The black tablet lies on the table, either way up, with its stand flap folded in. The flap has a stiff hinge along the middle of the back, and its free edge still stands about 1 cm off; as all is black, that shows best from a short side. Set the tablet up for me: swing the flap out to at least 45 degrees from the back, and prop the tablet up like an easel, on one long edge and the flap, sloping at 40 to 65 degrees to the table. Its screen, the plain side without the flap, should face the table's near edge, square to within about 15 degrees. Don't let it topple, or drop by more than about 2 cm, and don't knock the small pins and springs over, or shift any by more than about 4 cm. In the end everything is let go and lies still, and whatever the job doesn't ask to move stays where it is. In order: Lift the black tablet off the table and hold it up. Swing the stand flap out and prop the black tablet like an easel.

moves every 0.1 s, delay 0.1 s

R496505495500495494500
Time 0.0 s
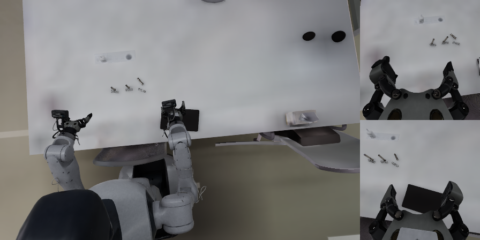C586 R489755290484559579598500520121e509750169 L364749279503557582600498497121e368746155

R493511490499490488500
R491514487499488485500
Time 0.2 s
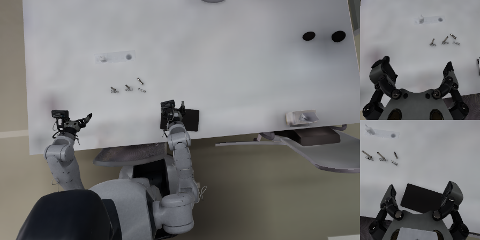C586 R488757289483560578596492527121e512749168 L364749279503557582600498497121e368746155

R491514487499488485500
R490514487499487486500
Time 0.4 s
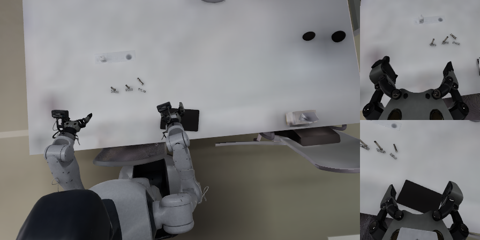C586 R486760286484563576592481535121e515748167 L364749279503557582600498497121e368746155

R491513487499487486500
R491513487499488486495
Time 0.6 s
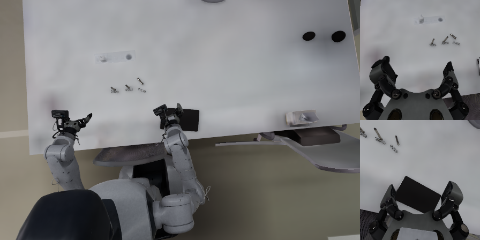C586 R484762284483565574586473543121e519747166 L364749279503557582600498497121e368746155

R491514487500487486495
R491514487499486486500
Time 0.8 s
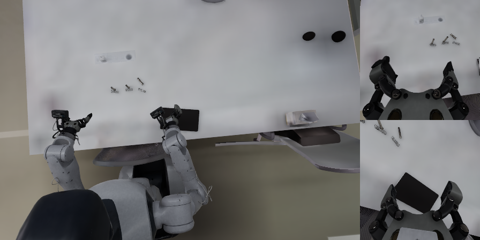C586 R482765281483567573578464551117e522746166 L364749279503557582600498497121e368746155

R491514487499487486500
R491514488500487487500
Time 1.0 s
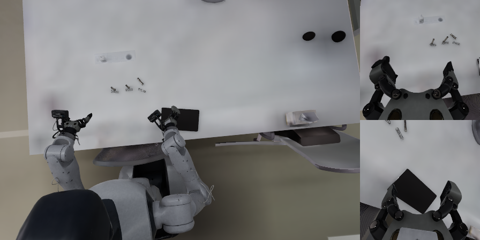C586 R481768279484569570569457558117e525745166 L364749279503557582600498497121e368746155

R490514487499486487500
R492515487499486487500
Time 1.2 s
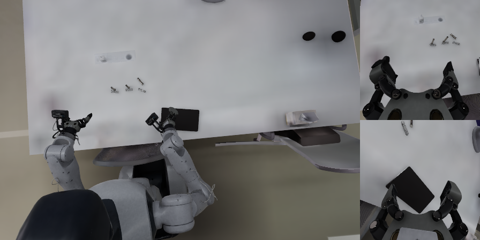C586 R479771276483571568559451565117e528743166 L364749279503557582600498497121e368746155

R493515489499486487500
R493515489499486487500
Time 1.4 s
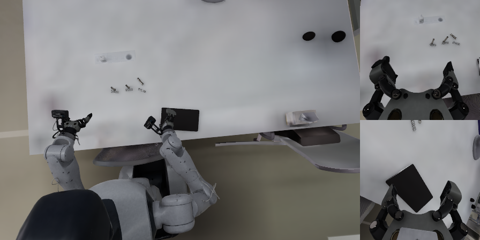C586 R477774273483573566547447571117e531742167 L364749279503557582600498497121e368746155

R492514490500486487500
R492514490500486488495
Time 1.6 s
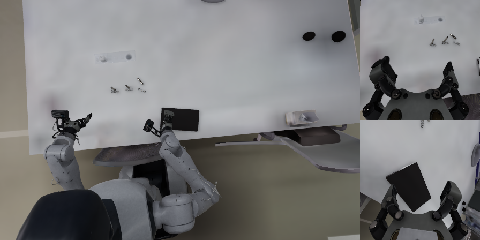C586 R475777271483575564534443575117e534741169 L364749279503557582600498497121e368746155

R492515490499485488495
R493515490499485488500
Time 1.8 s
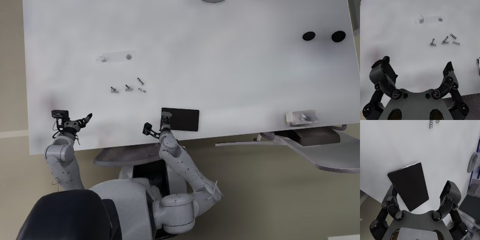C586 R474780269483577562521442578113e536740170 L364749279503557582600498497121e368746155

R493515491500485488500
R494514492500486489500
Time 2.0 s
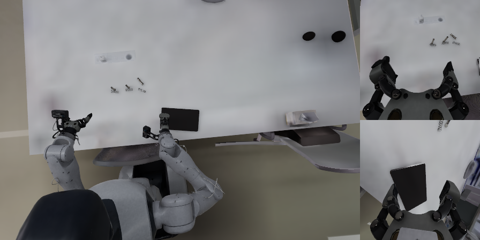C586 R472783267483578560507440580113e537739172 L364749279503557582600498497121e368746155

R496512493499489491500
R497510495499491493500
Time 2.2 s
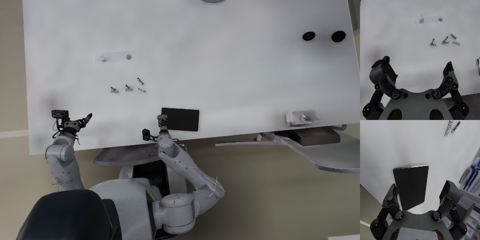C586 R471786265484580558496441581113e539738174 L364749279503557582600498497121e368746155

R498505498500495496500
R499505499500496497500
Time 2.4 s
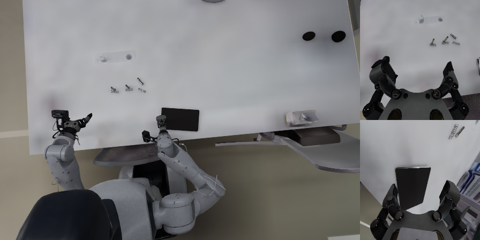C586 R471787265484581557491441580113e539737175 L364749279503557582600498497121e368746155

R498506499500495496500e508493511
R499507498500494496500e509492513
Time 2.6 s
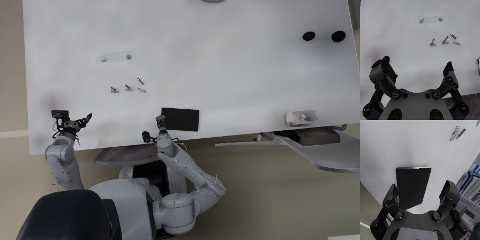C586 R470788264483581556487442580113e540737177 L364749279503557582600498497121e368746155

R500506499500494496500
R500507498500495495500
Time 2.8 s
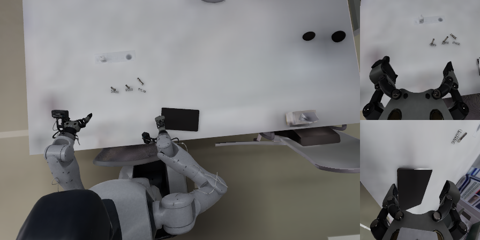C586 R470790264483582555482442580113e541736178 L364749279503557582600498497121e368746155

R499505499500496496500
R499502500e504496507
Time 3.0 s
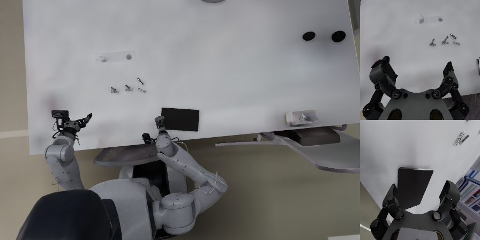C586 R470791263484582555478443579113e542735179 L364749279503557582600498497121e368746155

Re504496506
hold
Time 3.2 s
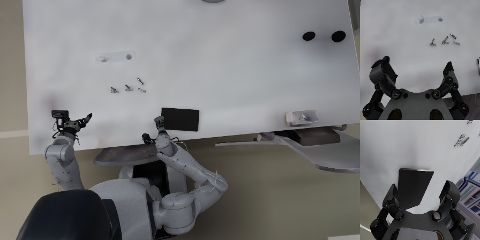C586 R470791263484582555477443579113e542735180 L364749279503557582600498497121e368746155

hold
hold
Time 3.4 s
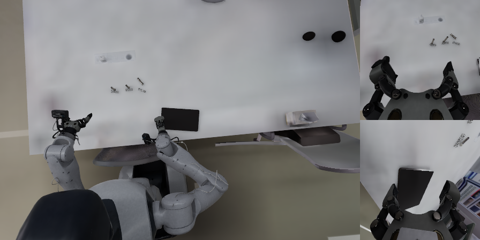C586 R470791263484582555477443579113e542735181 L364749279503557582600498497121e368746155

R499515498
R498529496
R497526495
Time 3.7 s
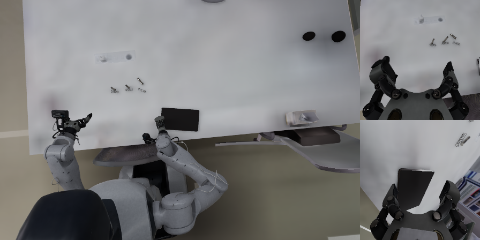C586 R470796264485582556477442578113e542735180 L364749279503557582600498497121e368746155

R498515497
R498505504
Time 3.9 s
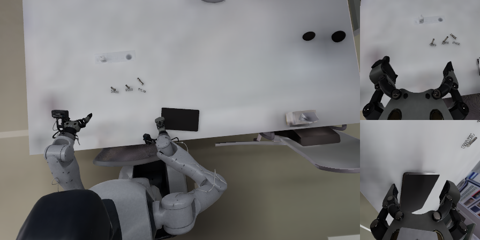C586 R470800263485582555477443579113e541735180 L364749279503557582600498497121e368746155

R499501508
R498499515501500501500
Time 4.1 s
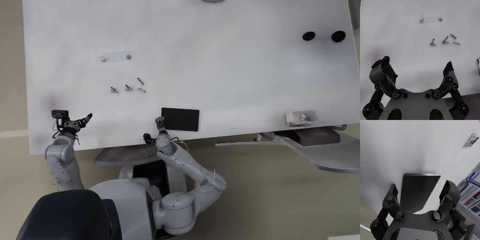C586 R470800264485582555477443579113e541736181 L364749279503557582600498497121e368746155

R497498520501501501500
R497497530502503501500
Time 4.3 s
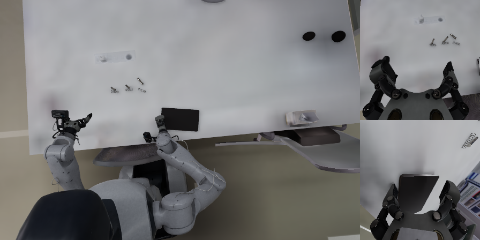C586 R469800268485582555477443579113e539737183 L364749279503557582600498497121e368746155

R496497537503504501500
R498497526502503501500
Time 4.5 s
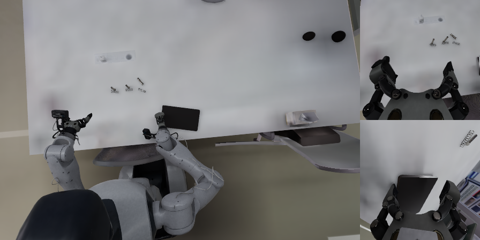C586 R469800274486581557480442579113e537738186 L364749279503557582600498497121e368746155

R500497525502503501500
R501498532502504501500
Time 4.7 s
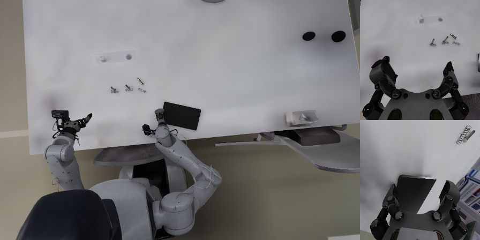C586 R469800278486581557482441579113e534739189 L364749279503557582600498497121e368746155

R502496532502504500500
R504496532502504500500e493498520
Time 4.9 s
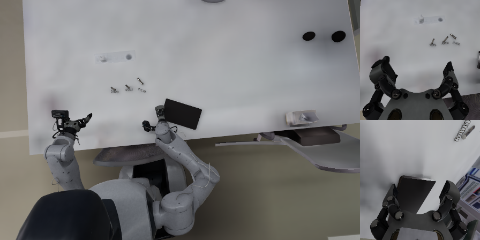C586 R469800285488580559484440578113e532739192 L364749279503557582600498497121e368746155

R506497535503504501500e493497521
R506497529503503500500
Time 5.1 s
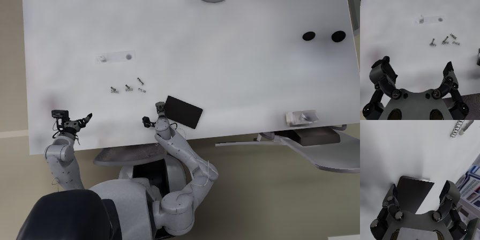C586 R470799292489579561486438578113e531739195 L364749279503557582600498497121e368746155

R506498523
R505498522501502501500
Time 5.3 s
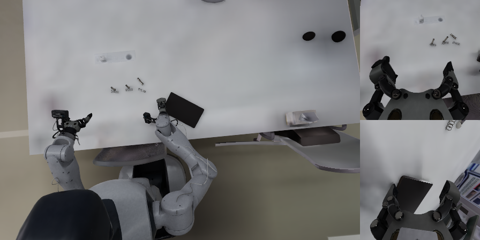C586 R471799296490578561487438577113e530738198 L364749279503557582600498497121e368746155

R503491512
R498484500
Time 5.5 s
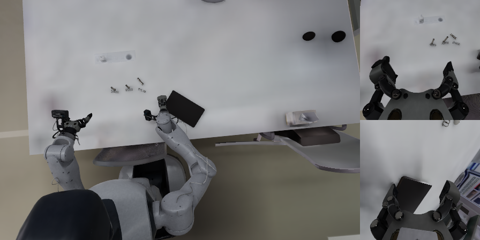C586 R473798299491578562489438577113e529738199 L364749279503557582600498497121e368746155

R513477499500492500500
R535474502499484500500
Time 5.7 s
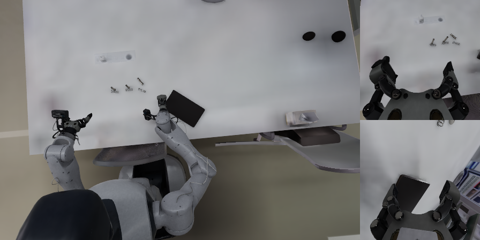C586 R472794297486579560485438577113e533736199 L364749279503557582600498497121e368746155

R550479508501485498500
R546486508501487498500
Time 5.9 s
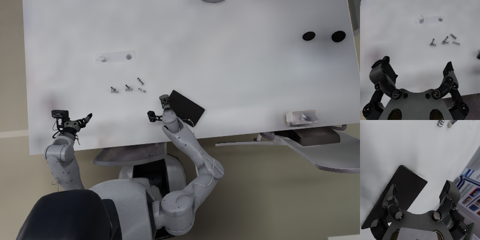C586 R481790299479578559476438574113e541729199 L364749279503557582600498497121e368746155

R536493503500489498500e531465504
R537496504500488498500e526466504
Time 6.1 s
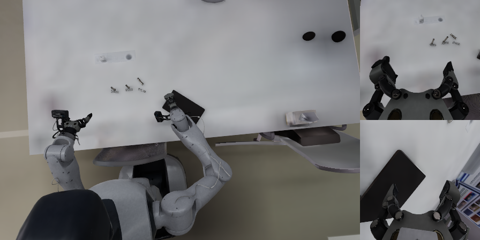C586 R488788299474578556469438572113e548723199 L364749279503557582600498497121e368746155

R539497504499486498500
R538498505500490497500
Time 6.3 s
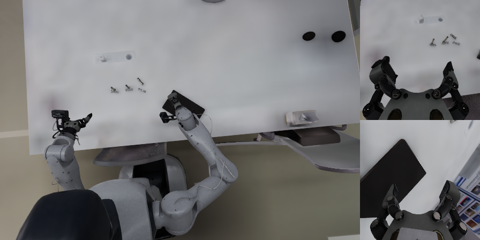C586 R494788299468579552461439569113e552717200 L364749279503557582600498497121e368746155

R536498506500489498500
R536500504499486499500
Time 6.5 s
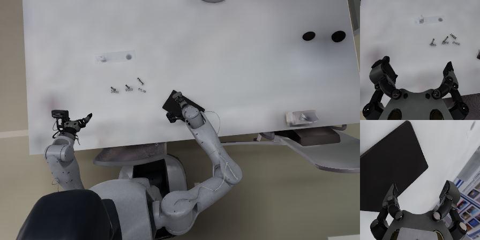C586 R500788300464579549455439565113e555713200 L364749279503557582600498497121e368746155

R537500505500490498500
R535501505500490498500
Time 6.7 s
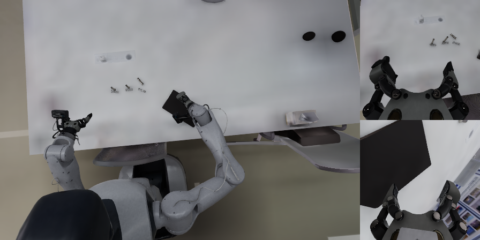C586 R508788301461580546449440561113e556710201 L364749279503557582600498497121e368746155

R532502503499487499500
R534501505499490499500
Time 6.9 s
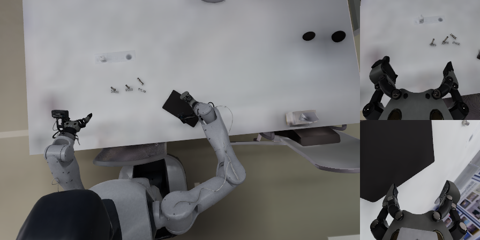C586 R514788301456580541442440555113e556708202 L364749279503557582600498497121e368746155

R520500505500495499500
R513502503500495500500
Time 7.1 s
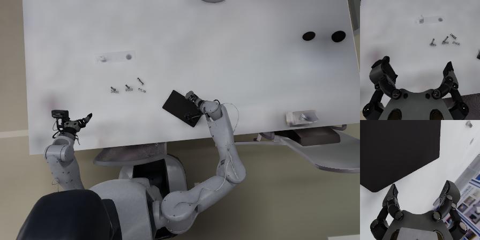C586 R520788302456581539439441553113e556708204 L364749279503557582600498497121e368746155

R511503501500493500500
R515503503500495499500
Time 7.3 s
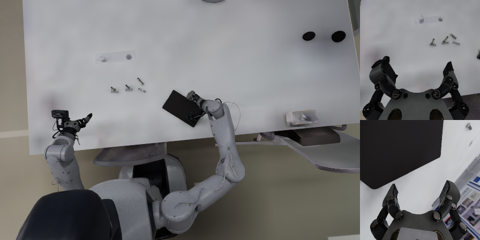C586 R522789301454581537437441550113e555708205 L364749279503557582600498497121e368746155

R510501502500496500500
R508502502500497500500
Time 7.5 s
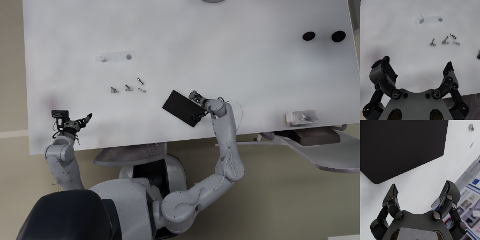C586 R524789302453581535435441548113e554708206 L364749279503557582600498497121e368746155

R506502501500497500500
R505501501500497500500
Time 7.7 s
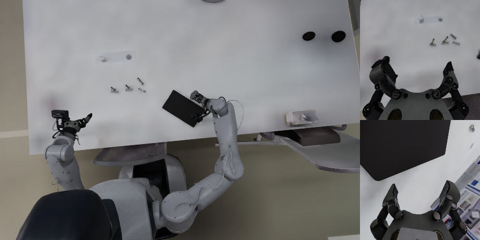C586 R526790302452581534434441547113e554708207 L364749279503557582600498497121e368746155

R505501501499497500500
R506501501499497500500
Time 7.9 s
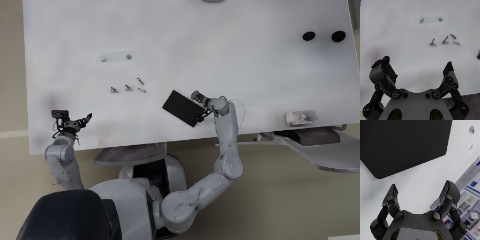C586 R528790302451581533433442545113e553708208 L364749279503557582600498497121e368746155

R504501502
hold
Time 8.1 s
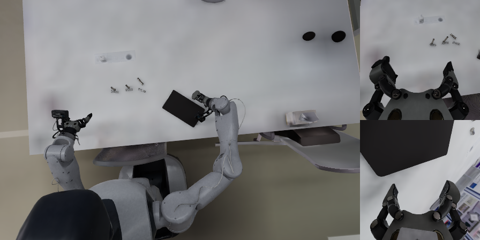C586 R529790302451581532432442545113e552708209 L364749279503557582600498497121e368746155

hold
hold
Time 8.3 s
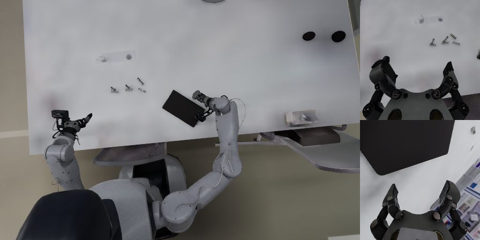C586 R529791302451581532432442545113e552708210 L364749279503557582600498497121e368746155

hold
R496511500501496500500 L514506499500502495494
R493523501501494500500 L528512498500504490494
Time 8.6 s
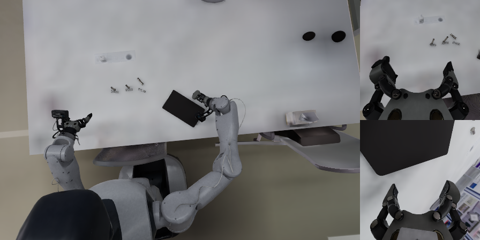C586 R528792303450581532431441542113e550709211 L366749279505556582600496496119e369746155

R494519500499497500500 L522511498499503492500
R495510499 L522511498499503492493
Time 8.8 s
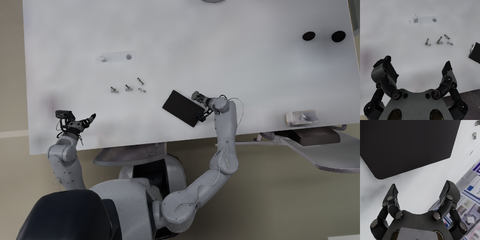C586 R527797302449581529430441541113e548711213 L371752278511557582599489494115e371746154

R497507498 L529513498499505489493
R499507497 L521511498498503492500
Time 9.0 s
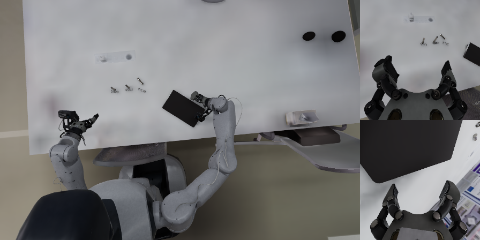C586 R527797302450581530430441540113e548711213 L377754278519556581598481490110e372746153

R497505494 L520511498498503493493
R496503493 L529513498498505489494
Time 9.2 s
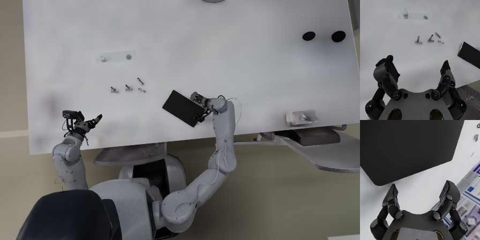C586 R526798302449581530430441540113e548712212 L381755278522555580597477489107e374746153

R498502494 L521511498498503492500
R498500487500498501500 L520510498497503493493
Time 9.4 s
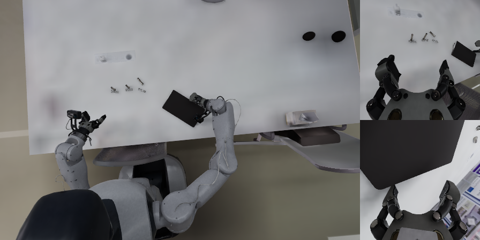C586 R525799300449581529430441540113e549712211 L386758277528555578595470487103e376746153

R495499479501497502500 L529512498497504490494
R497501483 L520509499498503493500
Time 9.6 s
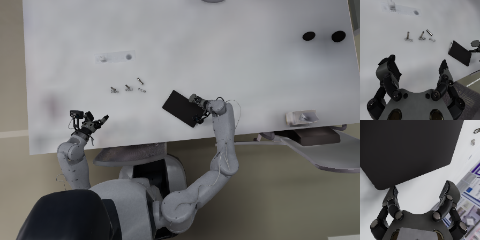C586 R523798297447580529430440538113e551711209 L391760277534555576592463485098e377746153

R495501478500496501500 L516508499497503495494
R489499471501493502500 L518509498497503493494
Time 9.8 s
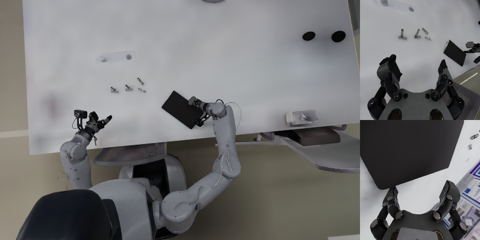C586 R522798294446579528429439536113e553710206 L394762276538555575590460484096e378746153

R488500463500492502500 L522509499497503492500
R494501475500495501500 L514506499498502495500
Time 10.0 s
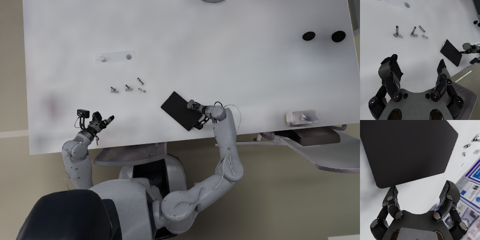C586 R519798287443578526428438531113e556709202 L398763276542554573587454483092e379746153

R492501476500495501500 L514506499497503495494
R486500471500493502500 L518508499496503494494
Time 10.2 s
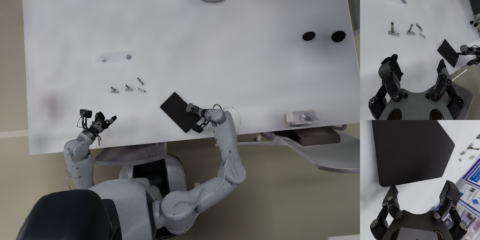C586 R518797283442578525428437528113e558707200 L401765276546554571585451482090e380746154

R482501464500492503500 L521509499496503493500
R489502476499495502500 L515505499498502495500
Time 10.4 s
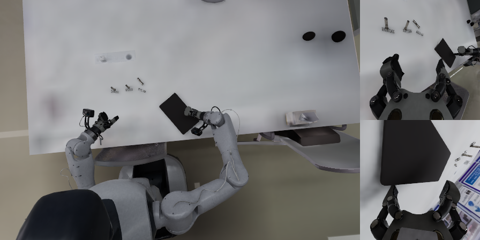C586 R514797277439576522428435524113e559706197 L405766275550554568582446482087e381746155

R488502476499495501500 L514506500497503496494
R482500473500493502500 L518508499496504494494
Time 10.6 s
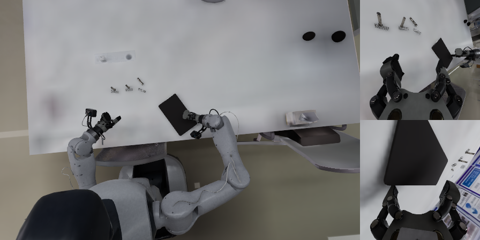C586 R512797273438576520427435522113e560705196 L408768275552554566581444482084e382746156

R477500467500491503500 L521509499496504493500
R486501478500495501500 L513506500497502496500
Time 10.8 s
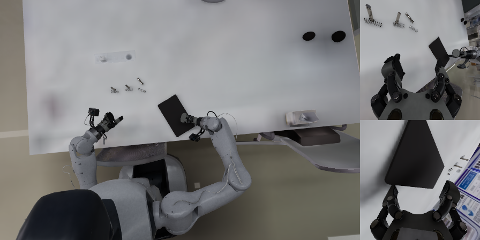C586 R507797267435574516427433516113e561703194 L412770275557553563577439481081e383746157

R485501479499495501500 L514505500497502496495
R479500476500493502500 L518507499495503494495e496501507
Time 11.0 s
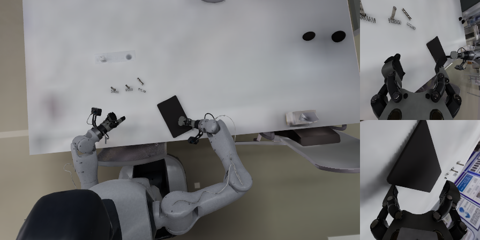C586 R505797264434574514427433514113e562703193 L414770275559552561575437482079e383746158

R473500471500492503500 L521510498494504494500e495501508
R483500481499495502500 L511507499497503497500
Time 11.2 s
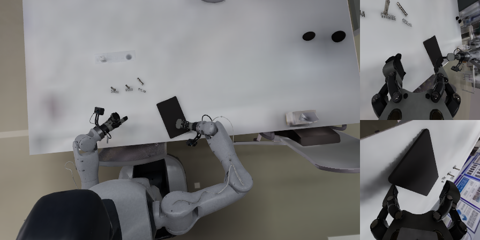C586 R499797259432573511428431510113e562702193 L418772274563552557572433482077e383746159

R482500483499495502500 L512506500497502496495
R476499480500493502500 L517508499495503495495
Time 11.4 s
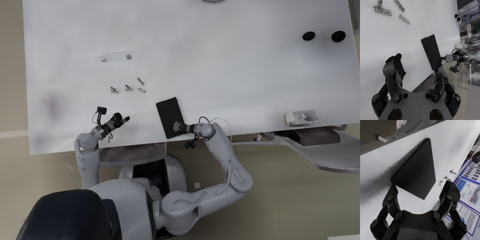C586 R497797256431572508428431508113e562702192 L420774274565552555570430483075e383746161

R468499476500491503500 L521509499494504494500
R466499478500491504500 L520509499493504494494
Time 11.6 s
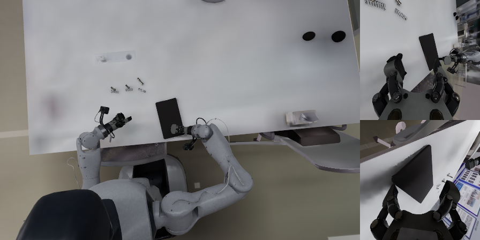C586 R491797251430571504429430503113e562703192 L425776274569551551566427484072e384746163

R465499480499491504500 L520510499493504495495e496500513
R466499482499491504500 L519509500494504495500e494500513
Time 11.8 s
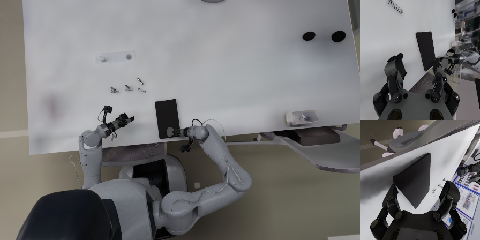C586 R484797248428570499430428499113e561705193 L429778273572551547563423487068e383746165

R470498486500493503500 L521512498492505495495
R474497489500494503500 L525514498490505494495
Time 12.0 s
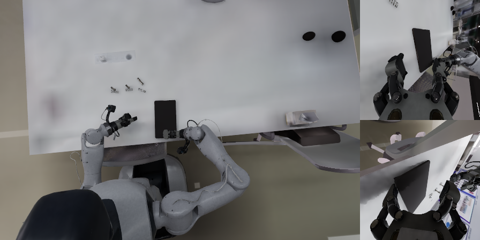C586 R478797244427568495432427495113e560707194 L433780273576551541559420489066e383746168

R492494494500496502500 L527514499489506493493
R508492498 L526514499489506494500e496496525
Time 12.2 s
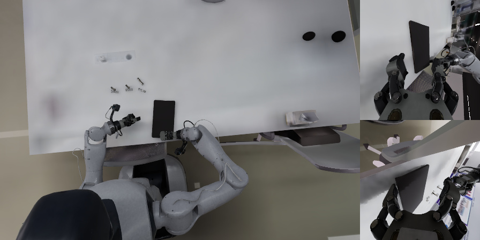C586 R475796243426567492434426493113e560707194 L438783272580550534555417493062e384745172

R517489513500504503466 L521512500490505496495e493496523
R519485526500507506466 L516512499491505498500
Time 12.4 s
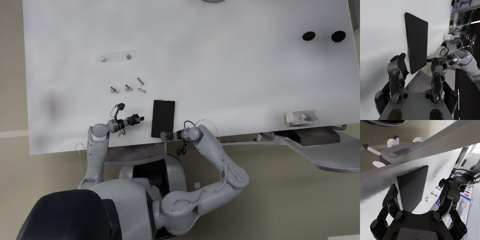C586 R478793244424565493435424495100e560706194 L443786272583549527552414497058e383745177

R520487530501508506478 L514510499492504497500
R520494532501509507460 L513509499493504497500
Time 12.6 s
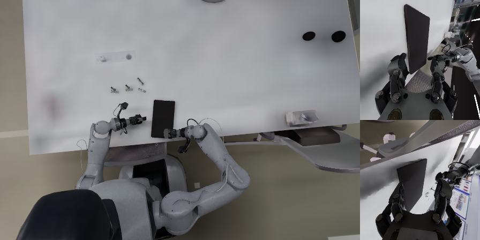C586 R482790250421561498439421498080e561706194 L446788272584549521550413501057e383744181

R520501532500509507463 L512509499493504497500
R518505530500509506476 L510508501493504497500e493494521
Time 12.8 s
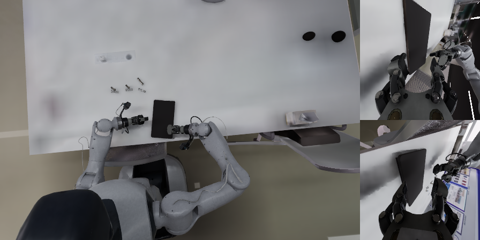C586 R486790256418557503443418502049e560707195 L448790271586548516548413504057e383743185

R511503520501506504494 L507505501495502498500e491495515
R508506514500504503481 L500504501
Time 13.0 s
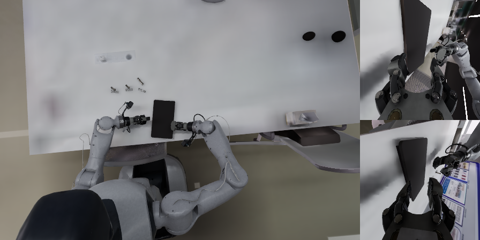C586 R489791261416554507446416503043e558709196 L450791272587547513547412507057e382742188

R507508513500503504482
R506509513500504503489
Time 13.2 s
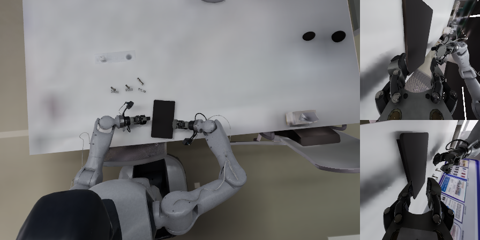C586 R490793263415552509449414505027e557711197 L450791271587547513547412507057e382741188

R505506512500503503500
R504504509500502503500
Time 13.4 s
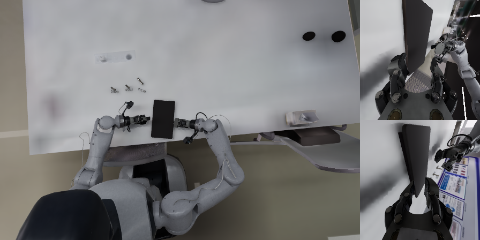C586 R492794265414550510450413506025e556713198 L450791271587547513547412507057e382741188

R504504509500503502500 Le492500501
R503503507 Le491500502
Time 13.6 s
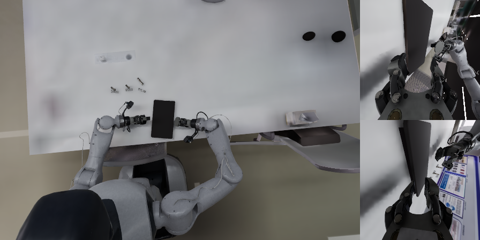C586 R492795267413549512452413507025e555714198 L450791272587547513546412508057e381741188

R502503506500502501500 L499502499
R502502507
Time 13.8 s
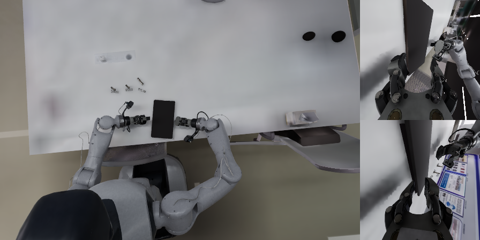C586 R493796267413548513452413507025e554715199 L450792271587548513547412507057e380741189

R503503507501502502500
R502501505e496507499
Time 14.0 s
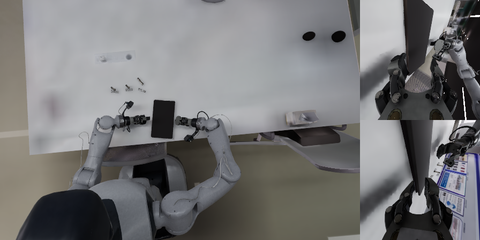C586 R494797269413547514453412507025e553716199 L450792271587548513547412507057e380741189

hold
hold
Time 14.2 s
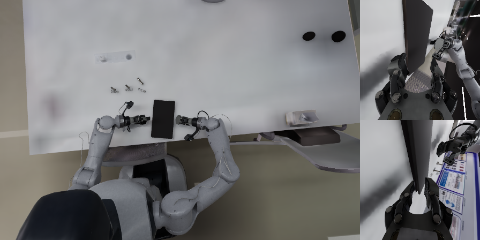C586 R494797269413547515454412507025e553717199 L450792271587547513547412507057e380741189

hold
hold
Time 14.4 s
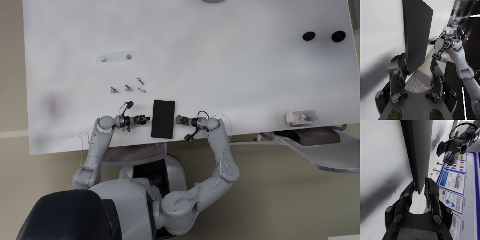C586 R494797269413547514454412507025e553717199 L450792271587548513547412507057e380741189

hold
L505506502500502500500
L510512505500503500500
R498507502499503500500 L513513506500504500500
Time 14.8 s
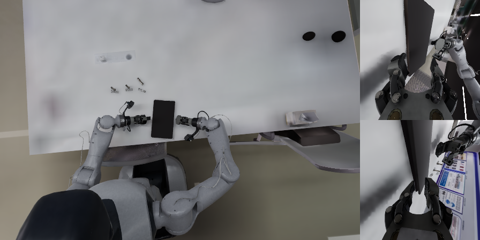C586 R494797269413547515454412507025e552717199 L452794272587548511547412506057e380740192

R496514503499506499500 L513513506500504500500
R491512502499505499500 L511510504
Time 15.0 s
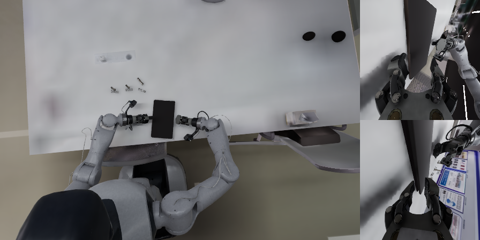C586 R493799270414547518454412510025e552718199 L454797274588548509547412505057e382737197

R487508499 L509507501
R485504500 L509504499
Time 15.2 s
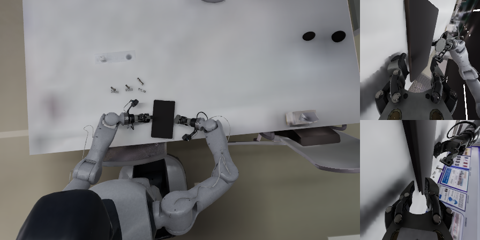C586 R491801270414548519453412511025e551719198 L456799274588548508547412505057e383736199

R486502499 L510501498
R486501500 L507499499
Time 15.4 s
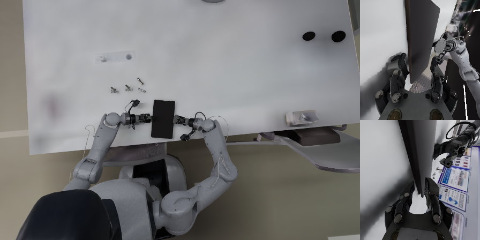C586 R488802270414548519453412512025e551720199 L457799274587548508547412505057e384736200

R487502500 L504499499
R488499500501499503500 L502499499
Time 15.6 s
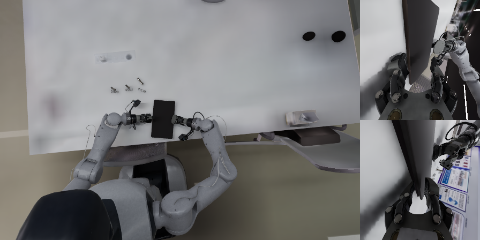C586 R486802270414548519453412512025e550720199 L458799274587548508547412505057e384735200

R491495500503499506500 L502499499
R490491501504499509500 L502499499
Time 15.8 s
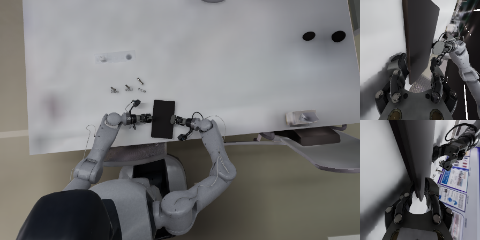C586 R485802270413545519456411510025e549721199 L458799274587548508548412505057e384735200

R489489501504499510500 L503499499e496500502
R491492501504500510475 L503499499e495499502
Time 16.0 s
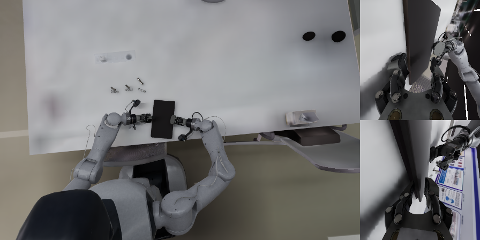C586 R484800270410539520462408507025e548723199 L458799274588548509547412505057e384735200

R494495501504500509475 L502499498
R495495502503500506487 L496496500
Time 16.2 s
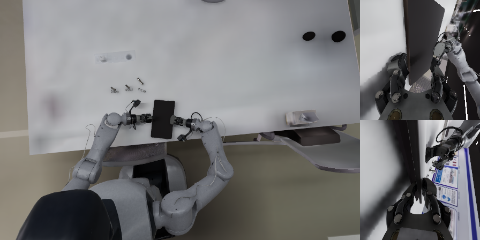C586 R483799270408532521468405504011e547724199 L458799274587548508548412505057e383736200

R496494502501500503489 L490493501
R494479500501500502490 L484480501501500496500
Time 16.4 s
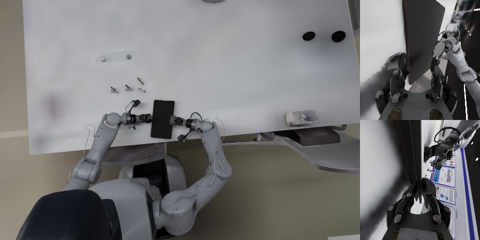C586 R482799270407531521469405504011e547724199 L457798274588547507547412504057e382736199

R492465498501500502490 L480470500501499492500
R492458497502500503490 L478467498501499490500
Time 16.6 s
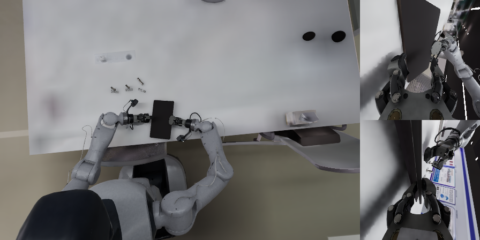C586 R481794269407531520470405505011e550722197 L453791274590542508542409504057e379738196

R492457497502500503490 L478467495501499490500
R490457497502500503490 L477468492501499488500
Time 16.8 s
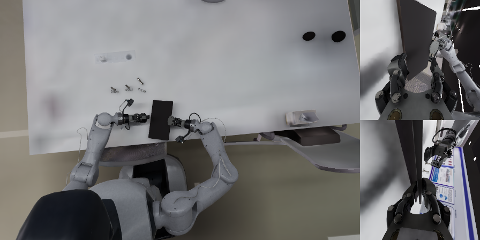C586 R479786268407529520471404505011e554718195 L449784273593535509535406503057e377740193

R489457496502500503490 L478469489500500487500
R487458495502500503490 L478473487500500487500
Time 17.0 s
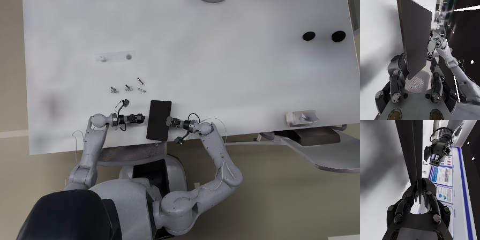C586 R477779266406528521472404505011e557714193 L444777271596525508525403503057e374741190

R486459493502500503490 L479473486501499487500e477504484
R484460492502500504490 L480477484501499487500e474504483
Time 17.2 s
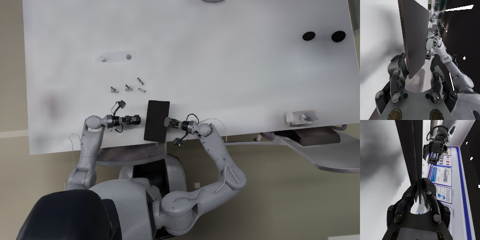C586 R474772265406527521473404505011e559710192 L440770269598514510514401503057e371742186

R482461491502500504490 L482482480500501488500
R481466490502500504490 L485484481500501488500
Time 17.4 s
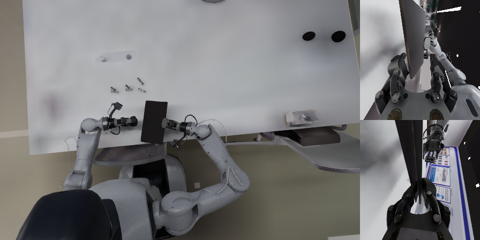C586 R471766262406525521475403504011e561706191 L436766265599505509505400502057e368743183

R482472490502500504490 L487487485500500490500
R485477492501500504490 L489490488500500492500e480499492
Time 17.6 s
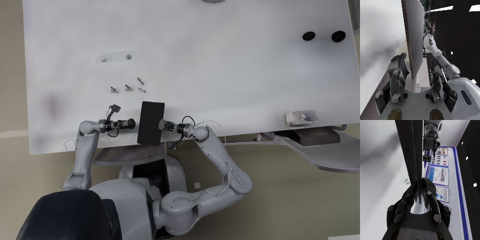C586 R467761260405523521477403504011e562704190 L433763262600498510498400502057e366743180

R491484497 L494495493500500495500e477496498
R492487498 L496500491499502497500
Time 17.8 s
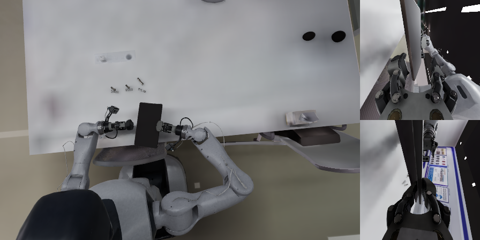C586 R465759259405522521478402504011e563703189 L431761261599493510493400501057e363743179

R491488497 L497496492499501496500
R489487495502500503490 L496496493499500496500
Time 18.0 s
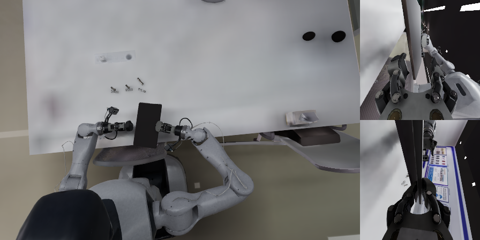C586 R464758258405522521478402504011e563703189 L430760259599491510490400501057e362743178

R491488497502500503490 L496496494500501496500e482496499
R493489497502500503490 L497497495500501497500e478494501
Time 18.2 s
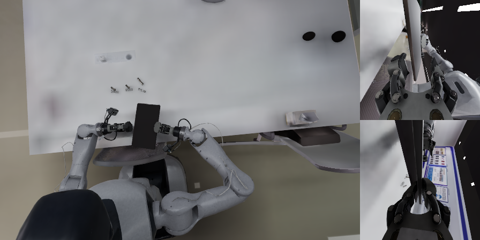C586 R462757257405521522479402504011e563702189 L429759258599486510486401500057e359743178

R493490497 L497501494499501499500
R493490497 L498499494499501498500
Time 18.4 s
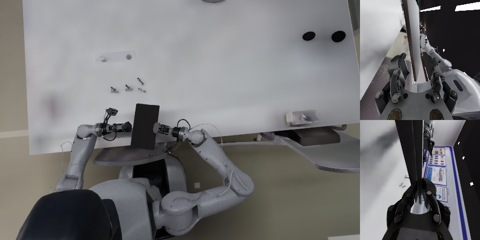C586 R461756256404520522480402503011e563702189 L428759258599486509486401500057e357742178

R493490497 L498498494499500497500
R494492498 L498498496e485495500
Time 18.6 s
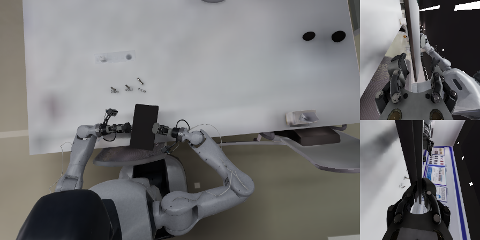C586 R460755256404520522480402503011e563702188 L428758257598484509484401500057e356742178

R496493500 L499500497e484494502
R498494501 L500502497
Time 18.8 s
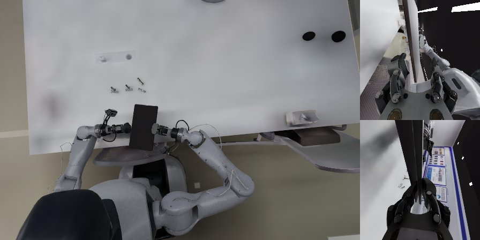C586 R460755255404520522480402503011e563702188 L428758256598484510483401500057e354741178

R498494501
R498494501
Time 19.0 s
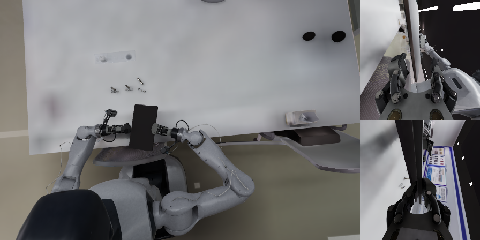C586 R460755255404520522480402503011e563702188 L428758256598484509484401500057e353741178

R498494501
R498494501
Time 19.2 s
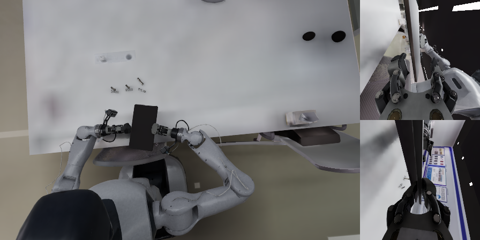C586 R459754255404519522481402503011e563702188 L428758256598484509483401501057e353741178

R499496501
R500497501
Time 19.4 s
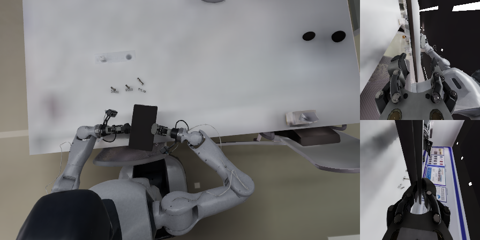C586 R459754255404519522481402503011e563702188 L428758256598484509483401501057e353741178

R500498501
hold
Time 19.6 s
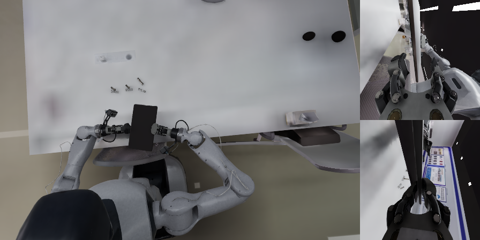C586 R459754255404519522481402503011e564702188 L428758256598484509483401501057e353741178

hold
hold
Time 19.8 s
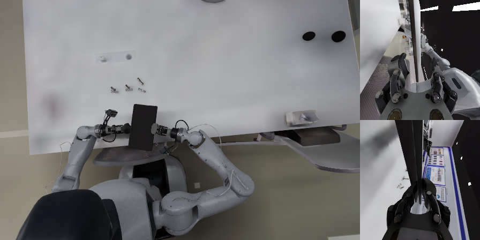C586 R459753255404519522481402502011e564702188 L428758256598484509483401501057e353741178

hold
L511500502500502498493
L522500504500503496493
L528500505500504495490
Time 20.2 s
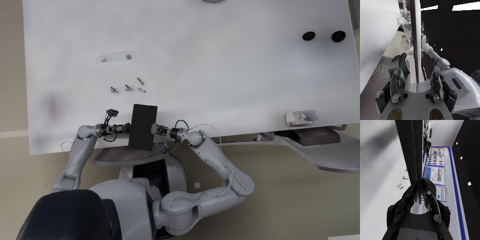C586 R459753255404519522481402502011e564702188 L432758257598481507481402501051e356741181

L527500505499504495493e514497522
L521498504500502498488e505496515
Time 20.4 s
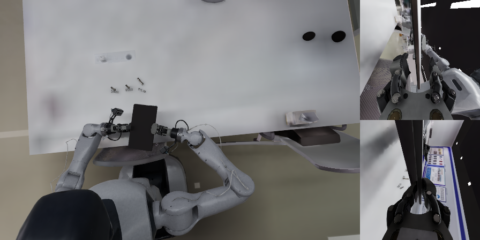C586 R459753255404519522481402502011e564702188 L437758258597477505477403503045e359741185

L515499501500501501491
L507499499500500500460
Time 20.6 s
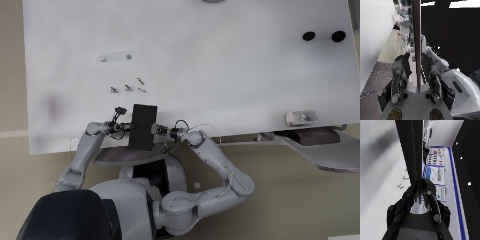C586 R459753255404519522481402502011e564702188 L440758258597478505478403503037e359740186

L503499499500500499463
L501500499500500500478
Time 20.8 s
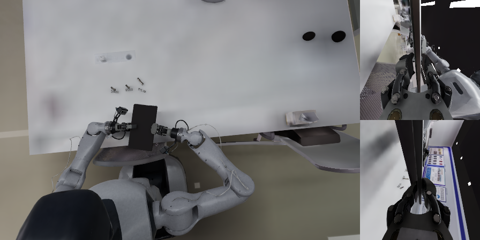C586 R459753255404518522482402502011e564702188 L441758258597477505477403503011e360740186

L501500499500500500490
L501500499500500500490
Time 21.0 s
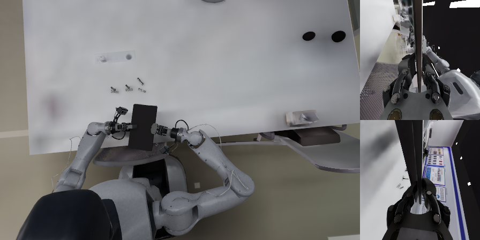C586 R459753255404518522482402502011e564702188 L441758258597478505477403503011e360740186

L501500499500501500490
hold
hold
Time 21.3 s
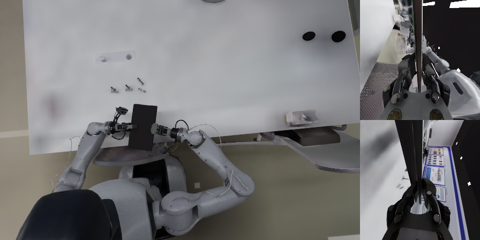C586 R459753255404518522482402502011e564702188 L441758258597478505477403503011e360740186

R503500500500499502518
R506499499500499503518
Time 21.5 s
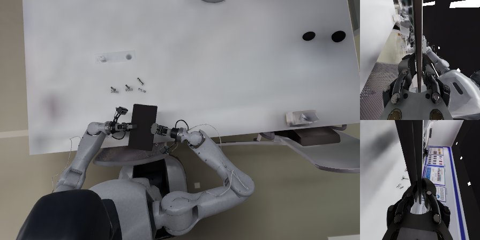C586 R459752255404517521483401502014e563702188 L441758258597477504477403503011e360740187

R503502501500501506534
R500506501500501509523 Le491496505
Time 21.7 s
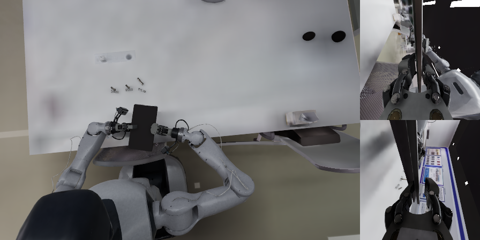C586 R460751256403511522488401500036e563703189 L441758258598478504478403503011e359740187

R497509498499500511533 L499498502e490495506
R495509497499499512523 L500498502
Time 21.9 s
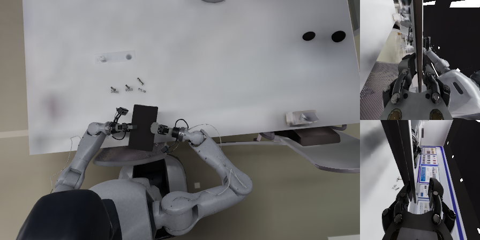C586 R459750257403502522498400498056e561707189 L441759258598479504478402504011e358740187

R495510496499499512530 L501497501
R496513496499500512520 L501496502
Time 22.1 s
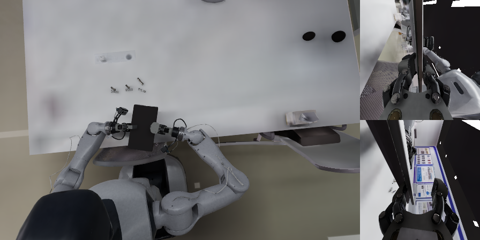C586 R459749257403491522508400497075e559711190 L441759258598479504479402503011e358739188

R495514496499500512525 L501496501
R494514495498499512517 L500497501e491495505
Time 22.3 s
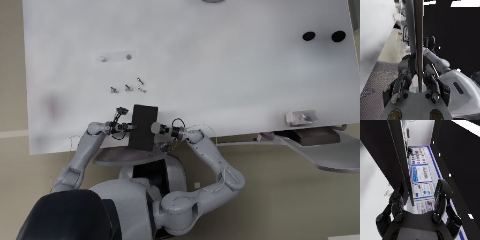C586 R458749257404480522519402494090e556716190 L441759258598478504478402504011e357739188

R494515495498499509516 L500497501e491495505
R493517494498498507509 L501498500
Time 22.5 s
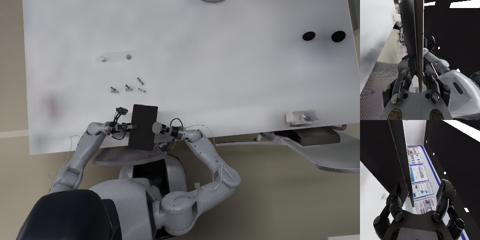C586 R457749258406472522527404493100e553721191 L441758258598478504478402503012e356738189

R494515493497498504506e486520493 L501498500
R494514493497499500500e491514490
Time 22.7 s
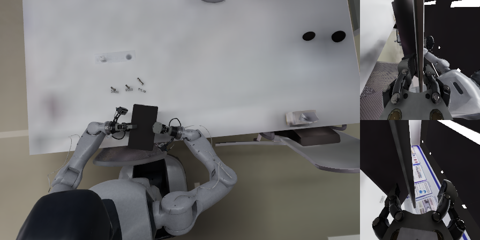C586 R457750258408468521531405494103e550724190 L441758258598478504478402503012e356738189

R508515492497499497500
R520518490497498496500
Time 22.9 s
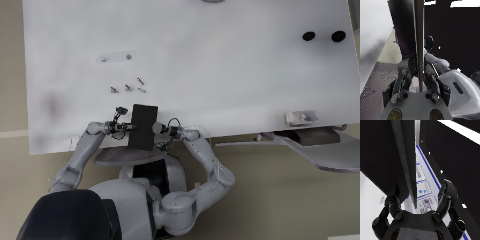C586 R457751257408468521532405494104e550725189 L441758258597478504478403503012e356738189

R531520491497499492500 Le492495504
R535517493497500490500 L498504500e491495505
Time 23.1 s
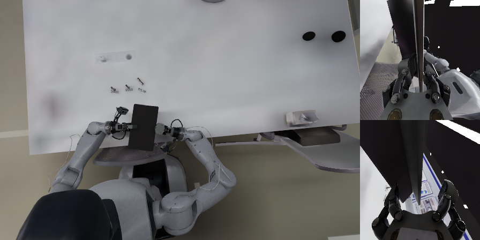C586 R463754256406472521528404495105e552723188 L442756258597476504476403503012e355738190

R533513494497500491500e514486487 L497506499
R532507495496502489500e519476485 L497502501500502504490
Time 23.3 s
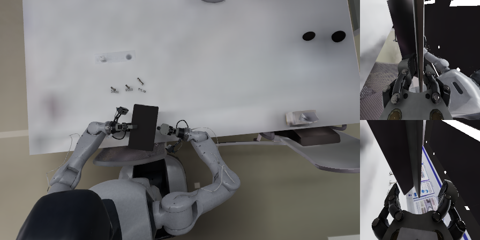C586 R470755255405477521522403496105e555719186 L441757258597477503477403503012e354737190

R534501497495505486500 L495500502501505507490
R524502496497503489500 L496498502501504505490
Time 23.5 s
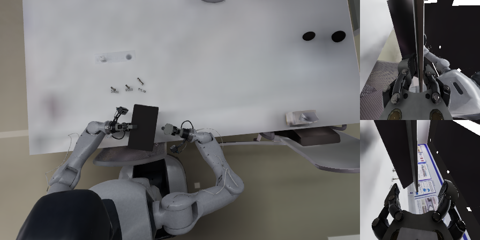C586 R476754256405486526514401498105e559714184 L440758258598482500482402503012e353736192

R524502495496503489500 L496498503502506507490
R530501496495505487500 L495499503503510512490
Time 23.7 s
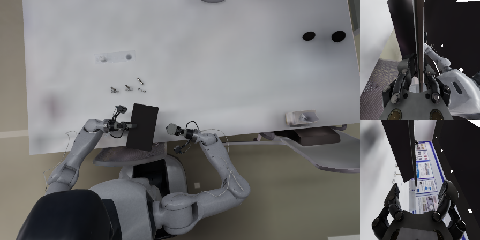C586 R480753256405491529509400499105e563705183 L440758258599487495487401503012e352734194

R524502496496503489500 L495497505503506508490e488483520
R525502496495503489500 L495497505503506508490e489482520
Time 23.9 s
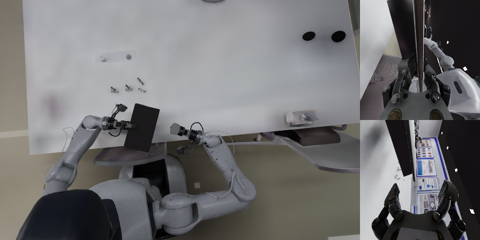C586 R486752256405499532501400500105e566698182 L439756260599493490493400501012e351731198

R532500497494505487500 L494502502503511513490
R525503496495503489500 L494500505503507509490
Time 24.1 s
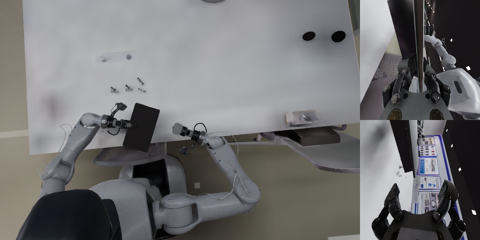C586 R491750257407507536494400503105e567690183 L438757259598503481502400499012e349728202

R524503494495502489500 L495499506504506508490
R532501496493505487500 L495502503504509511490
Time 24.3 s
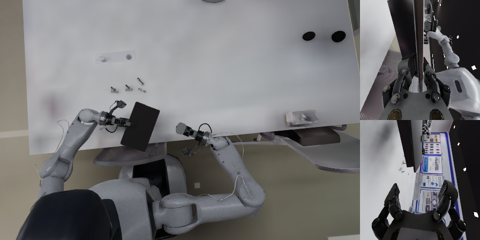C586 R495750256408513538488401505105e568680184 L437757260597508477508400496012e350725205

R526502497495504490500 L496499505503506508490
R525503495495503490500 L497499505504506508490e498479519
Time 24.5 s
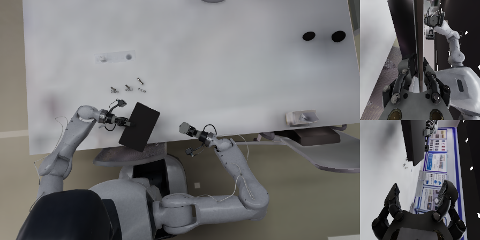C586 R501748257411520540481402508105e568673184 L437756261595515472513401493012e350723209

R532501496492505487500 L495503503505510511490e500474523
R526501497494503490500 L494501505504507508490
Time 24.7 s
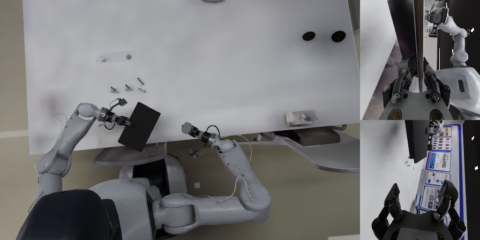C586 R506748257414529543475404514105e567666185 L436757260591523466520403488012e351719212

R512503496498501495500 L495501506505506508490
R504506496 L494505503507509511490
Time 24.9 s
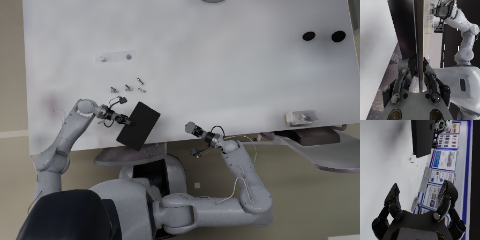C586 R508747257415531543472405514105e566662185 L436757261588529462524404484012e352716216

R503506496 L494503505509511512490
R503506497 L495502506510511512490e507472520
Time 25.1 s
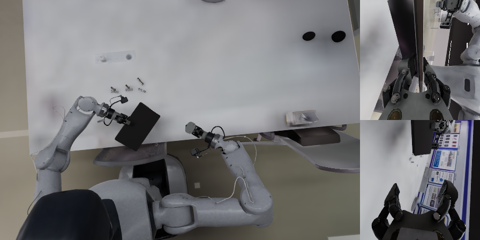C586 R508747257416531543472405514105e566662185 L435758261581539457531408475012e354712219

R503505497 L495504505510511511490e507471519
R503504498 L493505505510511512490
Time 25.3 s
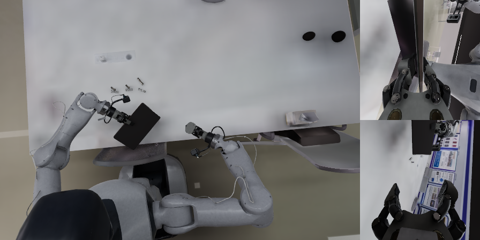C586 R509748256416532543472405515105e566662185 L435758262574548453534413465012e356707223

R502503498e502504494 L492507504510510511490
R501502498e502505493 L493507504511510510490
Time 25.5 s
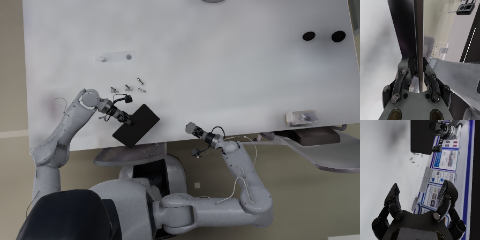C586 R509749256416534543470406516105e566662185 L434759262566557451538419456012e358703225

R499499501 L493508503512511510490
L494507503512511509490e504476510
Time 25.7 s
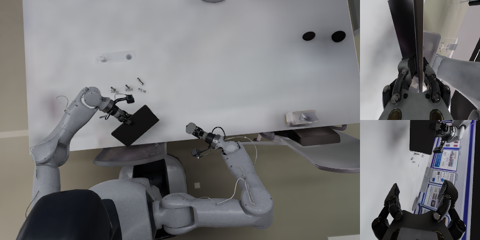C586 R509749256416533543471406516105e566663184 L433761262557566451539426446012e360700227

L494508502512511508490e502474509
L490510502513511509490
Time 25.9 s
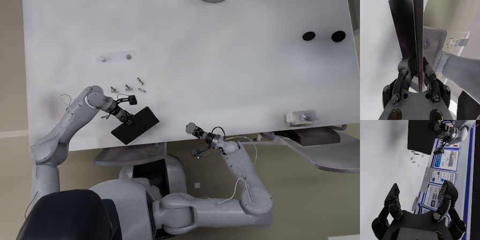C586 R509749256416533543471406515105e566663184 L434762262549573453538433436011e361696229

L490511501513511508490
L492511501513511507490
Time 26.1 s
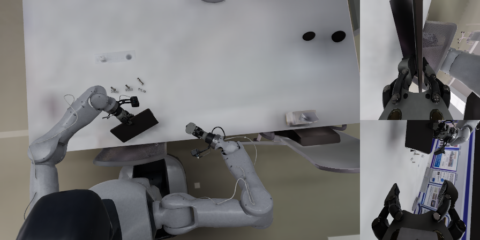C586 R509749256416533543471406515105e566663184 L433764262541580456535442426011e361693230

L491512501513510506490e497480504
L490513500513510506490e495478503
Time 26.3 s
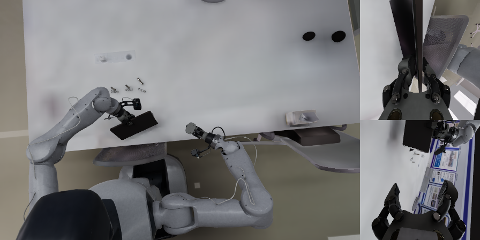C586 R509749256416533543471406515105e566663184 L433767262535585461530451418011e361690230

Re502504494 L486514500513511507490
Re502505494 L487515499513511505490
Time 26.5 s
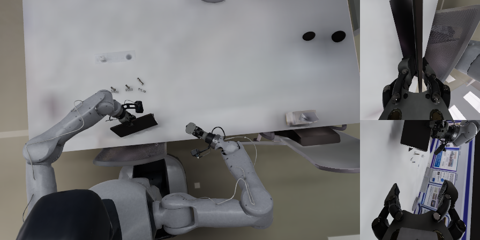C586 R509749255416534543470406516105e566664183 L431769261527591468525461411011e360687231

R500498502 L491514499512510503490
L493513498510508503490
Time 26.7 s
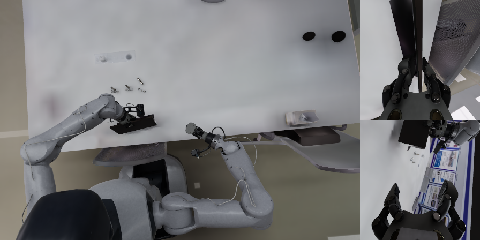C586 R509749256416533543471406515105e567664182 L431772261523594475517471406011e359686231

L494511498508506502490
L493510499505503501490
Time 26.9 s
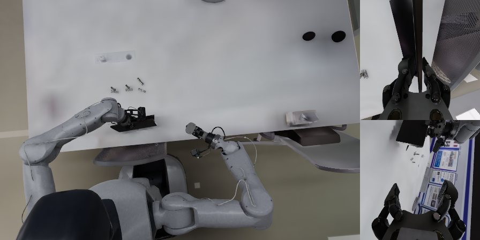C586 R509749256416533543471406515105e567664182 L432774260521596480512477403011e358686231

L491510501503501501490
L491510501502500501490
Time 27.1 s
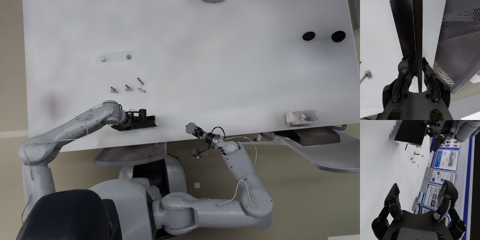C586 R509749256416533543471406515105e567664182 L431775261520596483510481402011e358686231

L492511499501501501490
L492511499502501501490
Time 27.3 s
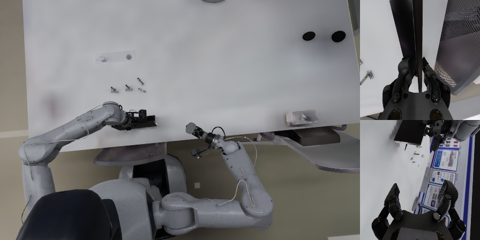C586 R509749256416533543471406515105e567664182 L431776260520597484509482402011e358686231

L492508500
L492505499
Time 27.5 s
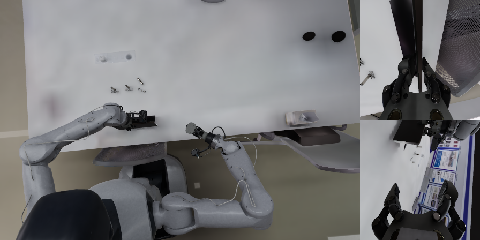C586 R509749256416533543471406515105e567664182 L432777260519597486508484402011e358686230

L491504501
L491504501
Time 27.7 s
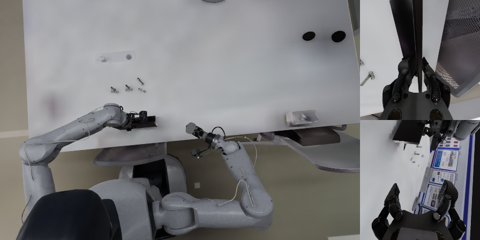C586 R509749256416533543471406516105e567664182 L432778260519597486508484402011e358686230

L491503501
L491503501
L494502502
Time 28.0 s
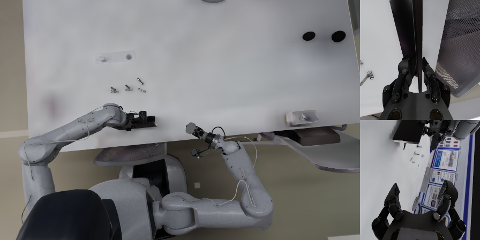C586 R509749256416533543471406516105e567664182 L430778260519597485509484402011e357686230

L497501501
hold
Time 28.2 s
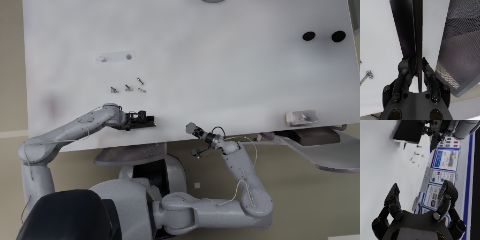C586 R509749256416533543471406516105e567664182 L430778260519597485509483402011e357686230

hold
hold
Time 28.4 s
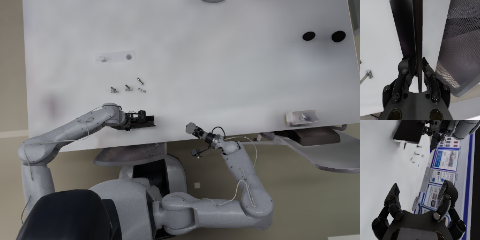C586 R509749256416533543471406516105e567664182 L429778260519597485509483402011e357686230

hold
L501502502498500501490
L502505503496500502490
L502507504495500502490
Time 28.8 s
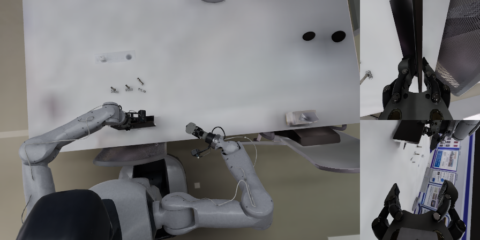C586 R509749256416533543471406516105e567664182 L430779261518597483509481402011e359687231

L502508504495501502490
L501505503498500501514
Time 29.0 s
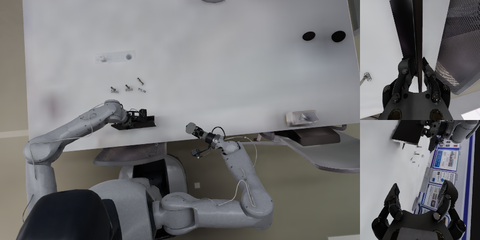C586 R509749256416533543471406516105e567664182 L430780262516596479508477403011e362688231

L501501500500499500512
L499497503502500500522
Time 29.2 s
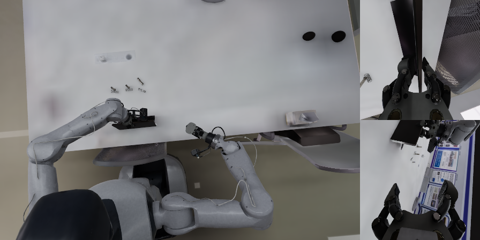C586 R509749256416533543471406516105e567664182 L431780262517596479509477403021e363688231

L498494507502500501514
L497496511503500501519
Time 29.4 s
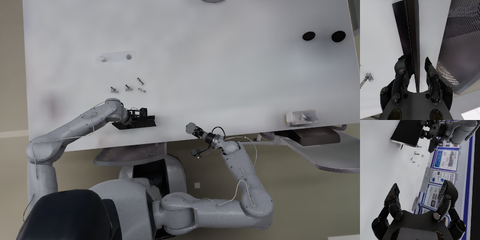C586 R509749256416533543471406516105e567664182 L430779264517597481509479403034e363687232

L498500513503500501512
L498506514503500501515
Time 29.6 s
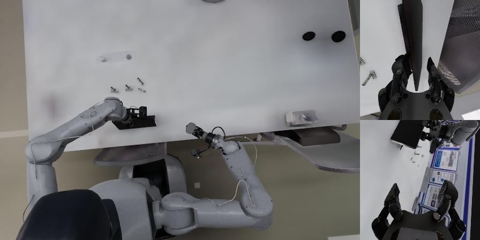C586 R509749256416533543471406516105e567664182 L430778267516597483509481402045e364687232

L498510515504500501509
L497512511503500501510
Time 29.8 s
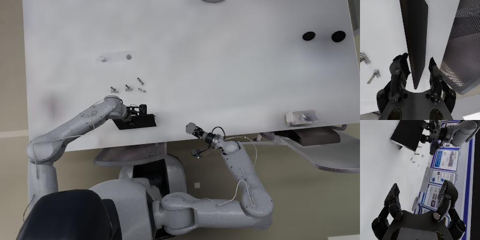C586 R509749256416533543471406516105e567664182 L430779271516598487509485402053e365687232

L498512507501500501506
L498511506501500501507
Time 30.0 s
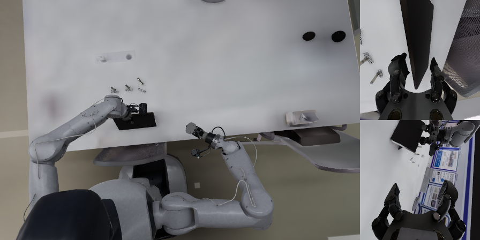C586 R509749256416533543471406516105e567664182 L430781272516598488509486401058e366688232

L497510505502500501505
L497509504502500501508
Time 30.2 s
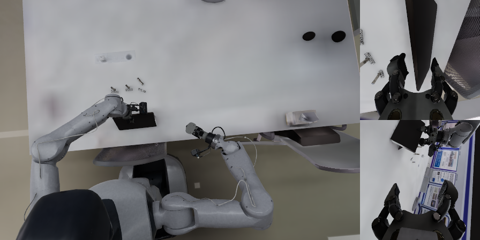C586 R509749256416533543471406516105e567664182 L430782274516598489509488401062e367689232

L498509503501500501506
L493484501
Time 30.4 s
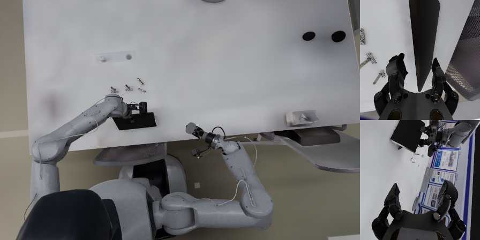C586 R509749256416533543471406516105e567664182 L430783275516598491509489401067e366688232

L488460498
L486446502e473478498
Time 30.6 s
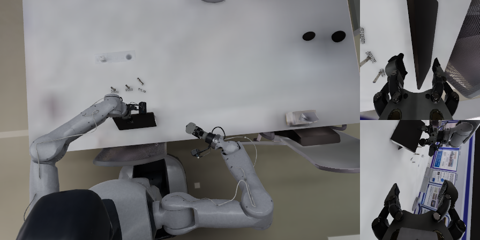C586 R509749256416533543471406516105e567664182 L427775274516598490509488401067e363685232

L487446501e476479496
L494470500
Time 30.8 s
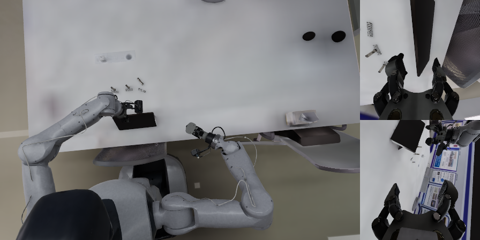C586 R509749256416533543471406516105e567664182 L425764274516598490509488401068e359681231

L497492501
L498503498
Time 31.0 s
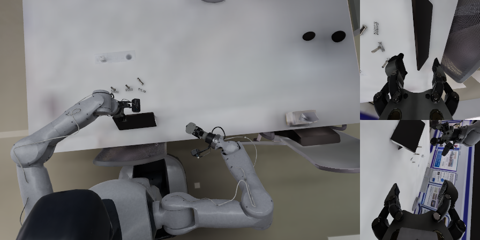C586 R509749256416533543471406516105e567664182 L425761275516598491509489401068e357679231

L497503499
L497503499
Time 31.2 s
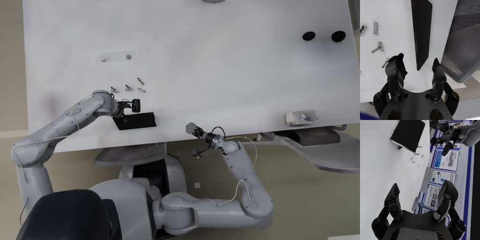C586 R509749256416533543471406516105e567664182 L425761275516598490509489401068e357679231

L497504499
L499503499
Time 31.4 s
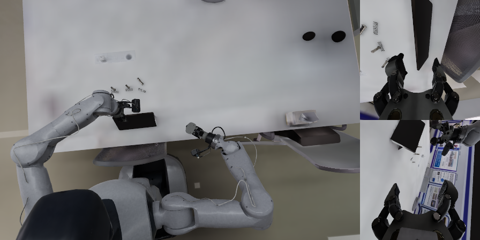C586 R509749256416533543471406516105e567664182 L424761275516598490509489401068e357679231

L499502499
hold
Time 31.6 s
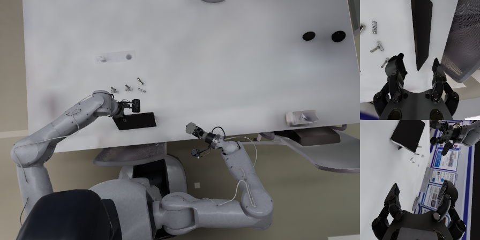C586 R509749256416533543471406516105e567664182 L424762274515598490509489401068e357679231

hold
hold
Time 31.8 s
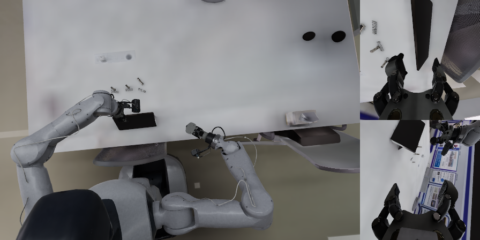C586 R509749256416533543471406516105e567664182 L424762274515598490509489401068e357679231

hold
hold
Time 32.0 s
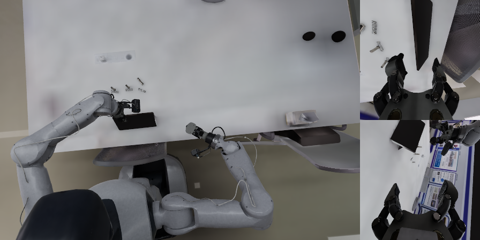C586 R509749256416533543471406516105e567664182 L424762274515598490509489401068e357679231

hold
hold
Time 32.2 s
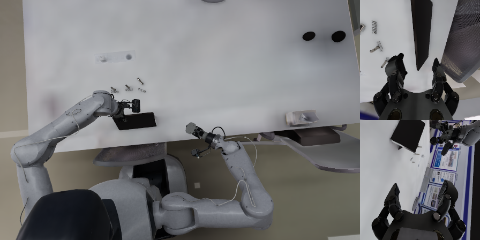C586 R509749256416533543471406516105e567664182 L424762274515598490509489401068e357679231

hold
hold
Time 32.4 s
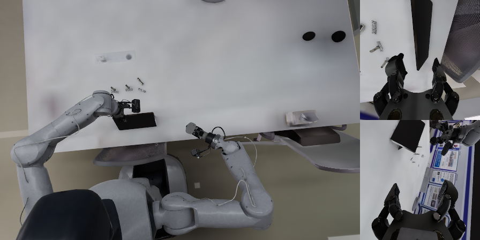C586 R509749256416533543471406516105e567664182 L424762274515598490509489401068e357679231

hold
hold
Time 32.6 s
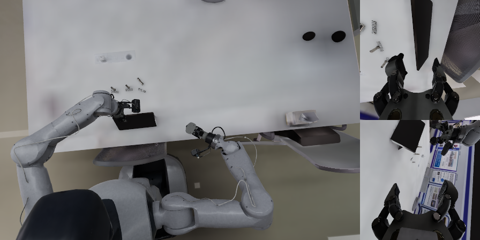C586 R509749256416533543471406516105e567664182 L424762274515598490509489401068e357679231

hold
hold
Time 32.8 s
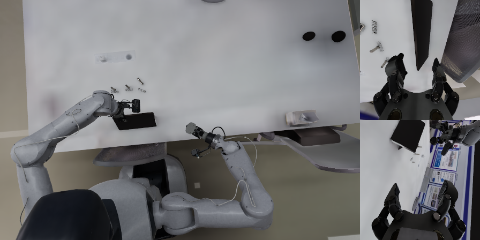C586 R509749256416533543471406516105e567664182 L424762274515598490509489401068e357679231

done
